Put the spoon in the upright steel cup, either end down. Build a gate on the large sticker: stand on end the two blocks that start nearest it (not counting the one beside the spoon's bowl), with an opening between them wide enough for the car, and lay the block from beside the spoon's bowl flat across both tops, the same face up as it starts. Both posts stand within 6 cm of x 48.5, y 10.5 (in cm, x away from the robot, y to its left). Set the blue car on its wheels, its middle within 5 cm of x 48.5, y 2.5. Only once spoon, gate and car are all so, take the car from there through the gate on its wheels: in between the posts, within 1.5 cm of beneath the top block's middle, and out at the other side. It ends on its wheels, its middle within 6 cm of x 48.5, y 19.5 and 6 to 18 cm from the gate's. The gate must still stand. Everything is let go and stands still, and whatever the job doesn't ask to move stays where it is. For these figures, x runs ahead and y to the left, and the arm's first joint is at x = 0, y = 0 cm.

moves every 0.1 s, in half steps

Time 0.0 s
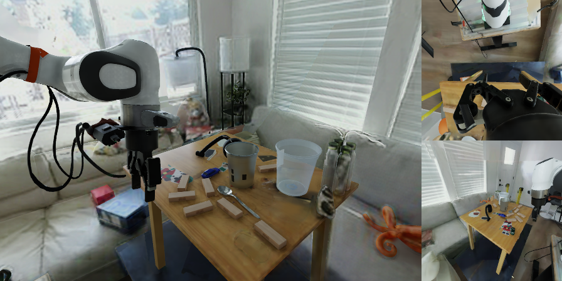C523 R455584368493597476439515578088e380492297

R522496500501516498491
R544494503503532495491
R566490503504548493484
R582488507505554491491
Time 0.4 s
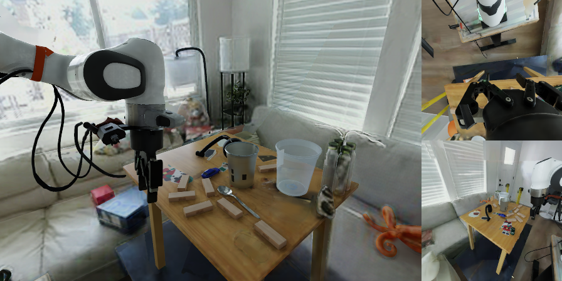C523 R458584367493597478448515584078e380492298

R587488510506558492484
R588488513506558492491
R586488513506560492485
R585490515506560492492
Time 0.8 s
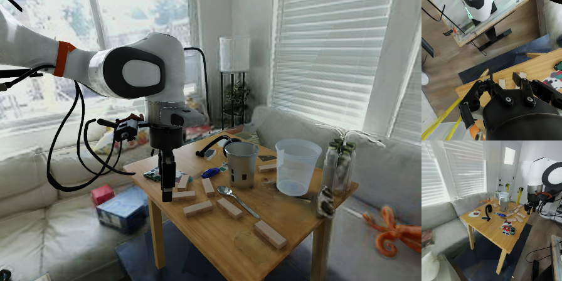C523 R471582367492598482477515596056e385490304

R584490517506560494486
R584492517507560495493
R585492518508560493488
R588494517508560493494
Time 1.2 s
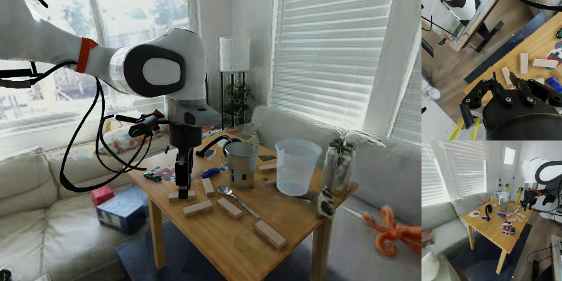C523 R483581368492599487505514599042e391489308

R589496515508560493489
R589498515508560493494
R591502516508560493492
R594504515508560493500
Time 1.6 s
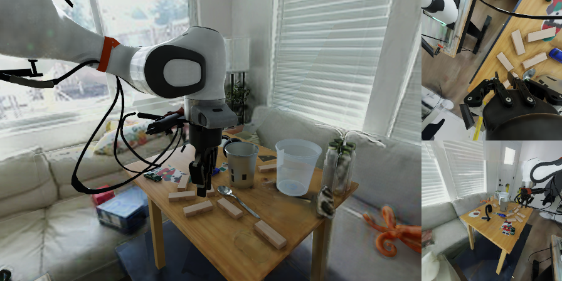C523 R495581369494599491534510594032e398489312

R595508516508560493500
R598510516508560493500
R594514515507556495500
R587514514507550495500
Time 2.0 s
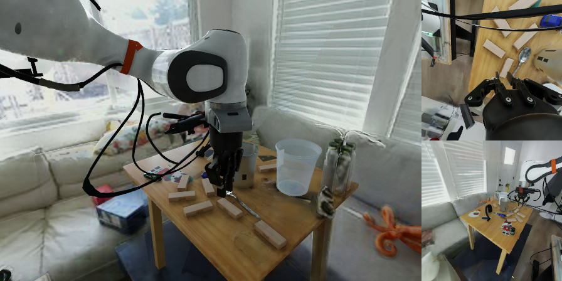C523 R507583370497600495558506581030e406490316

R576512515506542497500
R554508513505530498500
R545504513505526498500
R540502510505524498500
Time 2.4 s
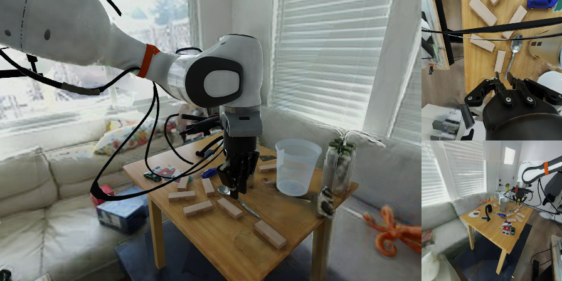C523 R514585371498600496568504573030e411491318

R537502508506522497500
R535502507505520498500
R532502508505518498500
R530502507505518498500
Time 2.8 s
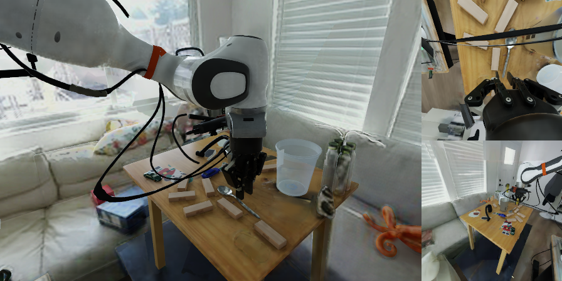C523 R518585371499600497575503566030e414491319

R529502509505516498500
R528502508505516498500
R523502508505512498500
R517500507504510500500
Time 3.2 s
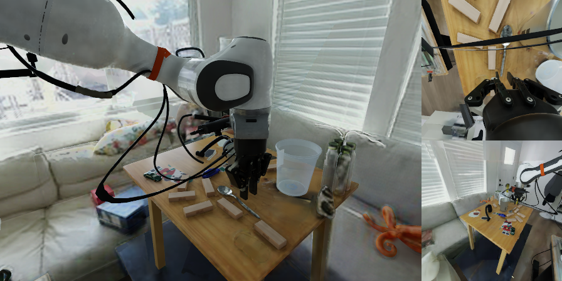C523 R521586371500600498578502563030e415492320

R513500505504506500500
R511498506504506500500
R509498505504506500500
R509498505504506500500
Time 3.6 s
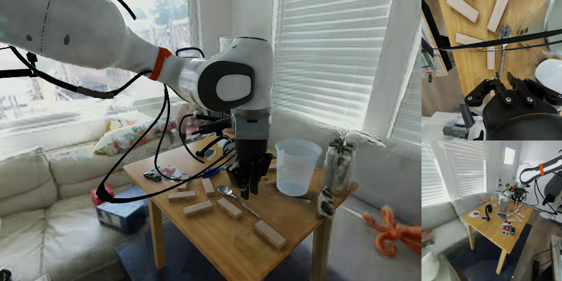C523 R521586372500600498579501561030e416492320

R510498503
R506500501
R504500502
hold
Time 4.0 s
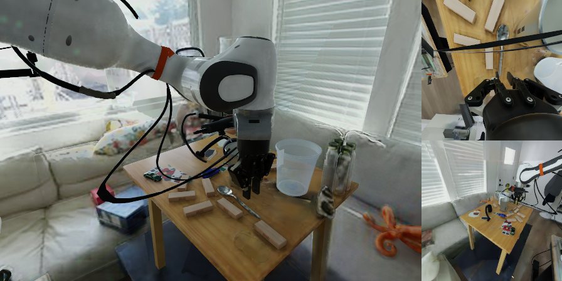C523 R522586372500600500580500560030e417492320

hold
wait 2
R496514507508500506500
R496526512516500513500
R497528510516500513500
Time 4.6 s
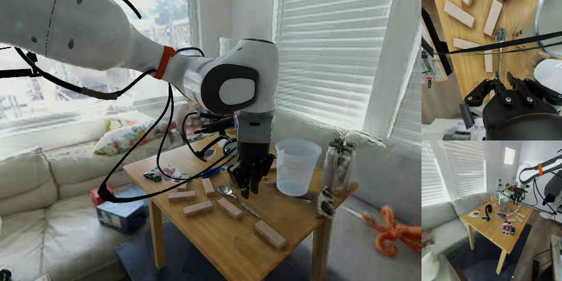C523 R522587374496600504581500558030e418492320

R504532502513498509500
R504528500508496506500
R502524501507496504500
R500522500505494503500
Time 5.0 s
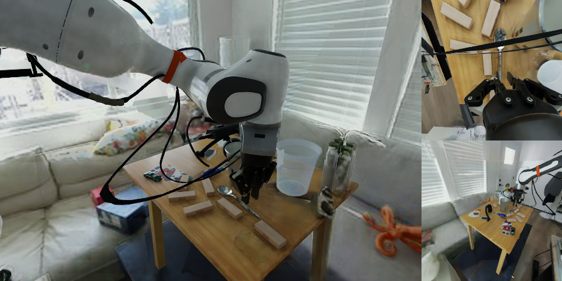C523 R522591374493599509582501557030e420493321

R500520500504494502500
R497522496504494502500
R497520496504494502500
R496516495504494502500
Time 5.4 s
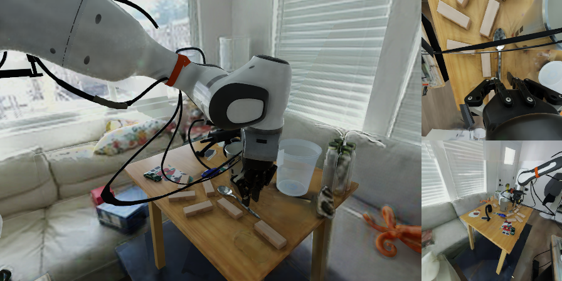C523 R522594375492599510582501557030e422494321

R497510494
R495506493
R495504493
R495504493
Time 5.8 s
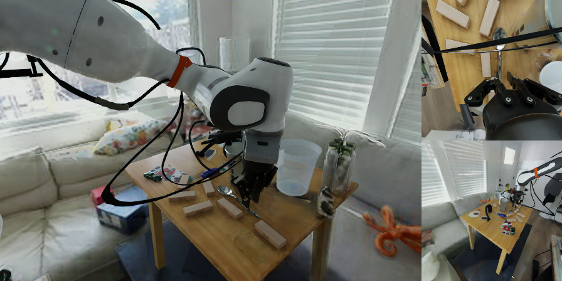C523 R523595375491599511582501557030e422494321

R495504493
R494504494
R494502494
R495502497
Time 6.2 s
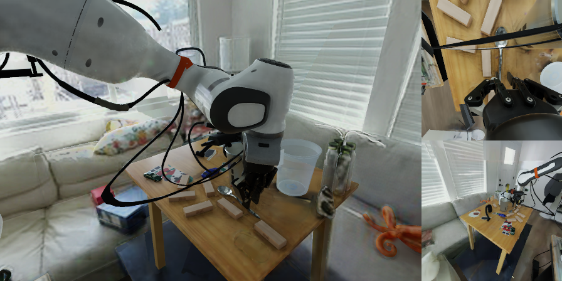C523 R523595374491599511581501559030e422494321

R495500497
R496498498
R496496498
R496496498
R496494498
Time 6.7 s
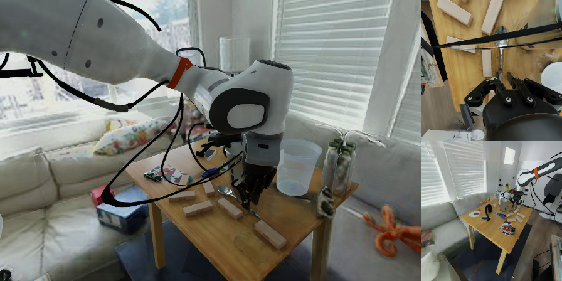C523 R522595374491599511580501559030e422494321

R498496499
hold
hold
hold
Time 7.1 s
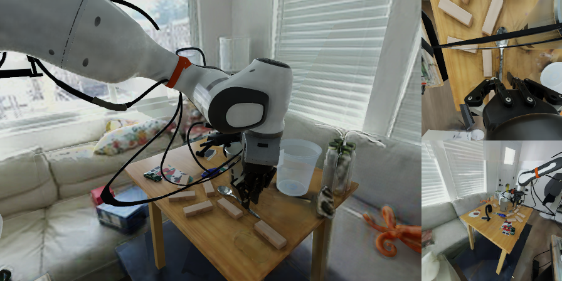C523 R522595374491599511580501559030e421494321

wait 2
R501512503
R501522503
R501528503
R503530504
R504524505
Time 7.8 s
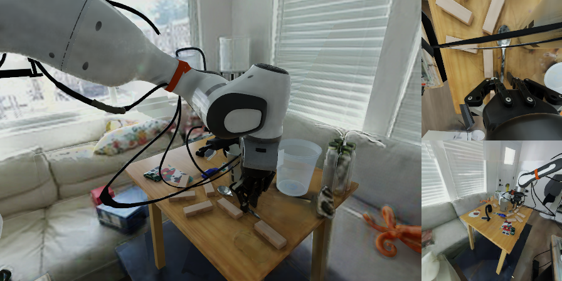C523 R521598373491599511581501559030e421494321

R506518506
R508512506
R508510506
R508508506
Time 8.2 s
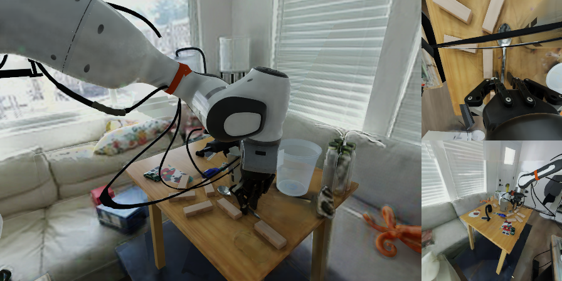C523 R521599373491599511581501559030e422494321

R508506506
R506502506500500500495
R506502506500500500495
R504502505500500500472
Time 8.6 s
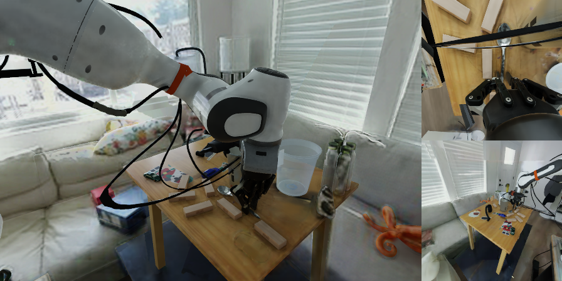C523 R522599374491599511581500559024e422494321

R504504505500500500476
R503504504500500500478
R499498502500500500487
R499498502500500500493
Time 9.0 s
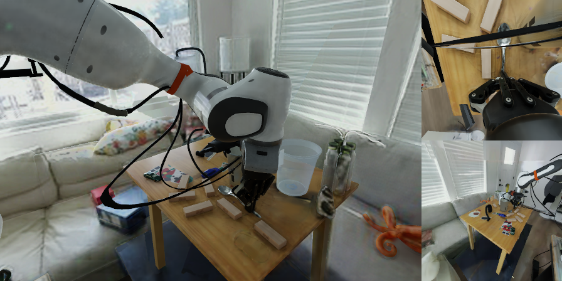C523 R522599374492599511581500559008e422494321

R499498502499500502493
R495450497496496495493
R493404492492492489493
R492358494486484479493
R486328488482478470493
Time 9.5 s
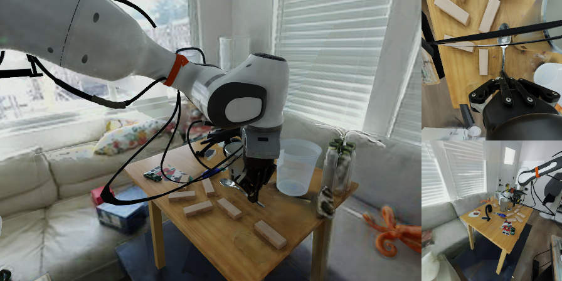C523 R525590376497599510578496563008e420493321

R478360486484484475493
R476364485480482474493
R481368485476480469493
R489368494472478463493
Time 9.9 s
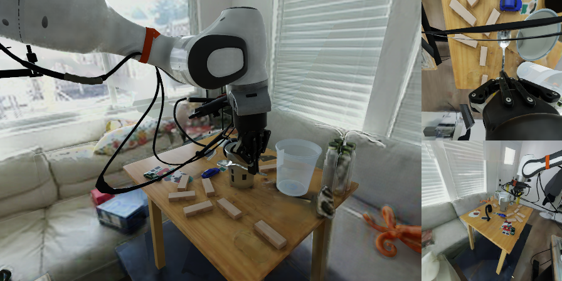C523 R524570377512599504569489572008e411491318

R490368502471476460493
R491380509472476458493
R494394511473476456493
R501412516473476456493
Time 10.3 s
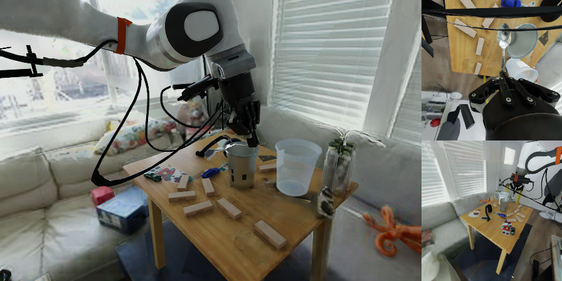C523 R525555382531595496554486583008e404490317

R507424522474476455493
R508438527475476453493
R507446529476476451493
R506456531478476452493
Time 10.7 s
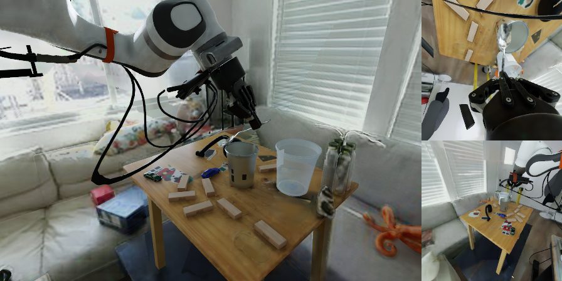C523 R527547389549587492540486591008e402490317

R503460529478476452493
R502464530478476452493
R502464530478474452493
R496470516486482463493
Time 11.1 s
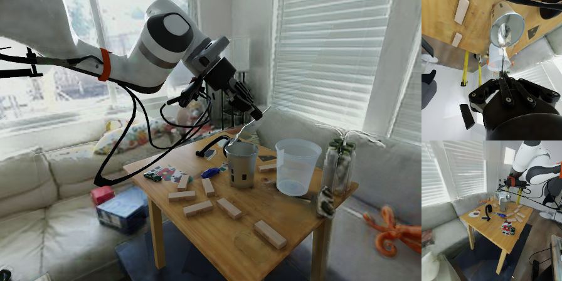C523 R530543397568573492523490597008e401490318

R496472512486484466493
R498470508487486468493
R498468508488486467493
R496474500491492475493
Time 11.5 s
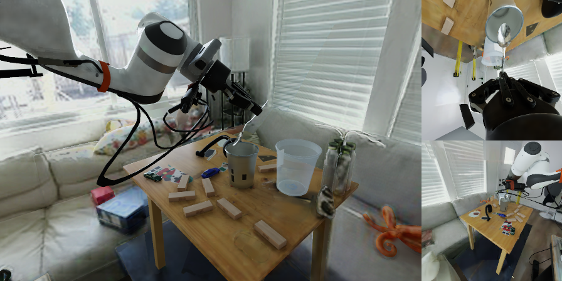C523 R531541403578562494511494599008e400490318

R496476498492492476493
R497476496493494478493
R499476497493492478493
R498476499493492478493
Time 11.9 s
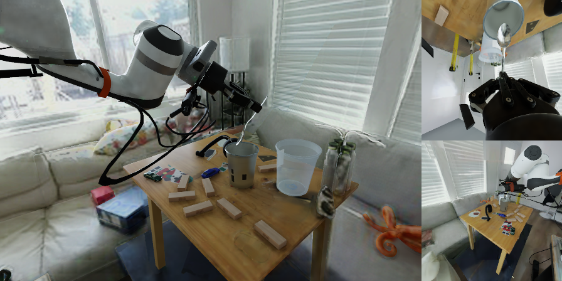C523 R532540405583556496506498600007e400490318

R500476500493492478493
R501478503495492479493
R499482497498496483493
R499484493499498486493
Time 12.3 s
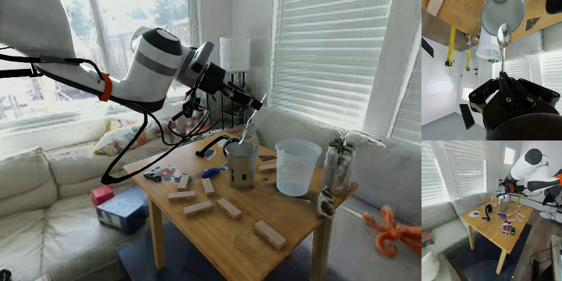C523 R532539407586551498502500600007e400490319

R498486487498500490493
R498486487500500491493
R498486487500500491493
R498486487500500491493
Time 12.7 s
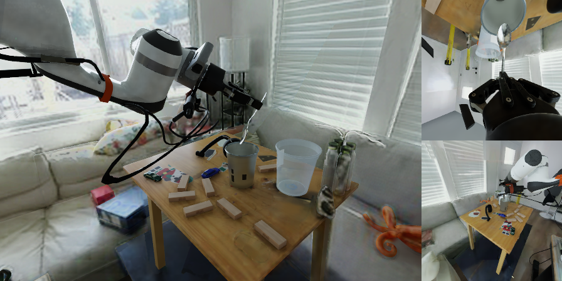C523 R533539407587549498502500600007e400490319

R496486486501500494493
R493488487
R492488489
R493492492
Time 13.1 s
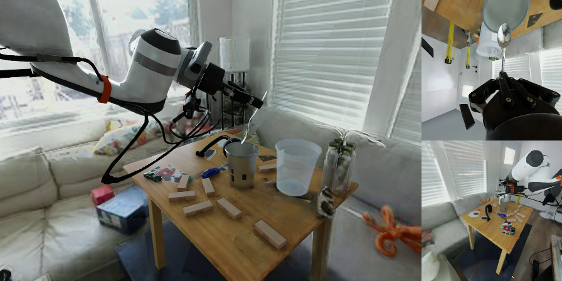C523 R532537406588547499502500600007e399490318

R496496495
R498500499
hold
R503502504
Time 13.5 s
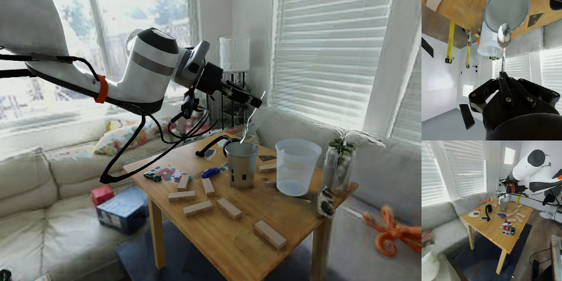C523 R532537405588547498502500600007e398489318

R503502504
R503502504
R503502504
R503502504
R503502504
R503502504
R503502504
R503502504
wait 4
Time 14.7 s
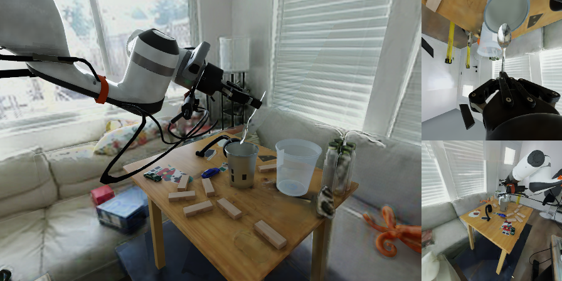C523 R532537405588547498502500600008e398489318

hold
R502496501
R499526502
R495556502
R495570502
R490588497
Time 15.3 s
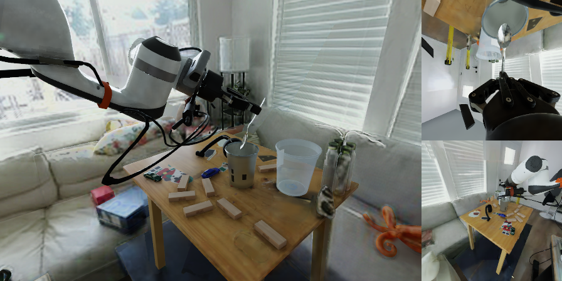C523 R532544406588547499502500600008e400490319

R488594493
R487584491
R487576491
R487564491
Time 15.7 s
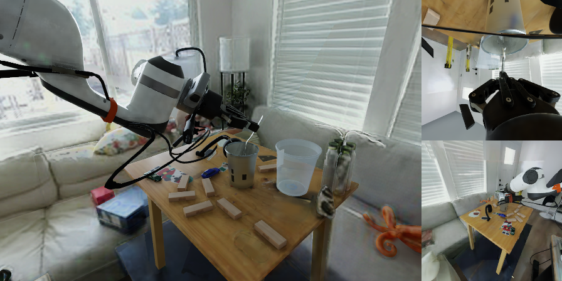C523 R531556406588548499502500600008e403490320

R489554492
R489542492
R491536491
R491530491
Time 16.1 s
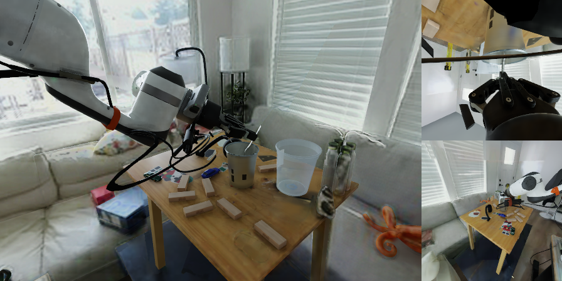C523 R530562407588548499502499600008e405490321

R492526489
R492524489
R492522489
R491522491
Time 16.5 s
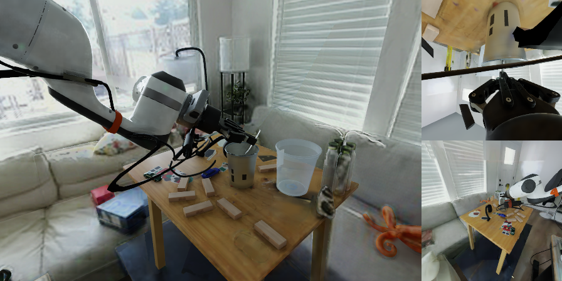C523 R530565407588548499502499600008e406490322

R491520491
R494516490
R494510490
R495506488
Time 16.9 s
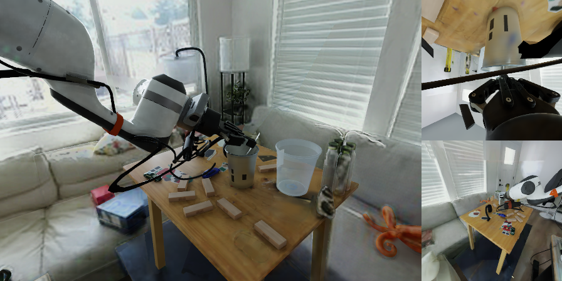C523 R530567407588548499502499600008e406491322

R495502488
R495502488
R494502490
R494502490
R493498492
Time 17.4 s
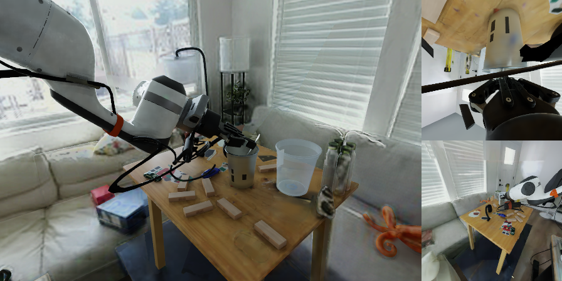C523 R529568406588548499501500600008e406491322

R495496493
R497494494
R497492494
R498494495
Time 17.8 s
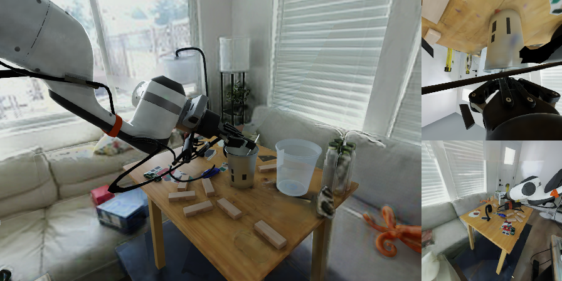C523 R529568406588548499501500600008e406490322

R497496496
hold
hold
hold
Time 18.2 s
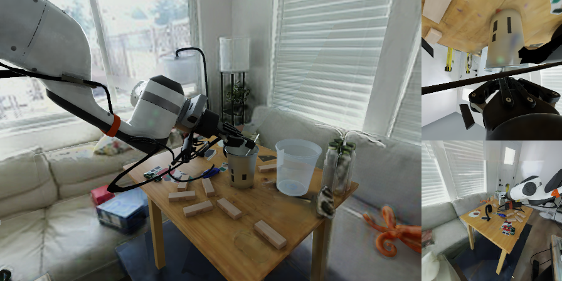C523 R529568405588547499502500600008e405490322

hold
hold
R502500501500502500521
R502500501500502500521
R502500501500502500520
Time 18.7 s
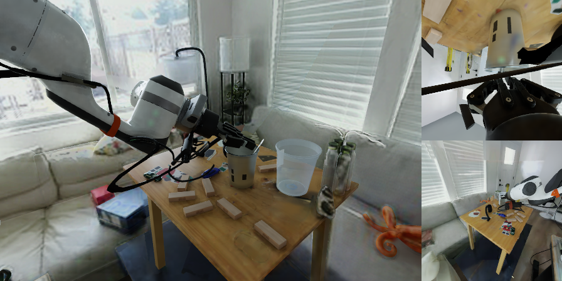C523 R529568405588547499502500600021e405490322

R502502501500502500512
R466476500499500506500
R432450500500498513500
R405456486498494521505
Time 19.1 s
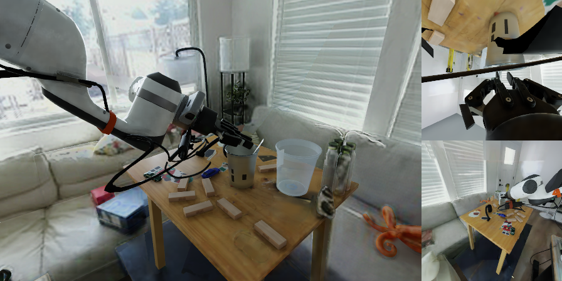C523 R525565406586550498503499600029e402490320

R391468472496492525505
R390490460497490528500
R395512454498488530505
R401522452499486531505
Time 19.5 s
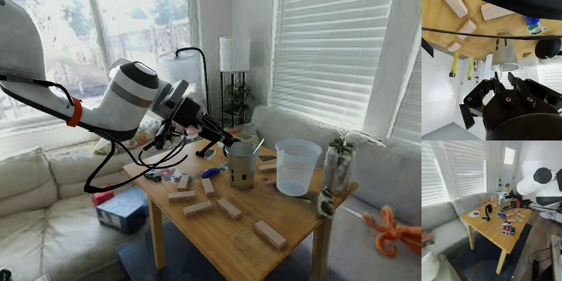C523 R512563402581559498502501600035e391489315

R404526454499486531500
R403528456501486532500
R403528458501486532500
R404528459501486532500
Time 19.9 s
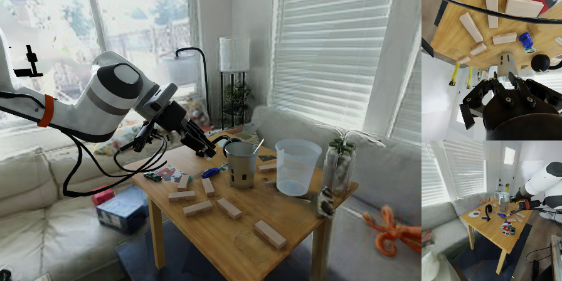C523 R498568395570572500498502600039e382491305

R404534459500486530508
R405538461500488530508
R406542464500488530506
R410548469499488527500
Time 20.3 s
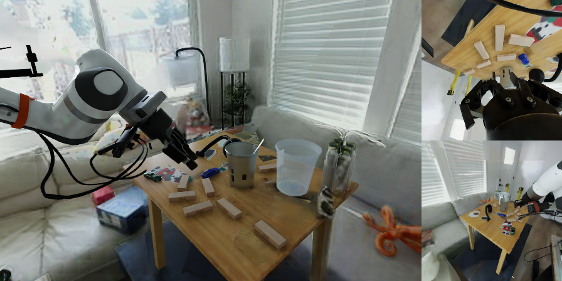C523 R485574390560580502494502600047e377493296

R415554473501488523500
R423554480500490521500
R439542486502490517500
R453538491501492514500
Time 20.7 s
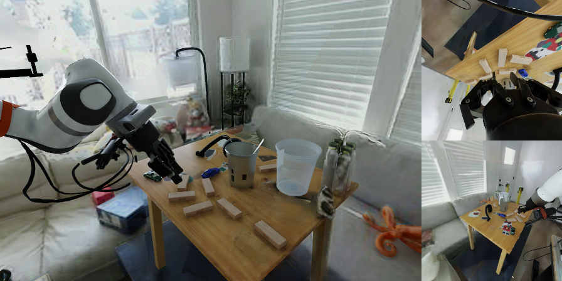C523 R476581387554584502492502600047e374495291

R464534495502492513500
R471532498503492511500
R474528502503492511500
R478524507506492510500
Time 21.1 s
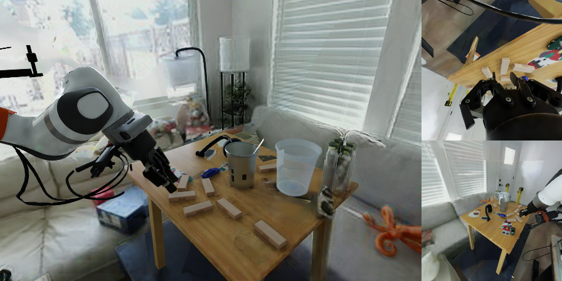C523 R472587384551586501492504600047e374495290

R481518510507492508500
R483516511507492508500
R484514514507492508500
R484514514507494508500
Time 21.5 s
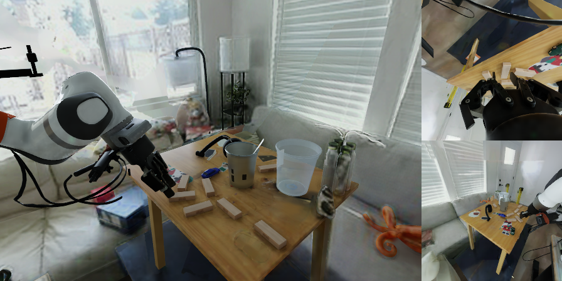C523 R470590383549587501491504599047e374495290

R485512515508494506500
R487508516508494506500
R491504518508494506500
R492500519508494506500
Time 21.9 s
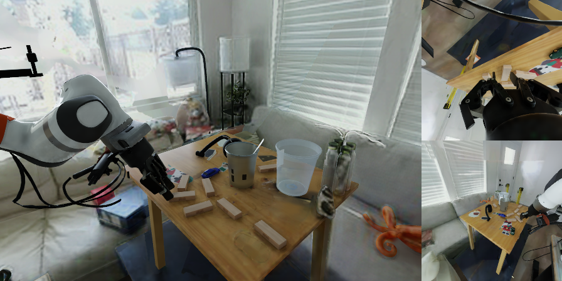C523 R470592383549587501491504599047e374495290

R492498519508494506500
R492498519509494505500
R492498519509494505500
R494498515506494506500
R496500507504496505500
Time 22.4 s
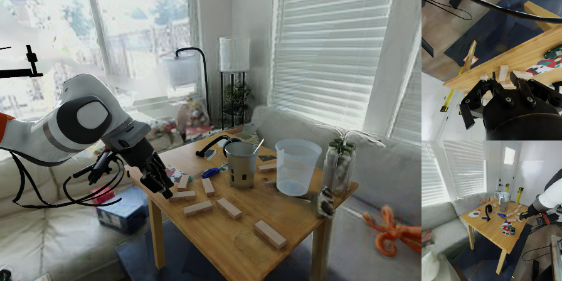C523 R469592385547588505489501599047e375495289

hold
hold
hold
hold
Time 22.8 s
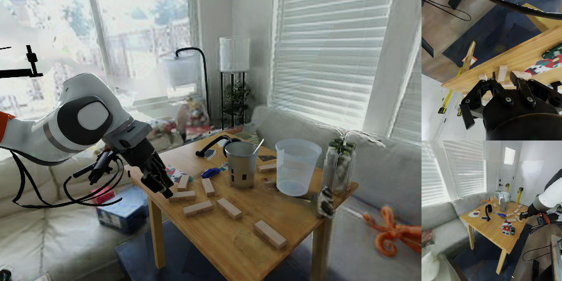C523 R469592385546589506488500599047e375495289

hold
R506514501
R512528502
R515536501
R518542500
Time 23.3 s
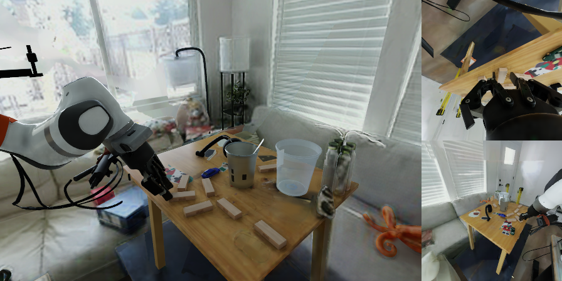C523 R468594386545589507487499599047e376495290

R519532499
R518520500
R516510499496502495500
R516504499497502494500
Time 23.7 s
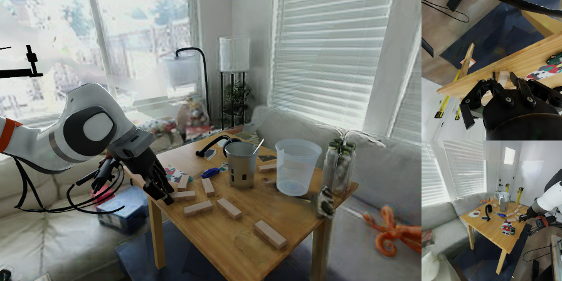C523 R469597386544589507487499599047e377494292

R516502499497502494500
R516502499497502494500
R513504500497502496494
R508502502499502497494
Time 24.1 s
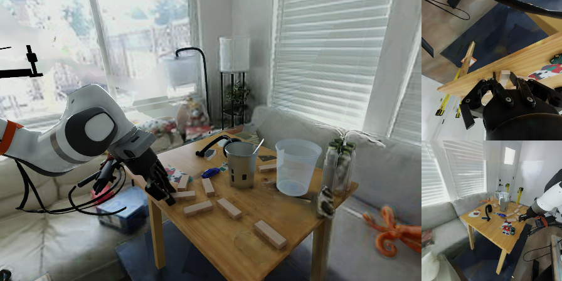C523 R470598385546589506487500599043e377494292

R504500505498502499460
R504498505500502500460
R502496505500502500462
R503496504500500500472
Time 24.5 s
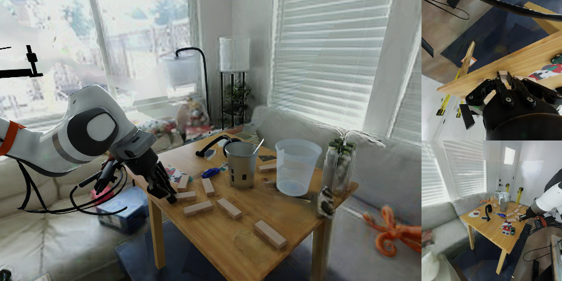C523 R470598386546588506488500599024e378493294

R500470504488490505477
R499446506477478510477
R498434512465468515477e542494488
R493434521461464522490e554488501
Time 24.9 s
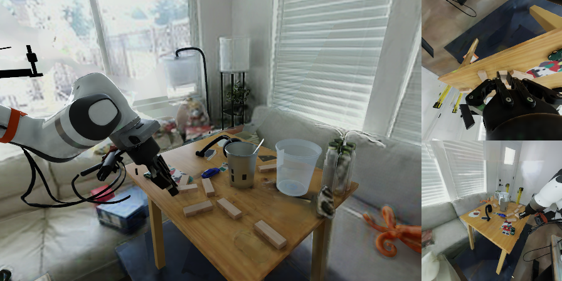C523 R472591386546589500479511597024e380493293

R490452528460462529490
R490468536459460530490
R492484541456460531490
R493492544456460531490
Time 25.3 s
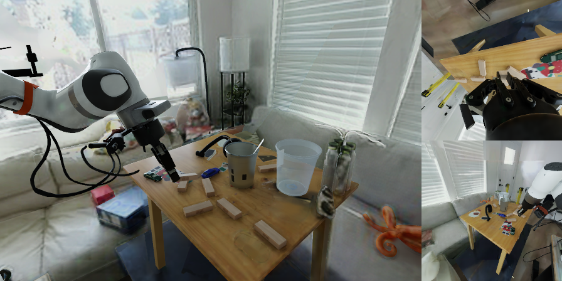C523 R472584390539592490461527588024e387491298

R494496546456460531490
R494494546456460531490
R494492546455460533490
R494490546455460533490
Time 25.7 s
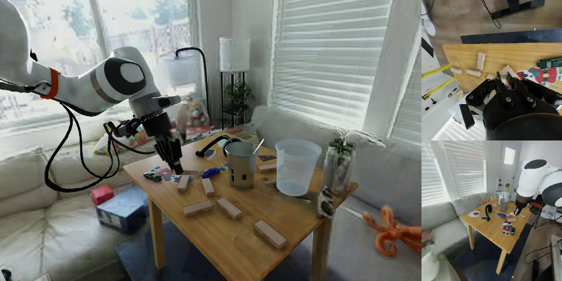C523 R474583396533591476443539572024e395489310

R491490547456462531490
R491488547456462531490
R488488548456462531490
R490486549456460531490
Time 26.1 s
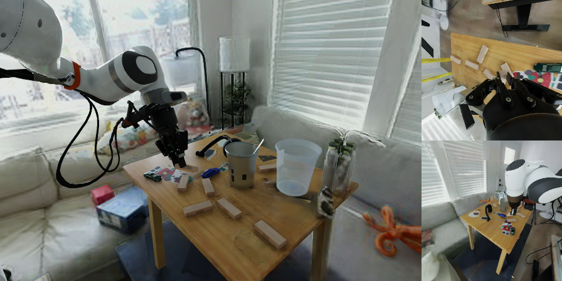C523 R475581402529588463427545552024e403490323

R490484549455460530490
R493482548456460529490
R495480547455460526490
R498478546455460526490
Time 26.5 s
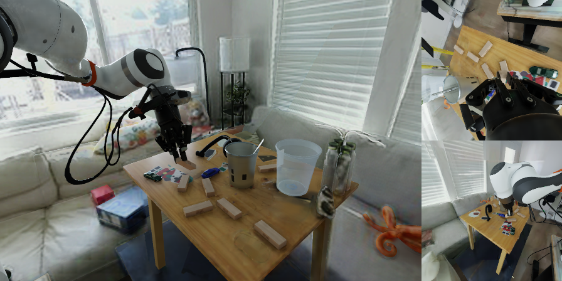C523 R475580408527583451415545528024e409494335

R499476545455460526490
R501476546455460526490
R500476547453460525490
R498476546453460525490
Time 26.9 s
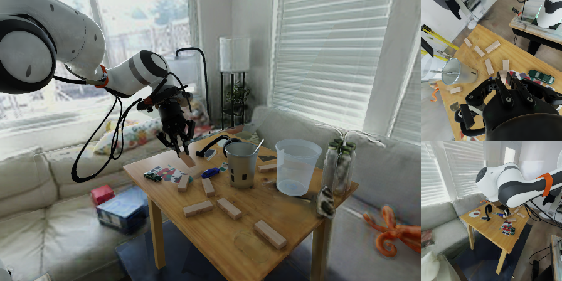C523 R476578414530574440408539502024e413500347

R496482541455460526490
R493488535455460526490
R492498523455462526490
R492506516455462526490
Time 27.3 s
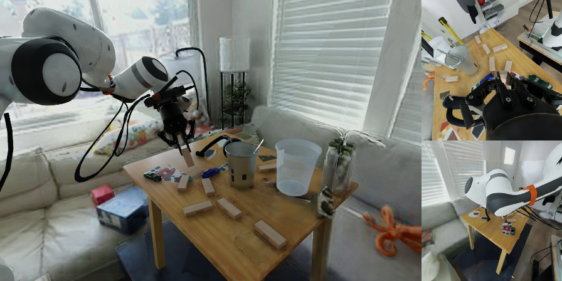C523 R477579419535564431407528478024e415507357

R489510508456464524490
R489508503461466522490
R486504501466470518490
R485500499468474517490
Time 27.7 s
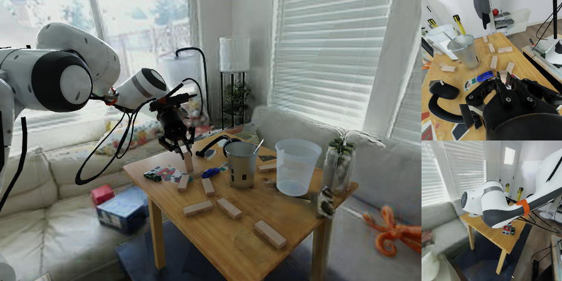C523 R478583420542555427410515460024e416511362

R486498497468474517490
R485500494468476517490
R485498494475480514490
R483496493481486510490
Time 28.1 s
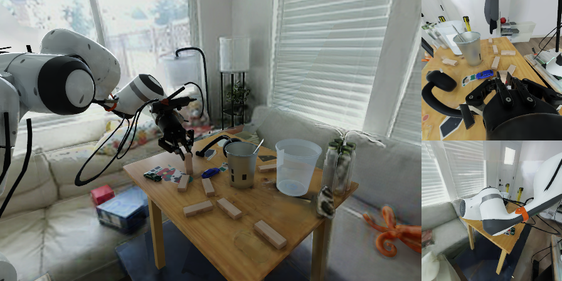C523 R478583421547549426414506449024e416513365

R484496492486492509490
R483496489489496508490
R483496489492496507490
R483496489492498507490
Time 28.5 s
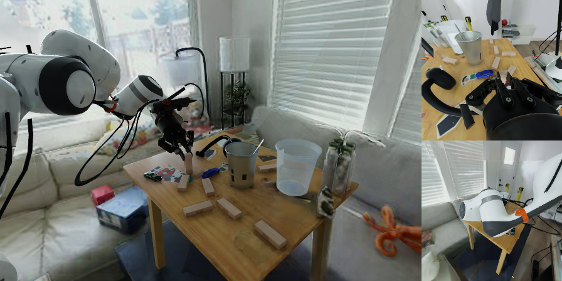C523 R478584420547547426415503447024e415513365

R483496489493498505490
R486496493
R489496494
R496496495
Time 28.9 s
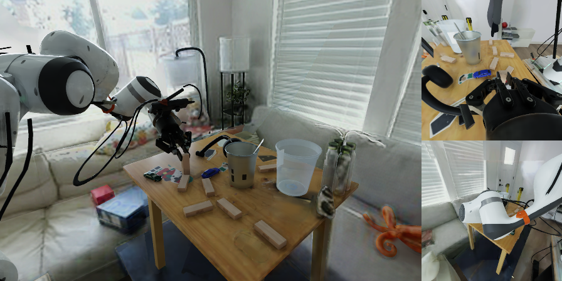C523 R476583420548546425416500446024e415513365

R500496496
R500496496
R500496496
R499496497
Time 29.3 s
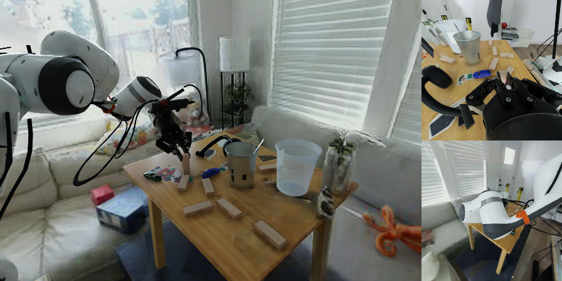C523 R476583419547546425415500447024e415513365

R498496499
hold
hold
hold
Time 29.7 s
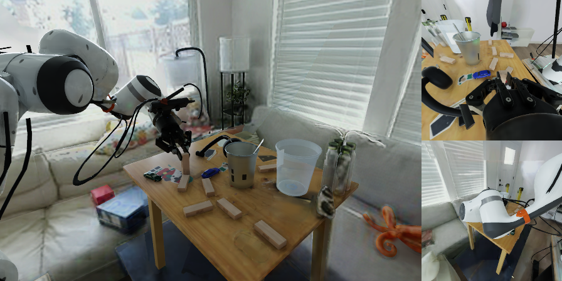C523 R476583419547546425415500447024e415513365

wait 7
R502508501
R502516501
R502516501
R501514503
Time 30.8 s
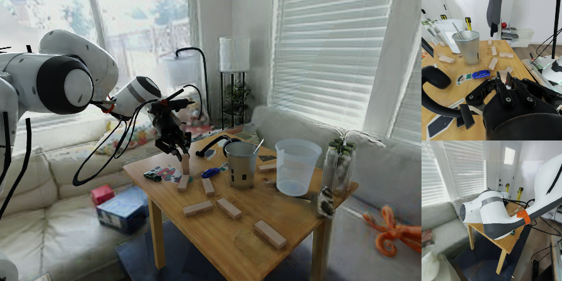C523 R476583419547546424415499447024e414513365

R502512505503500499533
R502512505503500499533
R502512505503500499533
R501508503503500499525
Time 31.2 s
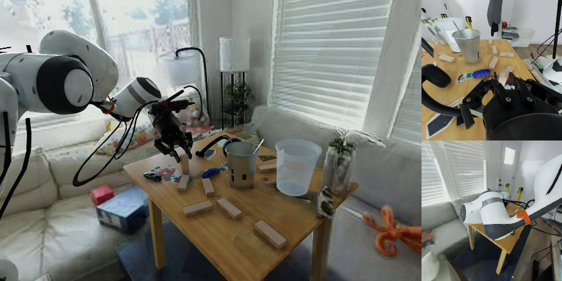C523 R476585419547546425416499446045e414512365

R488480519517506502516
R477452535531512505507
R472442531543516509500
R476440519551518511500
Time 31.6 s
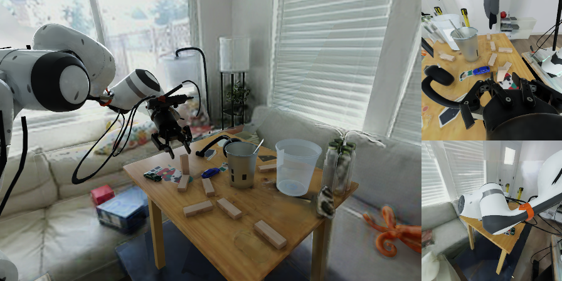C523 R473582422544554428414503449057e414511363

R485452499554518513500
R490466481553518512500
R491480466551518511495
R487488457549518510495
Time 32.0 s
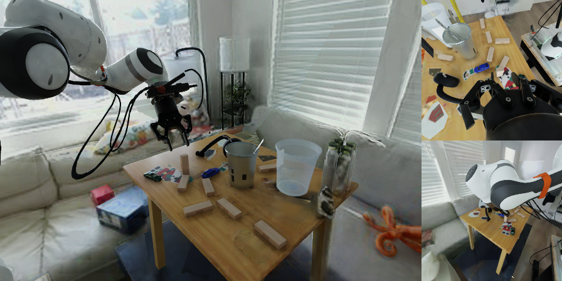C523 R472576423532577445408510461053e413502350

R484492453549516510495
R483492450549516510500
R484494449550516508500
R487494448550516508500
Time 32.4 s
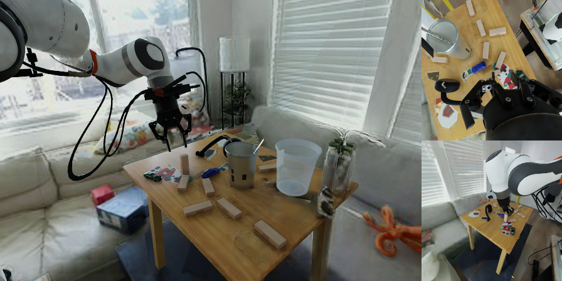C523 R471576419522591464405512472050e409494335

R490500447550516508500
R490502447549516510500
R493508449549514510500
R495510450549512510500
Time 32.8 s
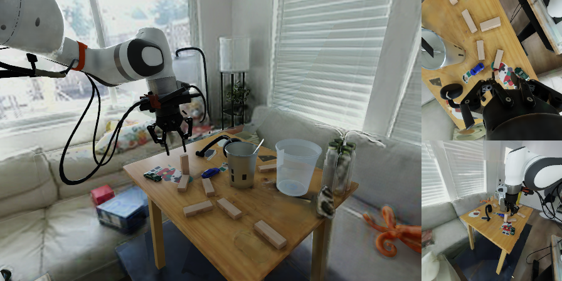C523 R471577414515598484402512485050e403490321

R499516450550510508500
R501518451550508508500
R504524450548508507500
R506526451548508507500
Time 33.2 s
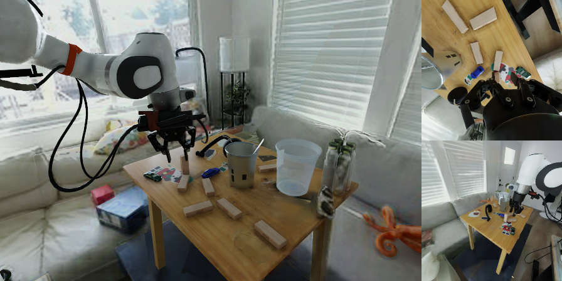C523 R473581408508599513400508499050e396489307

R506530454548508507500
R507528456546506506500
R503518468534502504500
R497516480524498501500
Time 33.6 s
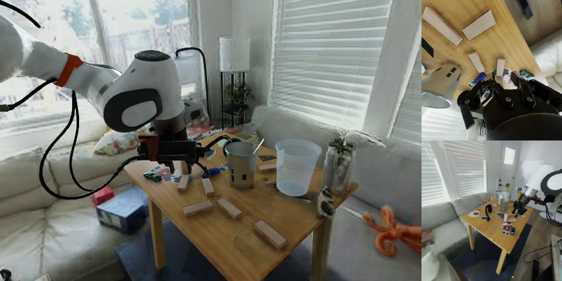C523 R475586401505594533400502509050e393490298

R492512494519496499500
R493512501516494499500
R495512502513494498500
R497510501513494498500
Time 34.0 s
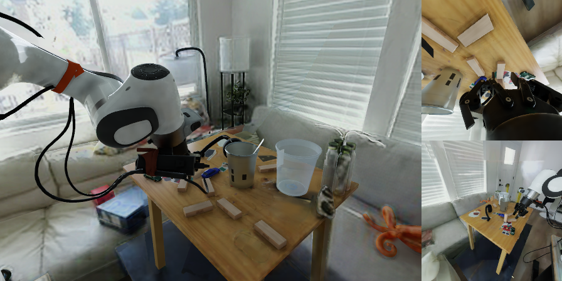C523 R475589400505591540401500511050e392491295

R498508504511492497500
R498508504511492497500
R498504504511492497500
R497498505506490497500
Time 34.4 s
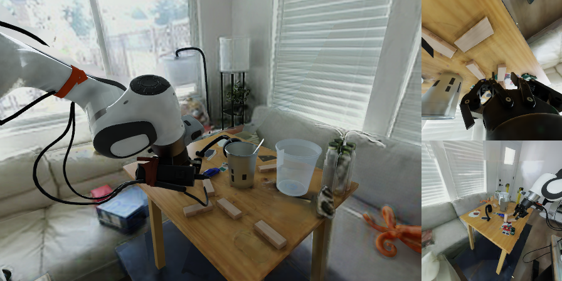C523 R475593399505589545401498514050e394491294

R496492507505490496500
R497488510503490495500
R496486512503490495500
R497488510501490494500
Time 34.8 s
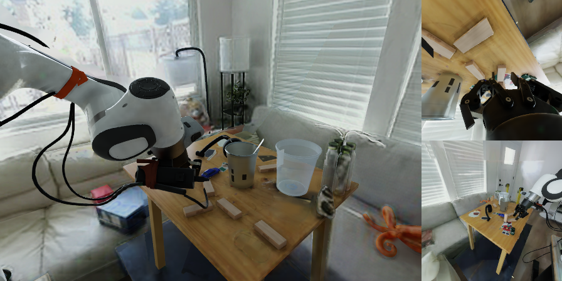C523 R475593399505589546401498513050e394491293

R498488508500490496500
R502492505499494497500
R503494504
R503498504
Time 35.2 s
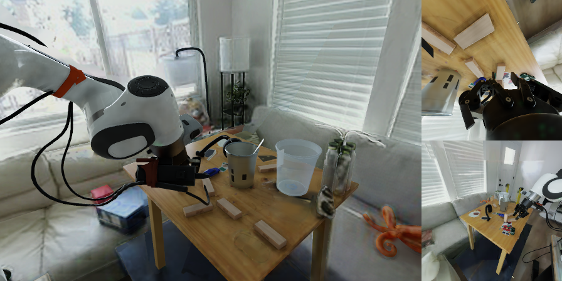C523 R475592399505588547400500509050e393491292

hold
hold
hold
hold
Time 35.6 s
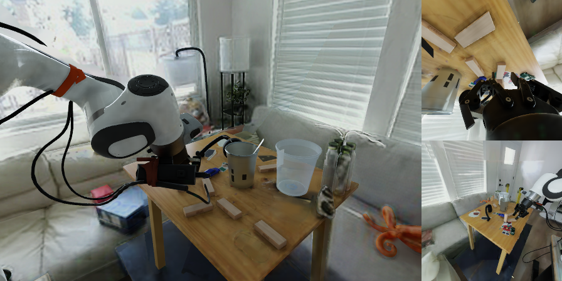C523 R475591400505588547400501509050e393491292

hold
hold
R500504500
hold
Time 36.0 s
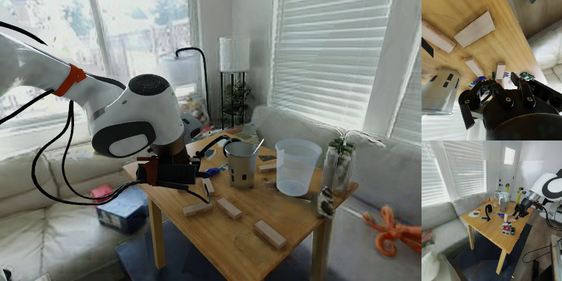C523 R475591400504588547400500509050e394491293

hold
hold
hold
hold
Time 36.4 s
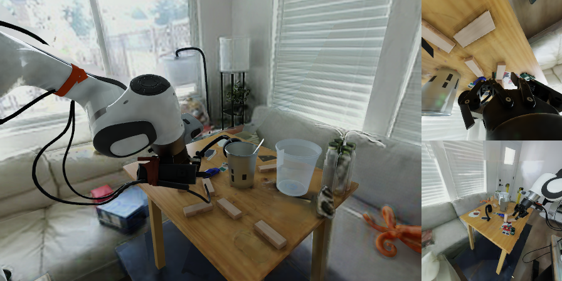C523 R475592400504589546400500509050e394491293

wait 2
R501514498
R501530503
R503538504
R503542506
R503532508504500497495
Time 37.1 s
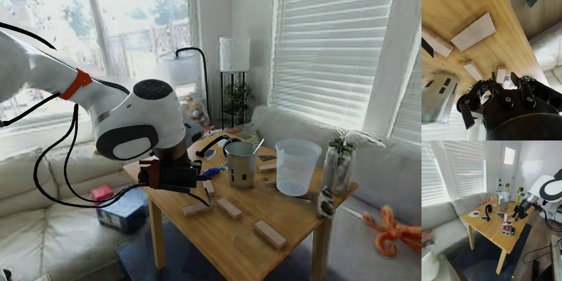C523 R475596400503590544400499509050e395490296

R503520508505500498495
R502510505508500497493
R503504504508500497500
R503502504508500497492
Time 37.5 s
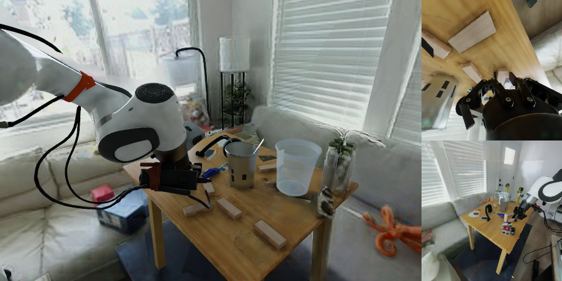C523 R475597400503590543400499509042e397490297

R502502505508500497495
R499504502505500498490
R497504501504500497495
R496504498503500499465
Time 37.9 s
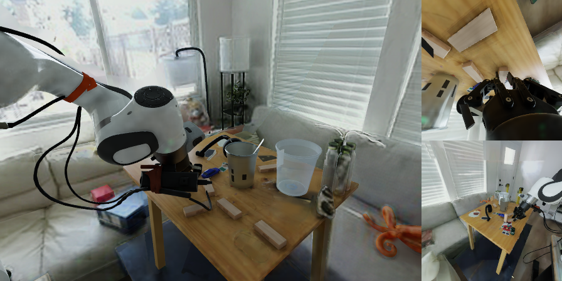C523 R475597401504589546400500509030e397490297

R496502498501500498470
R498498499500500500472
R498498499500500500477
R497480496484494496477
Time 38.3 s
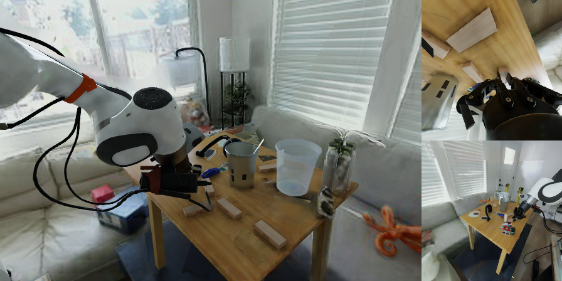C523 R475598401505589546400501509024e397490297

R497462492470490493477
R496448491454486489490
R498438490447486490490
R500440491443488488490
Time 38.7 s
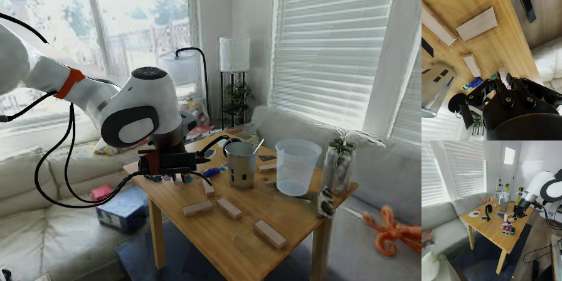C523 R473592401506595530400507498024e394490298

R503450490441490487490
R506462494439492486490
R507472499438492485490
R509480505438492485490
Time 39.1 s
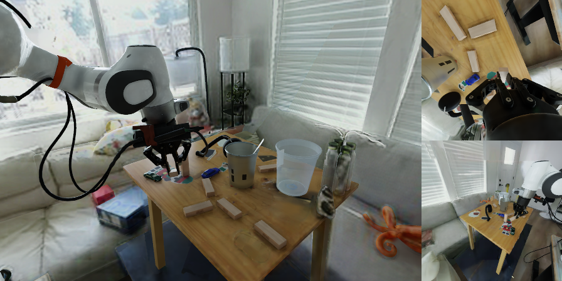C523 R470586400510599509401511488024e393490302

R511482510436492484490
R511484513437492483490
R512484515437492483490
R509482518440492482490
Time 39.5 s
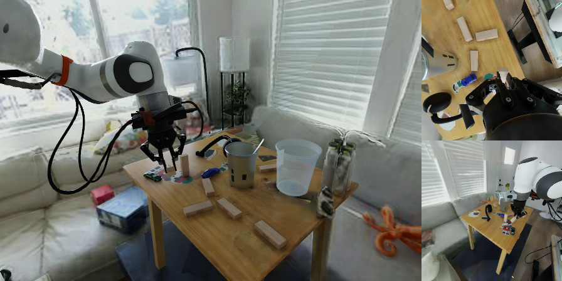C523 R467584401518596480404512474024e397489313

R507482522440492482490
R506480523440492480490
R506478523440492480490
R507478526441492478490
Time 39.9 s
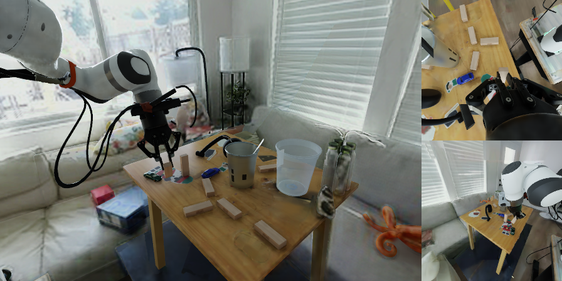C523 R465583403527586457408509461024e403491326

R507476526441492478490
R506476528442492476490
R503476529442492476490
R501480532445492476490
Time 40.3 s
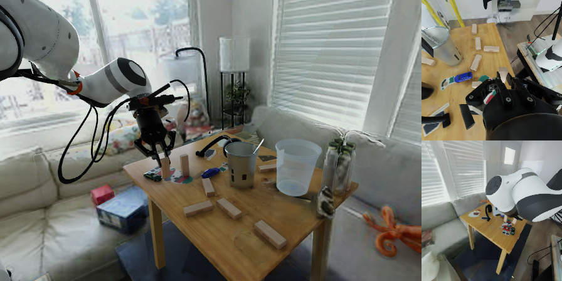C523 R462581405538569438413504451024e407495339

R500484534445490476490
R504496531458494480490
R508504527472498485490
R514506521481502488490
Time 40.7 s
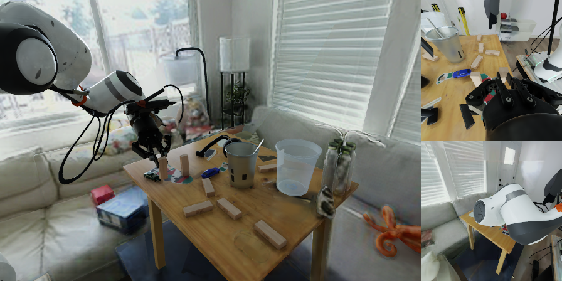C523 R460583408545554429416499446024e409500350

R517500516489504487490
R514496512490504488490
R511496513493502487490
R510496512493502487490
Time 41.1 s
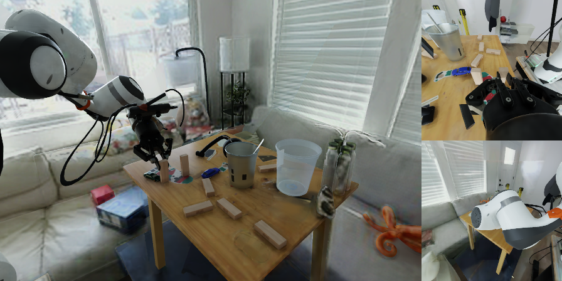C523 R460586409546551427416497446024e410503354

R511494510493502487490
R511490508495504488490
R511488508495504488490
R512488507497504489490
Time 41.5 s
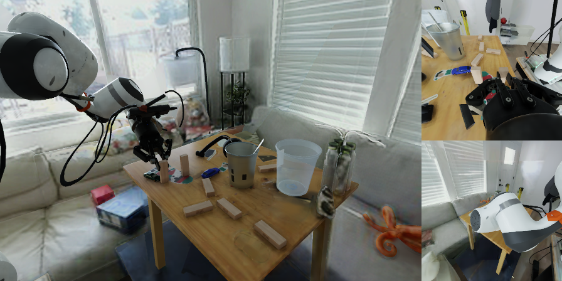C523 R460586409546550427417496445024e410503354

R512488507498504487490
R512488507498504487490
R510490507498504490490
R506494506499504493490
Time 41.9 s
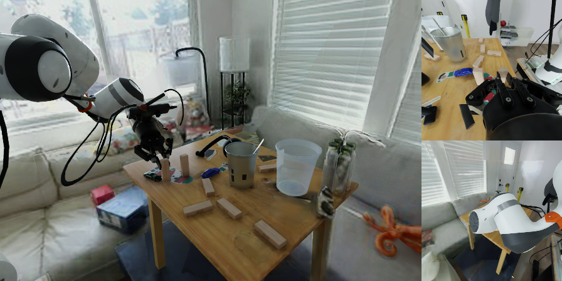C523 R461585410548547426416499446024e410504356

R504496502
hold
hold
hold
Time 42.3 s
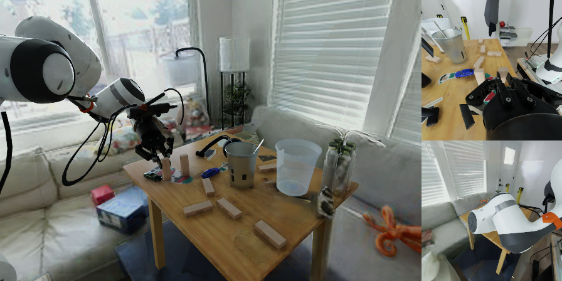C523 R462585410547546425415500447024e411505357

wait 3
R494498494
R489498492
R491498491
R491500491
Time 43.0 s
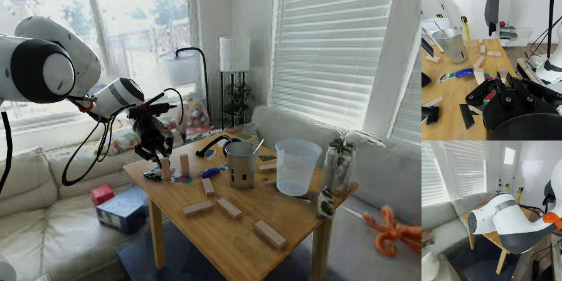C523 R461585411547546425415500447024e411505357

R494508490
R494516490
R494516490
R496514491
R495514493502500501533
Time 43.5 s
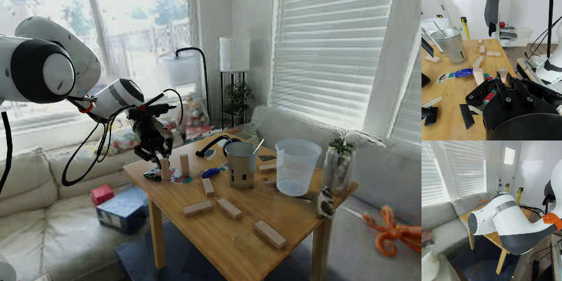C523 R461585410547546425415500447024e411505357

R497512494502500501533
R497512494502500501533
R497512494501500503525
R486478509514502507516
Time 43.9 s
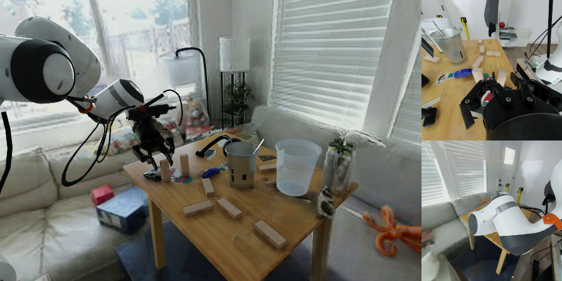C523 R461586410547546425415500447053e411505356

R477442526527504512508
R482430526543506518500
R488426523553508524500
R501438512557508525500
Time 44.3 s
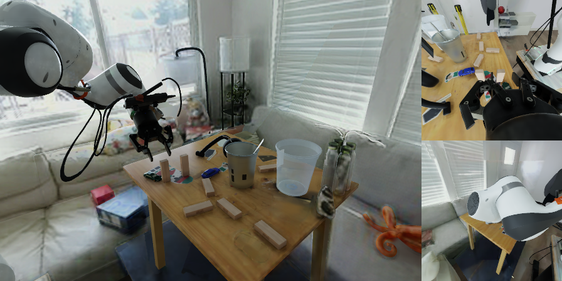C523 R458580413543558431414504450057e409501351

R508452502556506527500
R514466491554504526500
R515476485554502526500
R517482480552502525500
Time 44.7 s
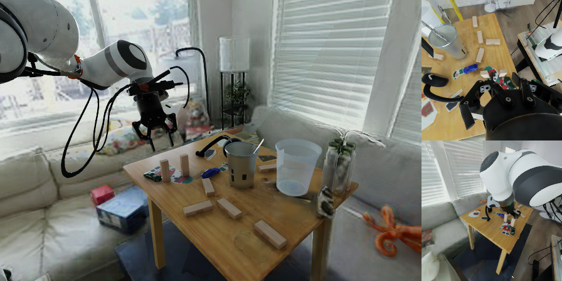C523 R461573415530582451410507457057e407494337

R522484475555502524500
R528488469555502524500
R532492465555502524500
R538498459556502523500
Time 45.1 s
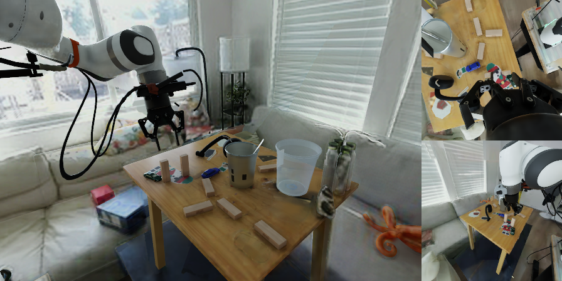C523 R466572412518595473407507463057e402491324

R541504456556502523500
R545508454557500521495
R545508454557500521495
R547508454557500521493
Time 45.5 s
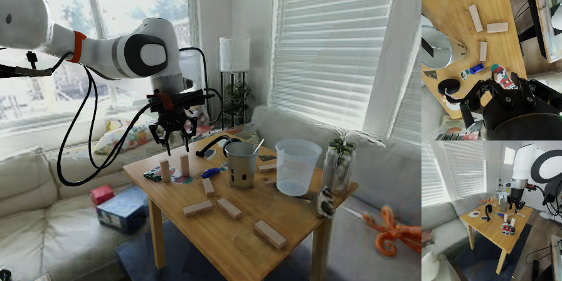C523 R473573407508600495405506468052e399489314

R547508457558502519500
R550510461558502519500
R552514462559502517500
R557526465557502516500
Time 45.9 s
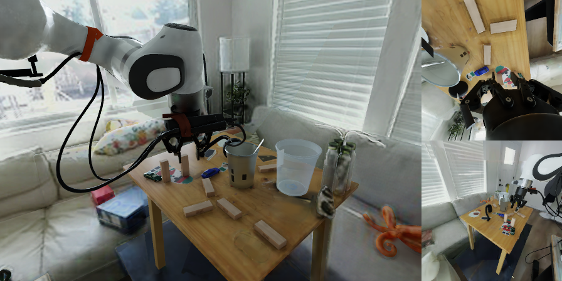C523 R483577400496597525403502475050e398489306

R561534471553502515500
R550530479542500511500
R541534490533498506500
R533536502526496502500
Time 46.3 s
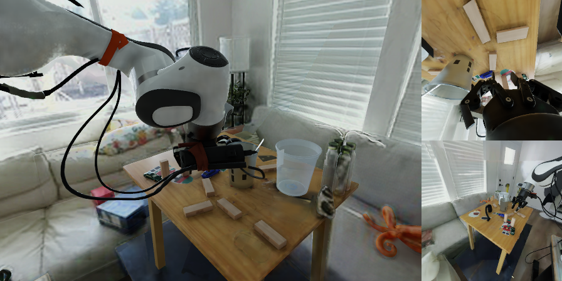C523 R489581395490590543402499478050e400489303

R528536510521496500500
R526534511516496499500
R524528510514496499500
R522520509513496498500
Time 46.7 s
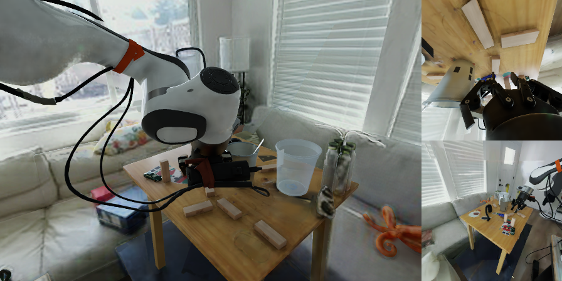C523 R492588395487586550402498479050e403489306

R523516508513496498500
R521514507511496497500
R521512507511496497500
R520512508512496495500
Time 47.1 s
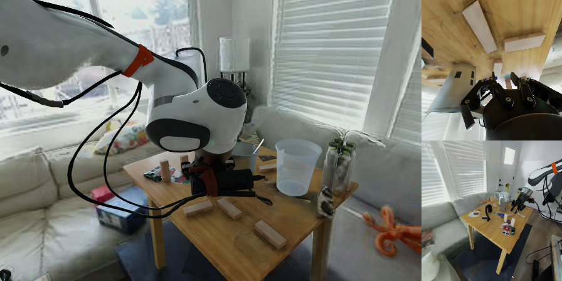C523 R493590394486584553402497479050e405490307

R518508509510496494500
R516504508507496495500
R513500509506496494500
R513496509506496494500
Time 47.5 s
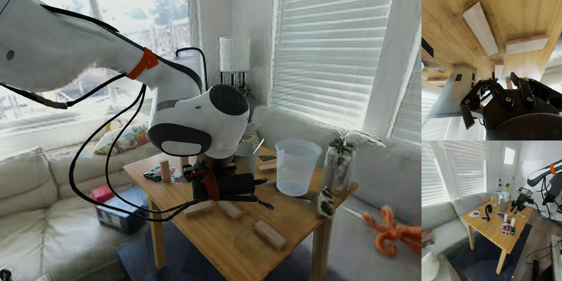C523 R494592394486583554402497479050e406490308

R512494511506496494500
R513494509506496494500
R511496508505496496500
R509496505
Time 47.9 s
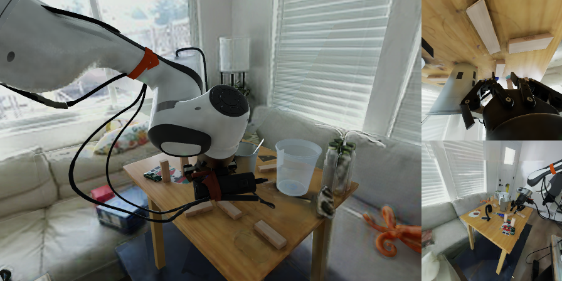C523 R494591395487582555402499478050e406490308

R507498504
R507498504
R505498503
R504498502
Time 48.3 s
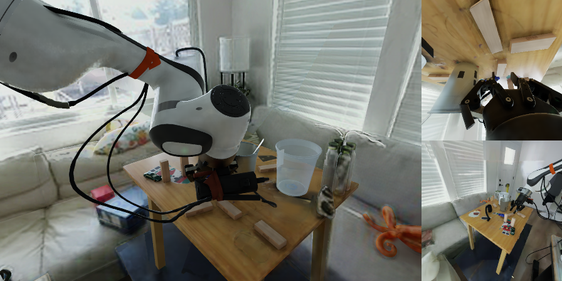C523 R495591395487582556403500477050e407490309

hold
hold
hold
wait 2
R496514503510500503500
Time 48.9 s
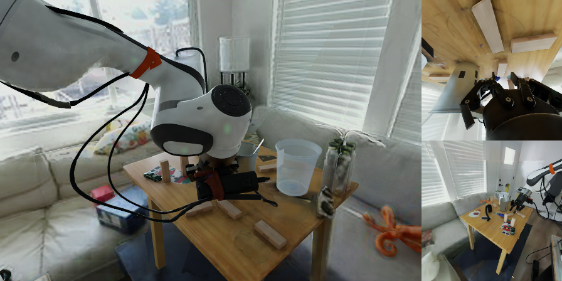C523 R496591396487582556403500477050e407490309

R496528507520500506500
R494538506518500505500
R492546503510498503500
R488534501504498502495
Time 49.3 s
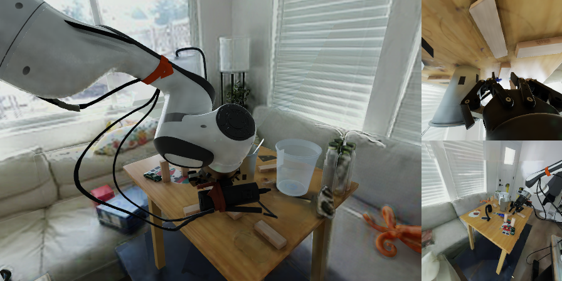C523 R496595397486577562402500478049e410490312

R487518502502498501495
R488508501500498500493
R490502497
R491500495501500498492
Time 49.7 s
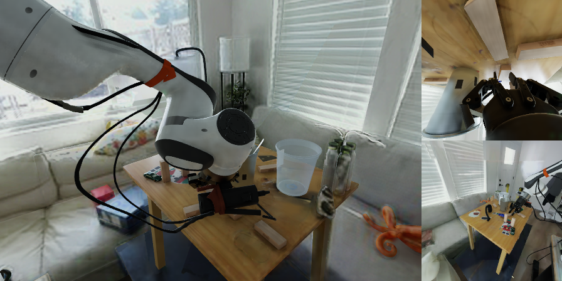C523 R496597398485577562403500478041e410490313

R493500496501500498495
R493500496501500498491
R493500496500500500495
R493500496500500500465
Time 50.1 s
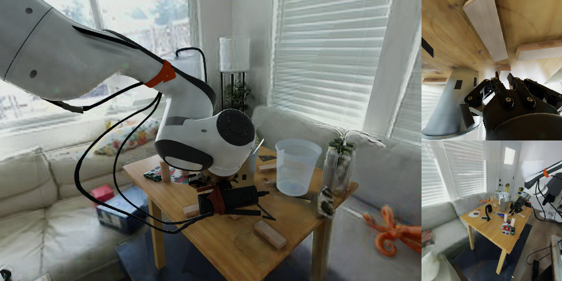C523 R495597398485577562403500477031e410490313

R495498497501500498470
R496496498501500498472
R496496498501500498477
R496462498500518500477
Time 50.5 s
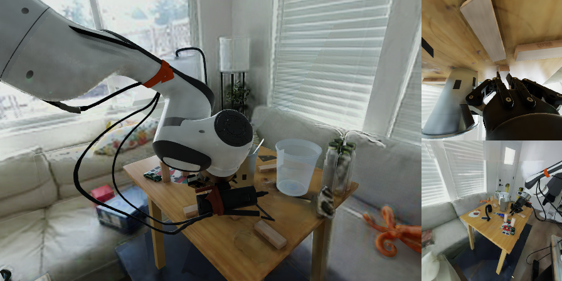C523 R495597397485577562403500477024e410490312

R496428498500534500477
R487406502501548503490
R475398505501554503490
R462410507499558502490
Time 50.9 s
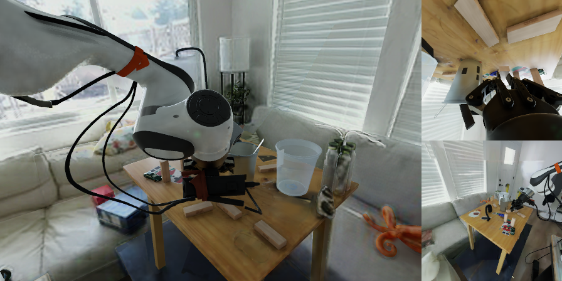C523 R496587399498576565400501496024e403490304

R455428508497558501490
R450450510496558503490
R448466513496560503490
R448476513496560503490
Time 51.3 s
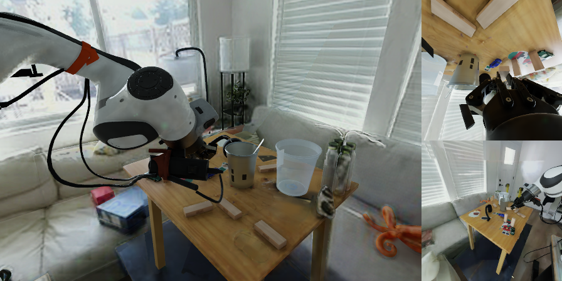C523 R488576403519575563404500528024e389491295

R449482516495560502490
R449486519495560502490
R451486520496560503490
R454488519496562503490
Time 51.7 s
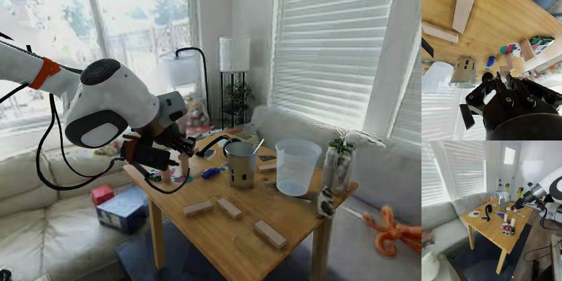C523 R479573407535576555416500554024e376493297

R456488520496562503490
R458488519496562503490
R458488519496562503490
R473496508494548503490e399546562
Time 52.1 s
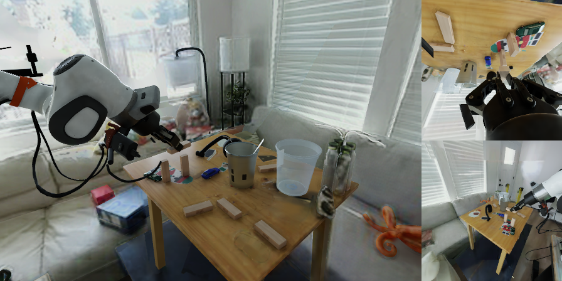C523 R472570412549575545434499575024e360498304

R476508508494542503490e414546561
R479512509494538503490
R478518516494536506490
R485524515494526506490
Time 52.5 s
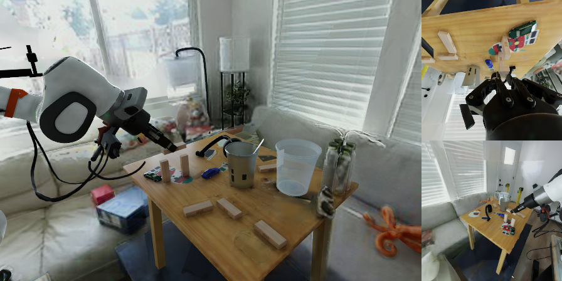C523 R468571412556574536447499584024e350504310

R493524512494518506490
R499526511494510506490
R500528509494508506490
R499532511494506506490
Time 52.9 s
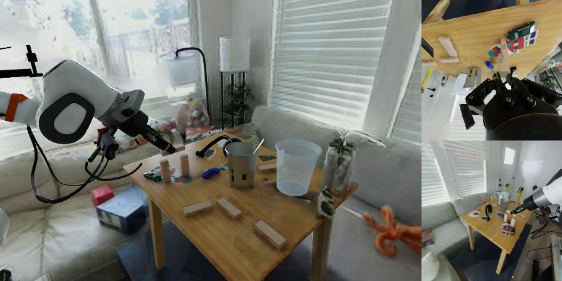C523 R467573413558574534450500586024e347506312

R499534511494506506490
R501532512494506506490
R502526513496506507490
R501522514497504505490
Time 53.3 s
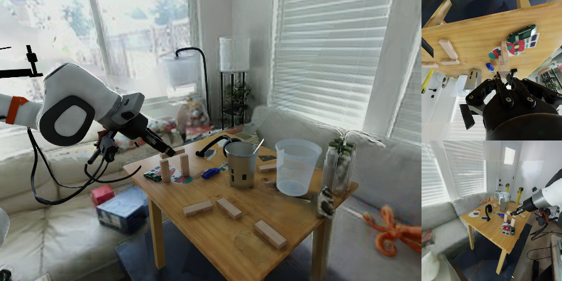C523 R467575412558575532450500587024e347506313

R501518514497504505490
R501518514497504505490
R501518516497504505490
R501518514497504505490
R501514514497502505490
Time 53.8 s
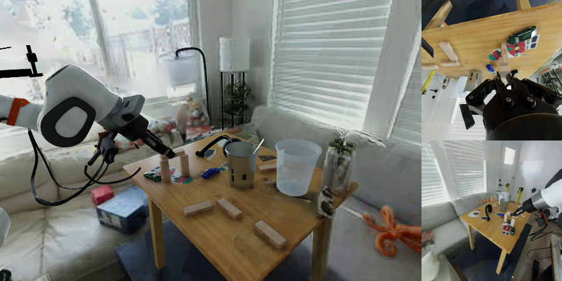C523 R467577412557576531452501587024e347506314

R503506515
R501500514
R502498510
R500498504
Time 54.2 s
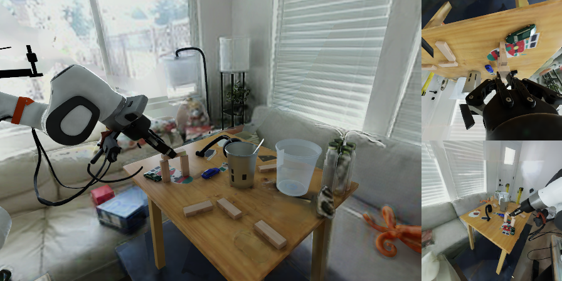C523 R467577414556577531452500588024e349505315

hold
R497500496
R496500495
R497500494
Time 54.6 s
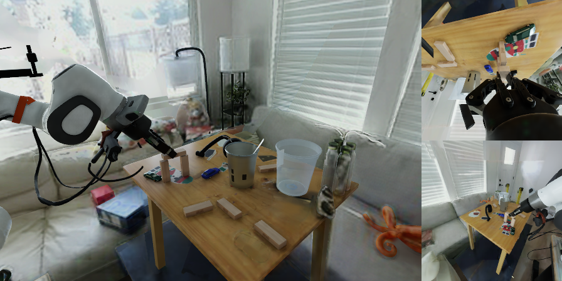C523 R467577415556577531452500587024e350504315

R497498496
R497498496
R497498496
R497496496
R497496496
R499498497
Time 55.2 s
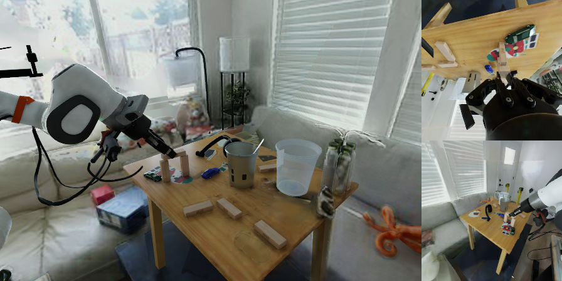C523 R467577414556577531452500588024e349505315

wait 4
R499510497
R499516497
R499516497
R498514499
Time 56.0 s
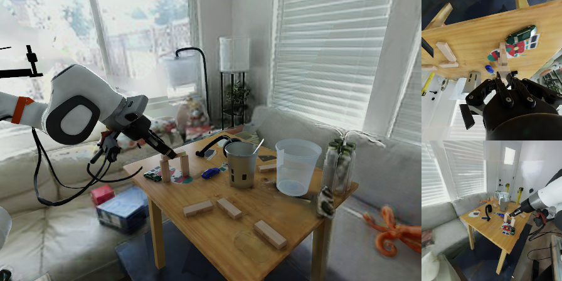C523 R467578414556577530452501588024e349505315

R499512502500500500533
R498510504503500499533
R500508504503500499533
R503504504503500499525
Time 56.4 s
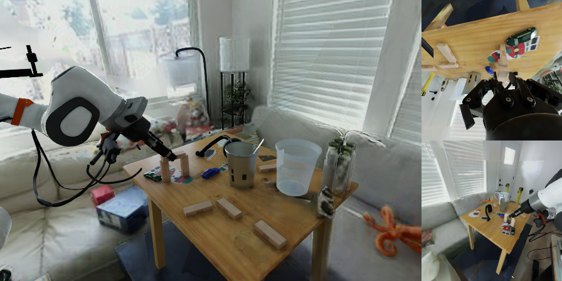C523 R467579414556577530452501588045e349505315

R509460505501498503516
R515418506499496506507
R542422511493490514500
R565440514484484521500
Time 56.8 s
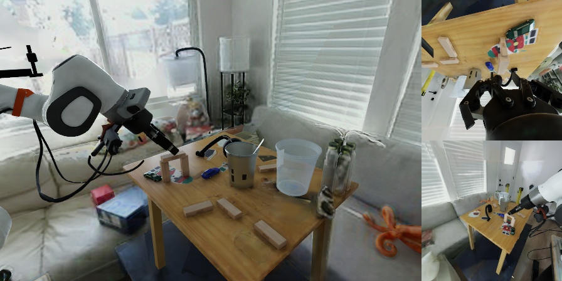C523 R469572414554578530451500587057e351503315

R578470514482482525500
R594498518481480528500
R603512523480478530500
R604516526481476531500
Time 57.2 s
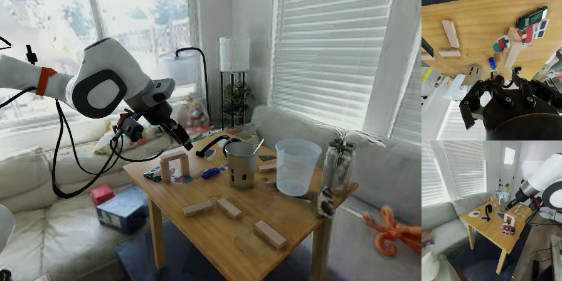C523 R480571415544586527445502583057e364497320

R595532525482478529500
R586546525486480527500
R573554520487482525500
R551542518491486518500
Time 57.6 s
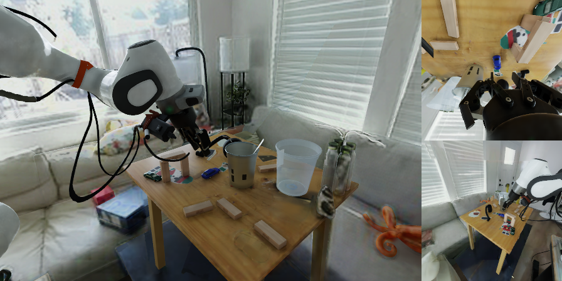C523 R492578417532592524439501579057e384491324

R534538513493488512500
R522532509494490508500
R516530504495492504500
R514526503496494503500
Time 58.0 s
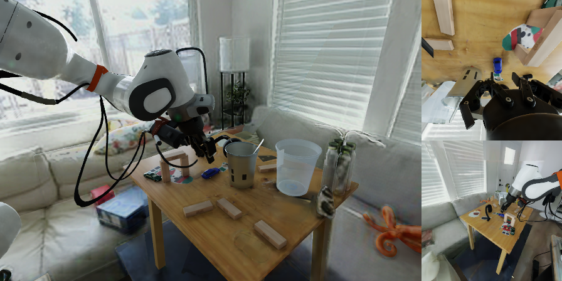C523 R493585418527594523436499577057e393491325

R517520502
R519516499
R520516497
R520516497
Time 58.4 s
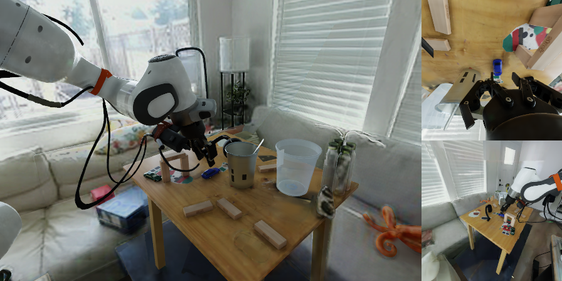C523 R494588419525594523435499576057e396491325

R518516496496498498500
R516516495
R514510494
R514504494
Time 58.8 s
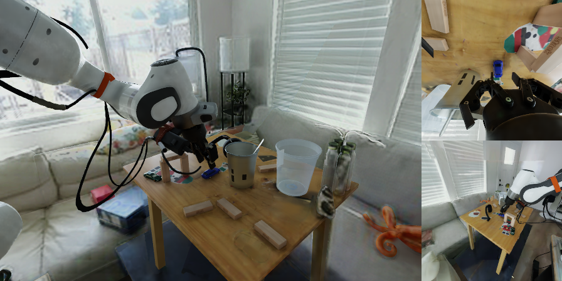C523 R494591419525594522434499575057e398491326

R514500494
R515498492
R515498492
R513498493
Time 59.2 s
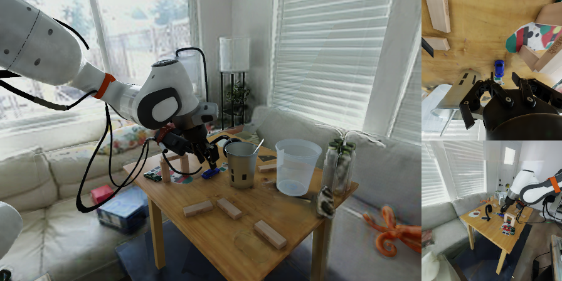C523 R495591419526594522435500576057e399491326

R508498497
hold
hold
hold
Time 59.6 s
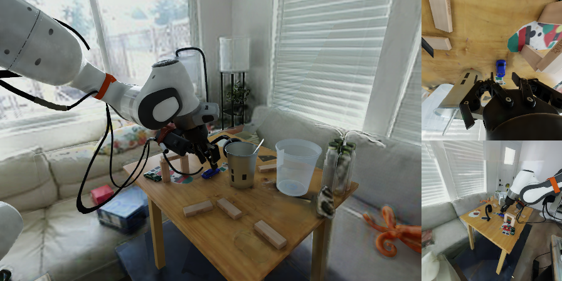C523 R496591418526594522435501576057e399491326

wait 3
R500516500495506509500
R501532498489514517500
R501544498489512517500
R502546501493508514500
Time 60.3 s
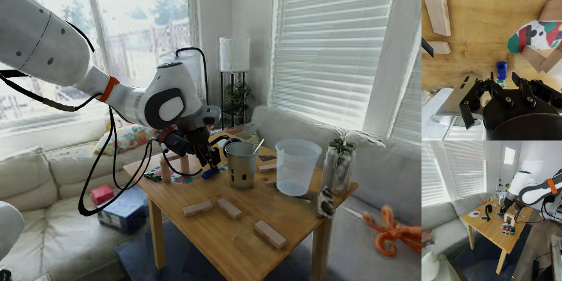C523 R496594418525595517438502579057e403491326

R501534503496504512494
R497520501496502507494
R496508500497500505492
R494500499
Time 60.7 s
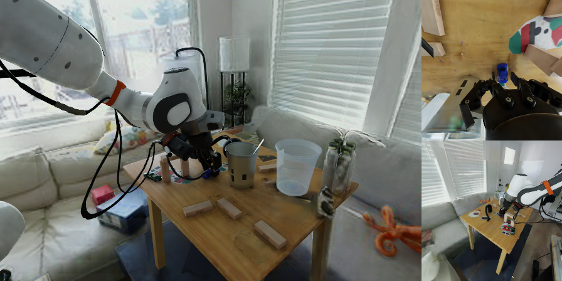C523 R497598419521596517439500580048e409492326

R493498496496500503492
R494500494496500503495
R495500493496500503491
R497500494497500501495
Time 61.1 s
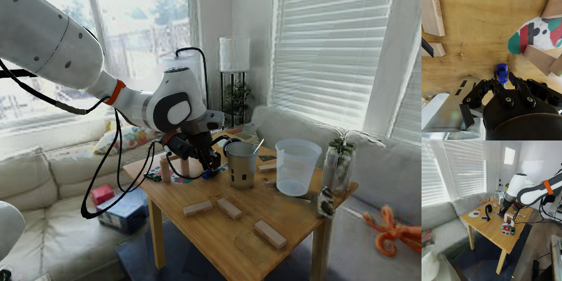C523 R497598419521597516439500580039e409492326

R497500496497500501460
R497500496498500499464
R499498497500500500467
R499498497500500500470
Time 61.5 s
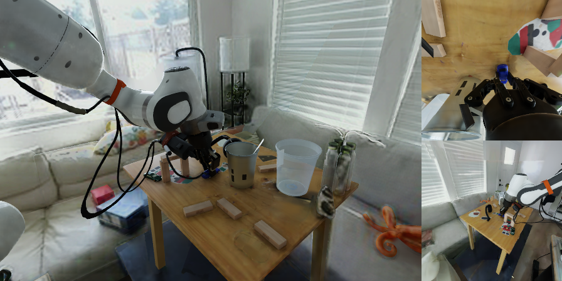C523 R496598418520597515439500579031e409491326

R493462496500488500470
R486424493500474500470
R483414482501460498490
R485418469502450496490
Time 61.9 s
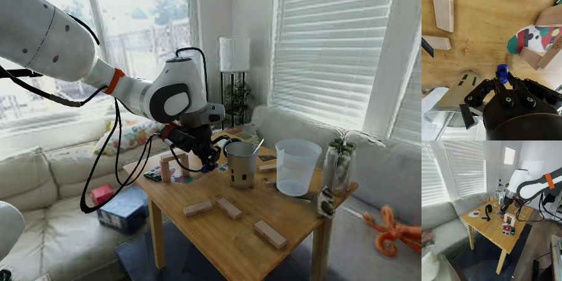C523 R495591418517597517431499572031e404491326

R483440459502444496490
R481458454502442496490
R479474455504440497490
R477484454504440497490
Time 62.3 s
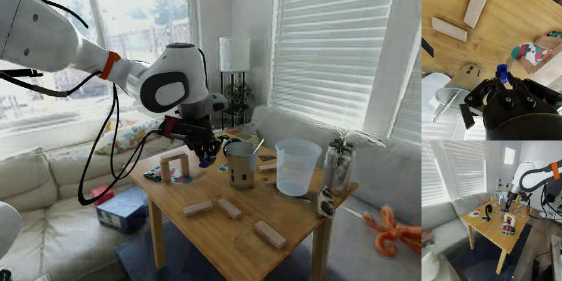C523 R494584412512597521413500550031e397490324

R471494457503440499490
R468498458504440497490
R463506463505440498490
R460510465505440498490
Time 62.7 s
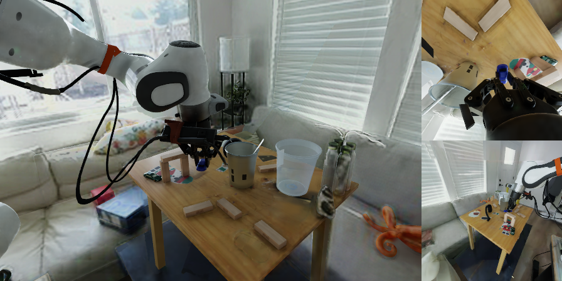C523 R490584407505597523403500523031e394490323

R454518467505440498490
R451522469505440498490
R448526470505440498490
R448526470507442499490
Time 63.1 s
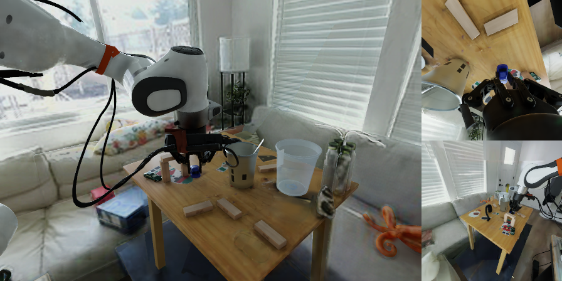C523 R484587402497597522400499493031e392490321

R452530475507444499490
R458530480507448499490
R465526484508458497490
R474524493510466498490
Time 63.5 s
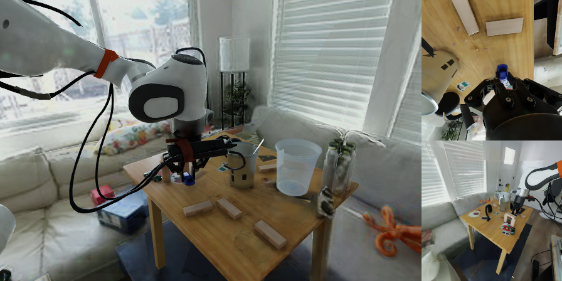C523 R479592400492597521405499470031e392490320

R481522497509472500490
R485522499509478500490
R487522502509480500490
R490524506508482502490
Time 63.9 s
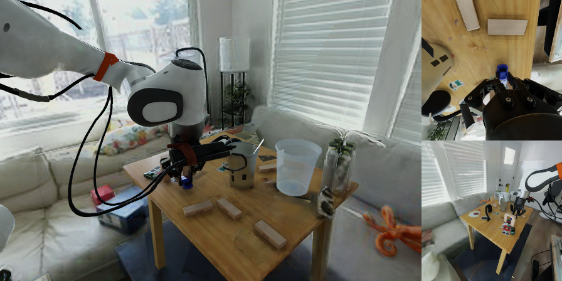C523 R477594399490597520409499460031e392490320

R492526507508482502490
R494522506508486502490
R497518505507490499490
R499512506507492499490
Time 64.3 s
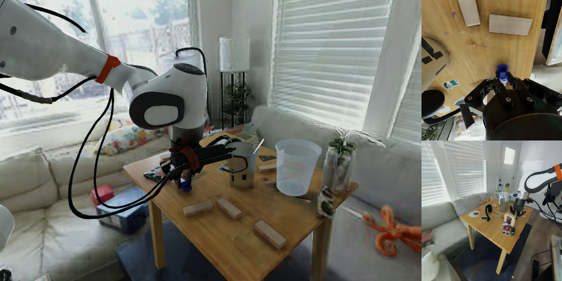C523 R476596399488597520411498455031e393490320

R502508505507494499490
R502508505507496499490
R502508505507498499490
R502508505507498499490
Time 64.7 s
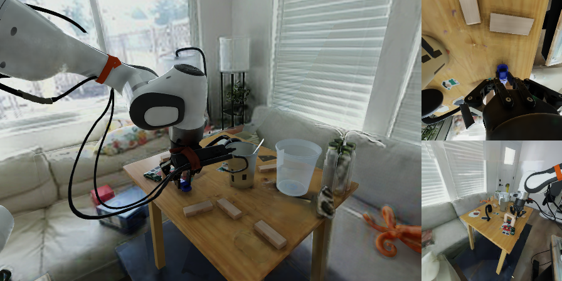C523 R476596399487597521412499453031e394490320

R503506506505500498490
R503504504
R503502504
hold
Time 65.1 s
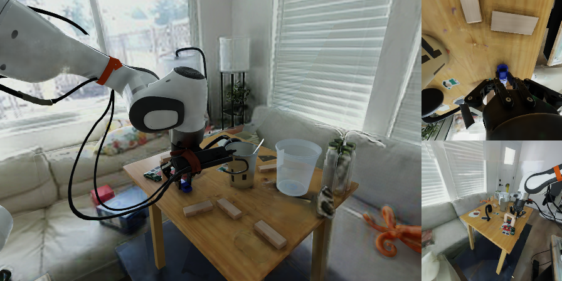C523 R476597399488597522412500453031e394490320

hold
hold
hold
hold
R500500500500500500523
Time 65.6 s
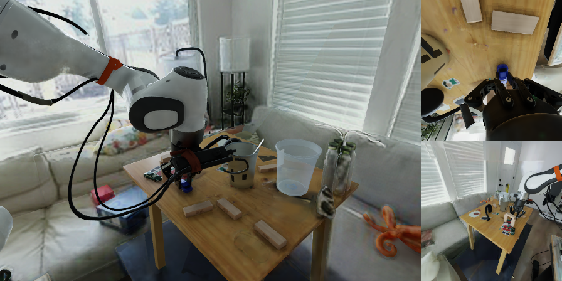C523 R476597400488597523412500453031e394490320

R500500500500500500523
R500500500500500500523
R500500500500500500515
R510498481500500500507
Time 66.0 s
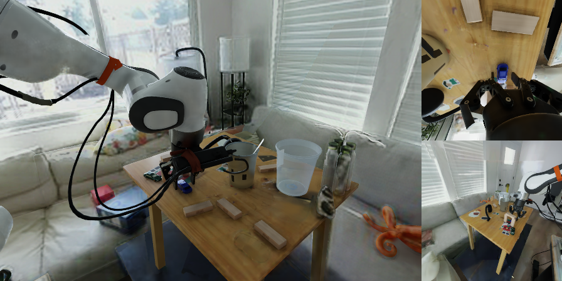C523 R477597400488597523412500453053e394490320

R519496465
R522496453
R518496457
R513498459
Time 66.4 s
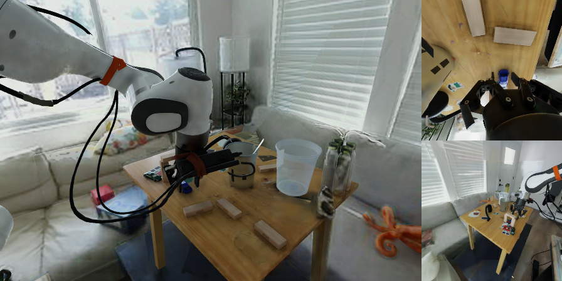C523 R480597396489596524412501453053e395490319

R506500463497496501500
R505500464
R503500463
R503498465
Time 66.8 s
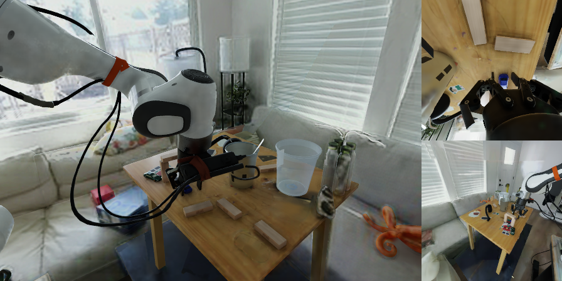C523 R482598393489596524412502453053e395490319

R503498465
R503498465
R502498467
R499498472496498503460
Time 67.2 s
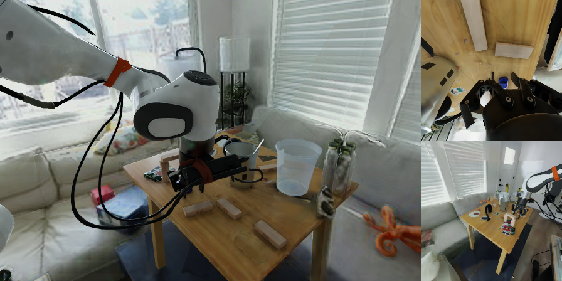C523 R484598390489596525412502453052e395490318

R494498477496498503460
R492496480495498502460
R491496482495498502461
R491496482495498502470
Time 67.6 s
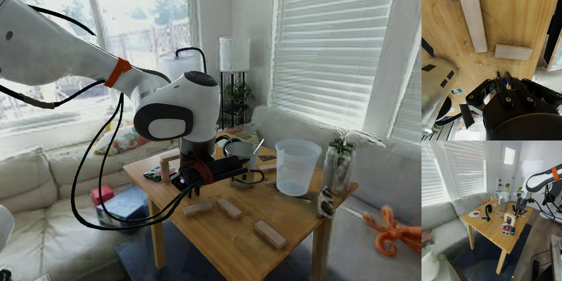C523 R484598390489596525412502453018e395490318

R491496482495498502479
R493496483495498502488
R496496486
R498496490
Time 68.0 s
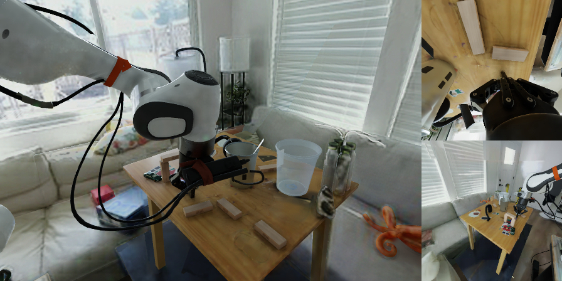C523 R483598388487596523412500452002e394490318

R500498496
hold
hold
hold
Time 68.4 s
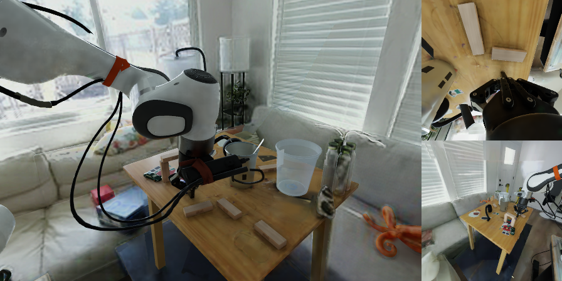C523 R483597387488597522413500452002e394490318

hold
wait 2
R492502520
R481502540500504500499
R472502558
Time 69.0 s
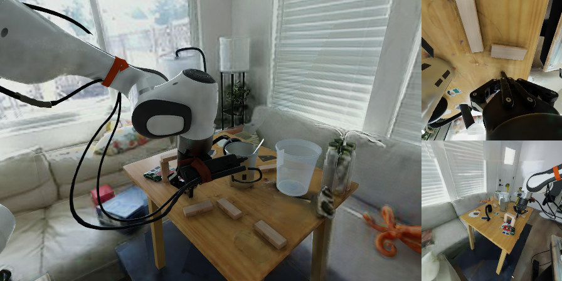C523 R481598389487597521413499451002e394490319

R470500570503508499499
R471498577503508499499
R472496583505508498499
R473496585507508499499
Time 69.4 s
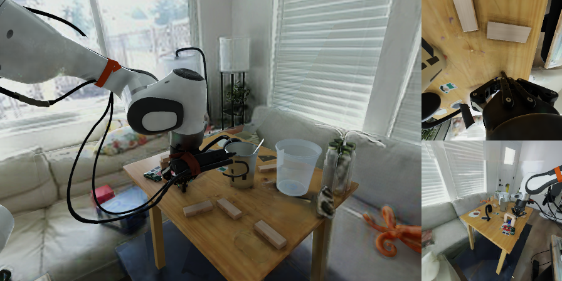C523 R475598397488597519412499452002e393490320

R475496586507508499499
R480496580508506502499
R483496575508506502499
R493498560508506502499
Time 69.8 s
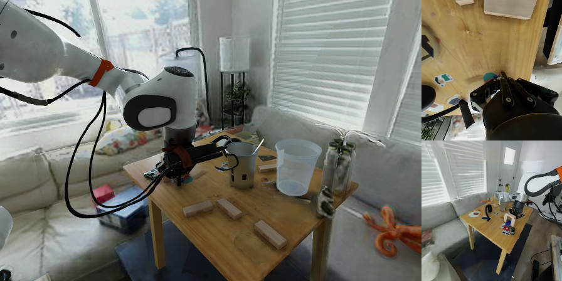C523 R471598404489598519412500453002e392490320

R500498547508506502499
R511456522505506503514
R521410502504504502507
R522368498495504497530
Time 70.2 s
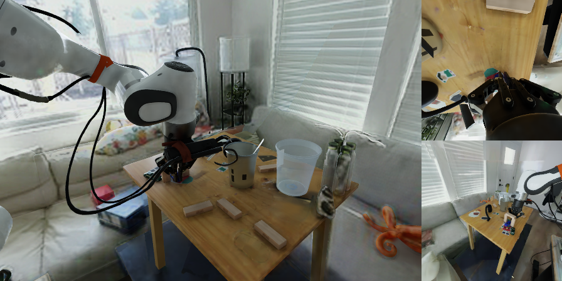C523 R472593405489597520412499453012e392490320

R519338494487502491522
R497350523473502483536
R476372553464502479527
R460422581463500480519
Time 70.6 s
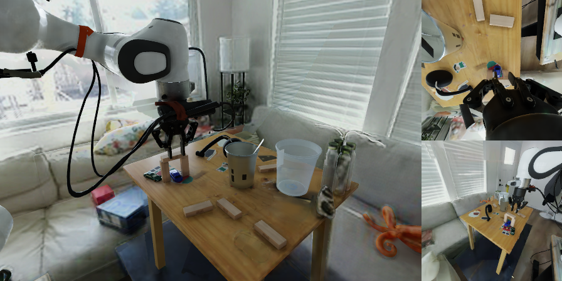C523 R471573406498600505412501453041e387490320

R456462597466500482511
R460490601471500487500
R476530589475502491500
R484558577478502495500
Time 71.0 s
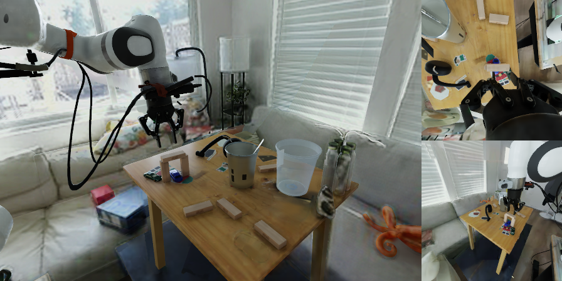C523 R464570416510599489413503451048e391490324

R491574565483502498500
R495558552490502502500
R499552540495502504500
R502546530498502504500
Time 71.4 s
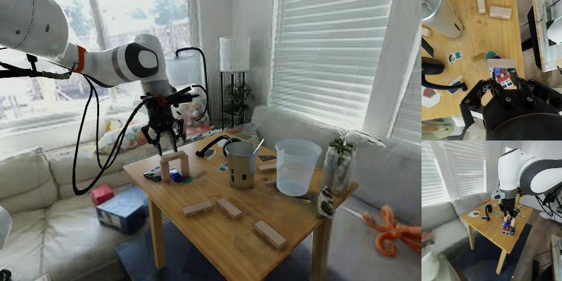C523 R463580420513597479413501451048e403491328

R503542524
R500540525
R499538524502502501500
R499536524
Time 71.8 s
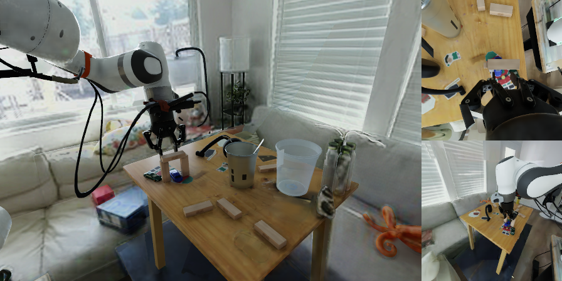C523 R464585420512596476413499451048e407492329

R499536524
R499534524
R497534523504500500500
R498534521
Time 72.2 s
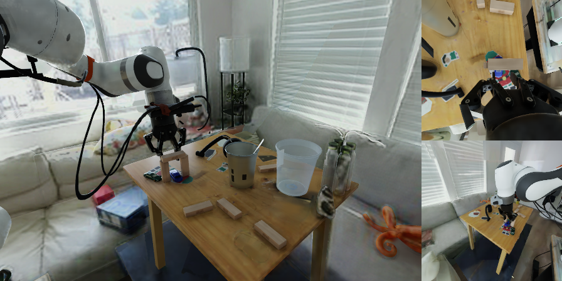C523 R464588420512596476413499451048e409492330

R497530523
R497524523
R497518523
R497514523
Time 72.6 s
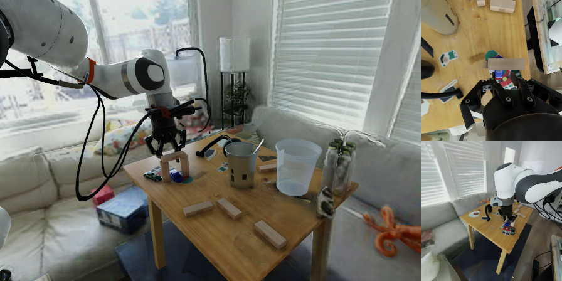C523 R464589420512596475413499451048e410493330

R497514523
R497512519
R499510511
R503506504
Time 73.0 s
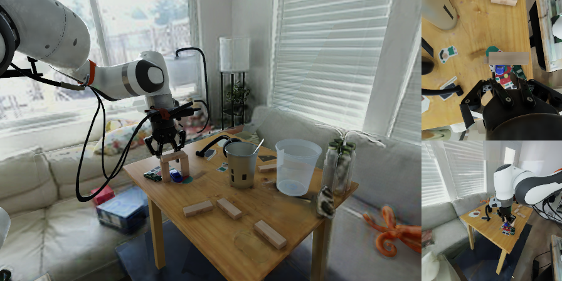C523 R463591423512597478413500451048e411493331

R504502500
R504498497
hold
hold
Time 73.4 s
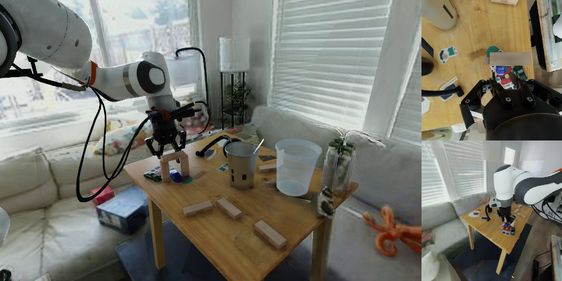C523 R463591423512597478412500452048e411493331

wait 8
R505514491498502499500
R510530485
R511540483
R509546487
R504536493
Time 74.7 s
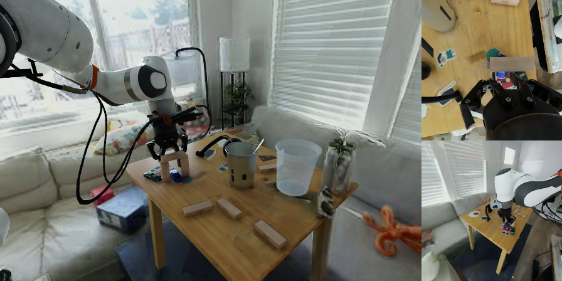C523 R465595421513596477412500452048e411493331

R501526498
R501518503
R501514503
R501514503500502500493
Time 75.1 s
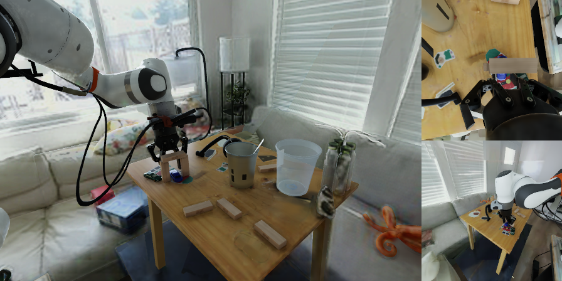C523 R465596420513596477412500452048e411493331

R501512503500502500493
R500510504502502501490
R498506504
R499502502500500500460
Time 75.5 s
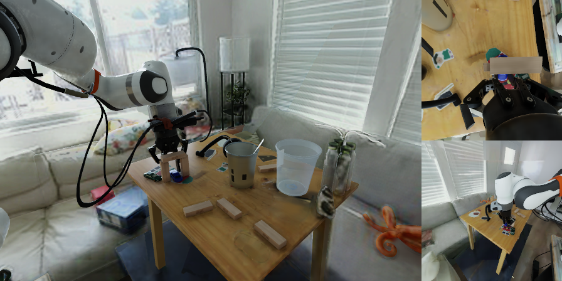C523 R465598421513597477412500453036e413493331

R500500500500500500464
R500498500500500500465
R498498499500500500469
R488494519503498504469
R476492537505494507469
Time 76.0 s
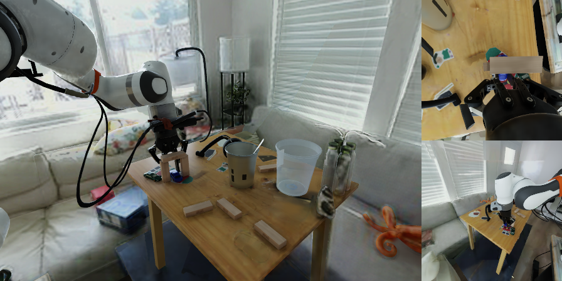C523 R465598421513597477412500453032e413493331

R464490556508492511490
R456490570510490515490
R452492579511490517490
R449494584512490520490
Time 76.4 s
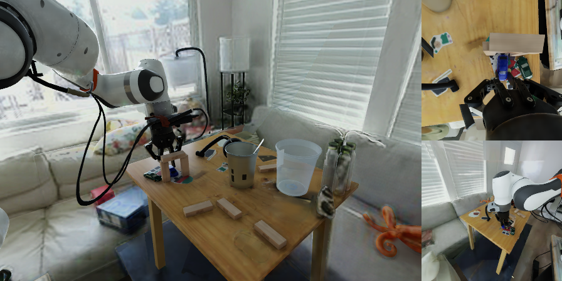C523 R460597429511598482415500448032e415494333

R453496577512490520490
R456496570510492519490
R469496549507496517490
R478496534504498514490
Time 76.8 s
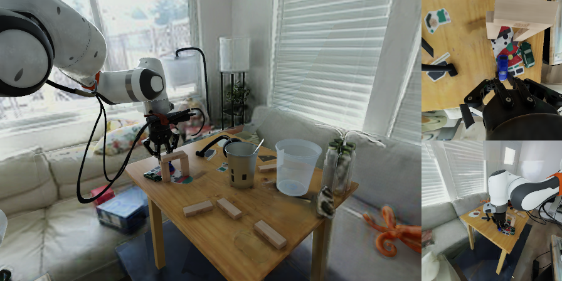C523 R455597436508599486417499445032e419496335

R484498521502498513521
R486498513502500510521
R485498510502500510521
R486496509500500509514
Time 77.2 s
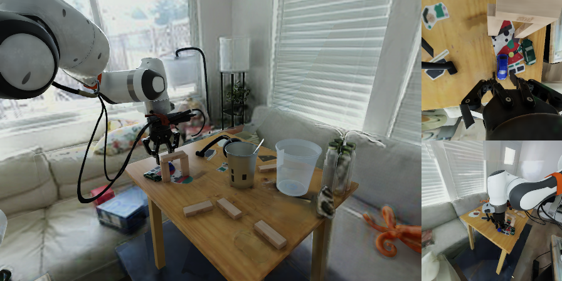C523 R455597438506599487417497445047e420497335

R485462515501498507506
R485428519
R485400519
R485384519
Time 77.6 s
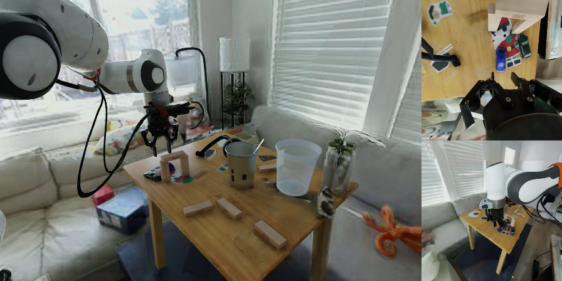C523 R452589442503599488416496445053e420497336

R488412510
R494446499
R498476490
R500492487
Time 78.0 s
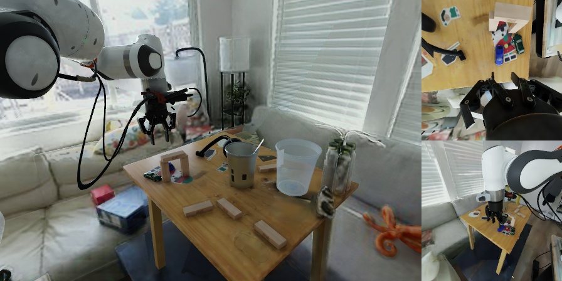C523 R451581444503599489417496445053e419497337

R499496486
R500496487
R501494489
R502494492
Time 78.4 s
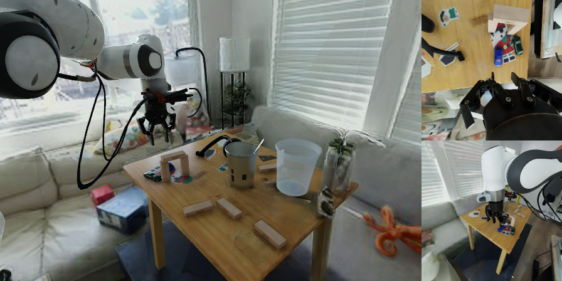C523 R451581443502599487417495444053e419497337

R501494494
R503496495
R503498495
R503498495
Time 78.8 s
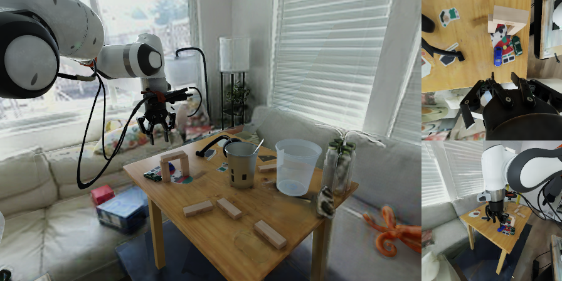C523 R451580443502599487417495444053e419497337

R502498496
R502500496
hold
R501504498
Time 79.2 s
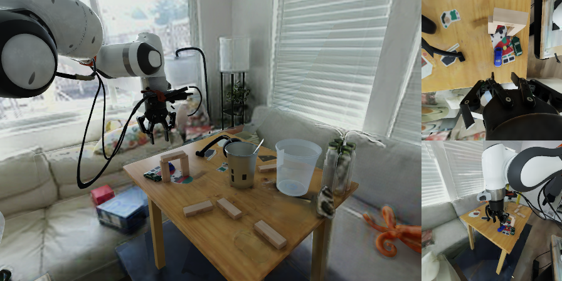C523 R451580443502599487417495444053e419497336

R499504497
R499504497
R498504499
hold
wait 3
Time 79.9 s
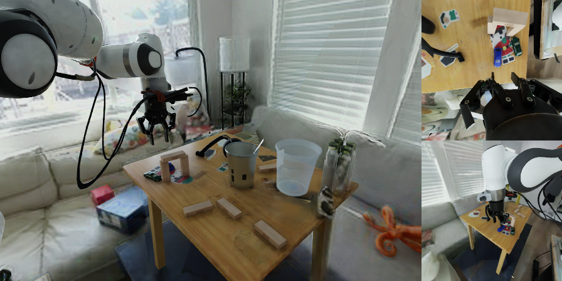C523 R451580443502599487417495444053e419497336

hold
hold
hold
hold
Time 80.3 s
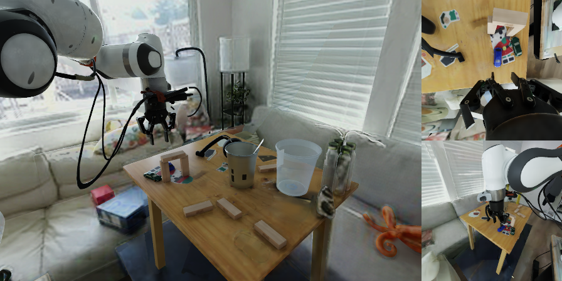C523 R451580442502599487417495444053e419497336

hold
hold
hold
hold
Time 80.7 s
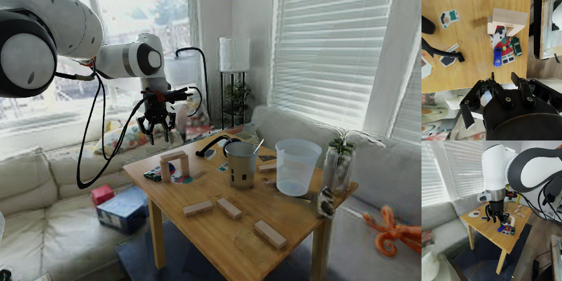C523 R451580442503599487417495444053e419497336

done
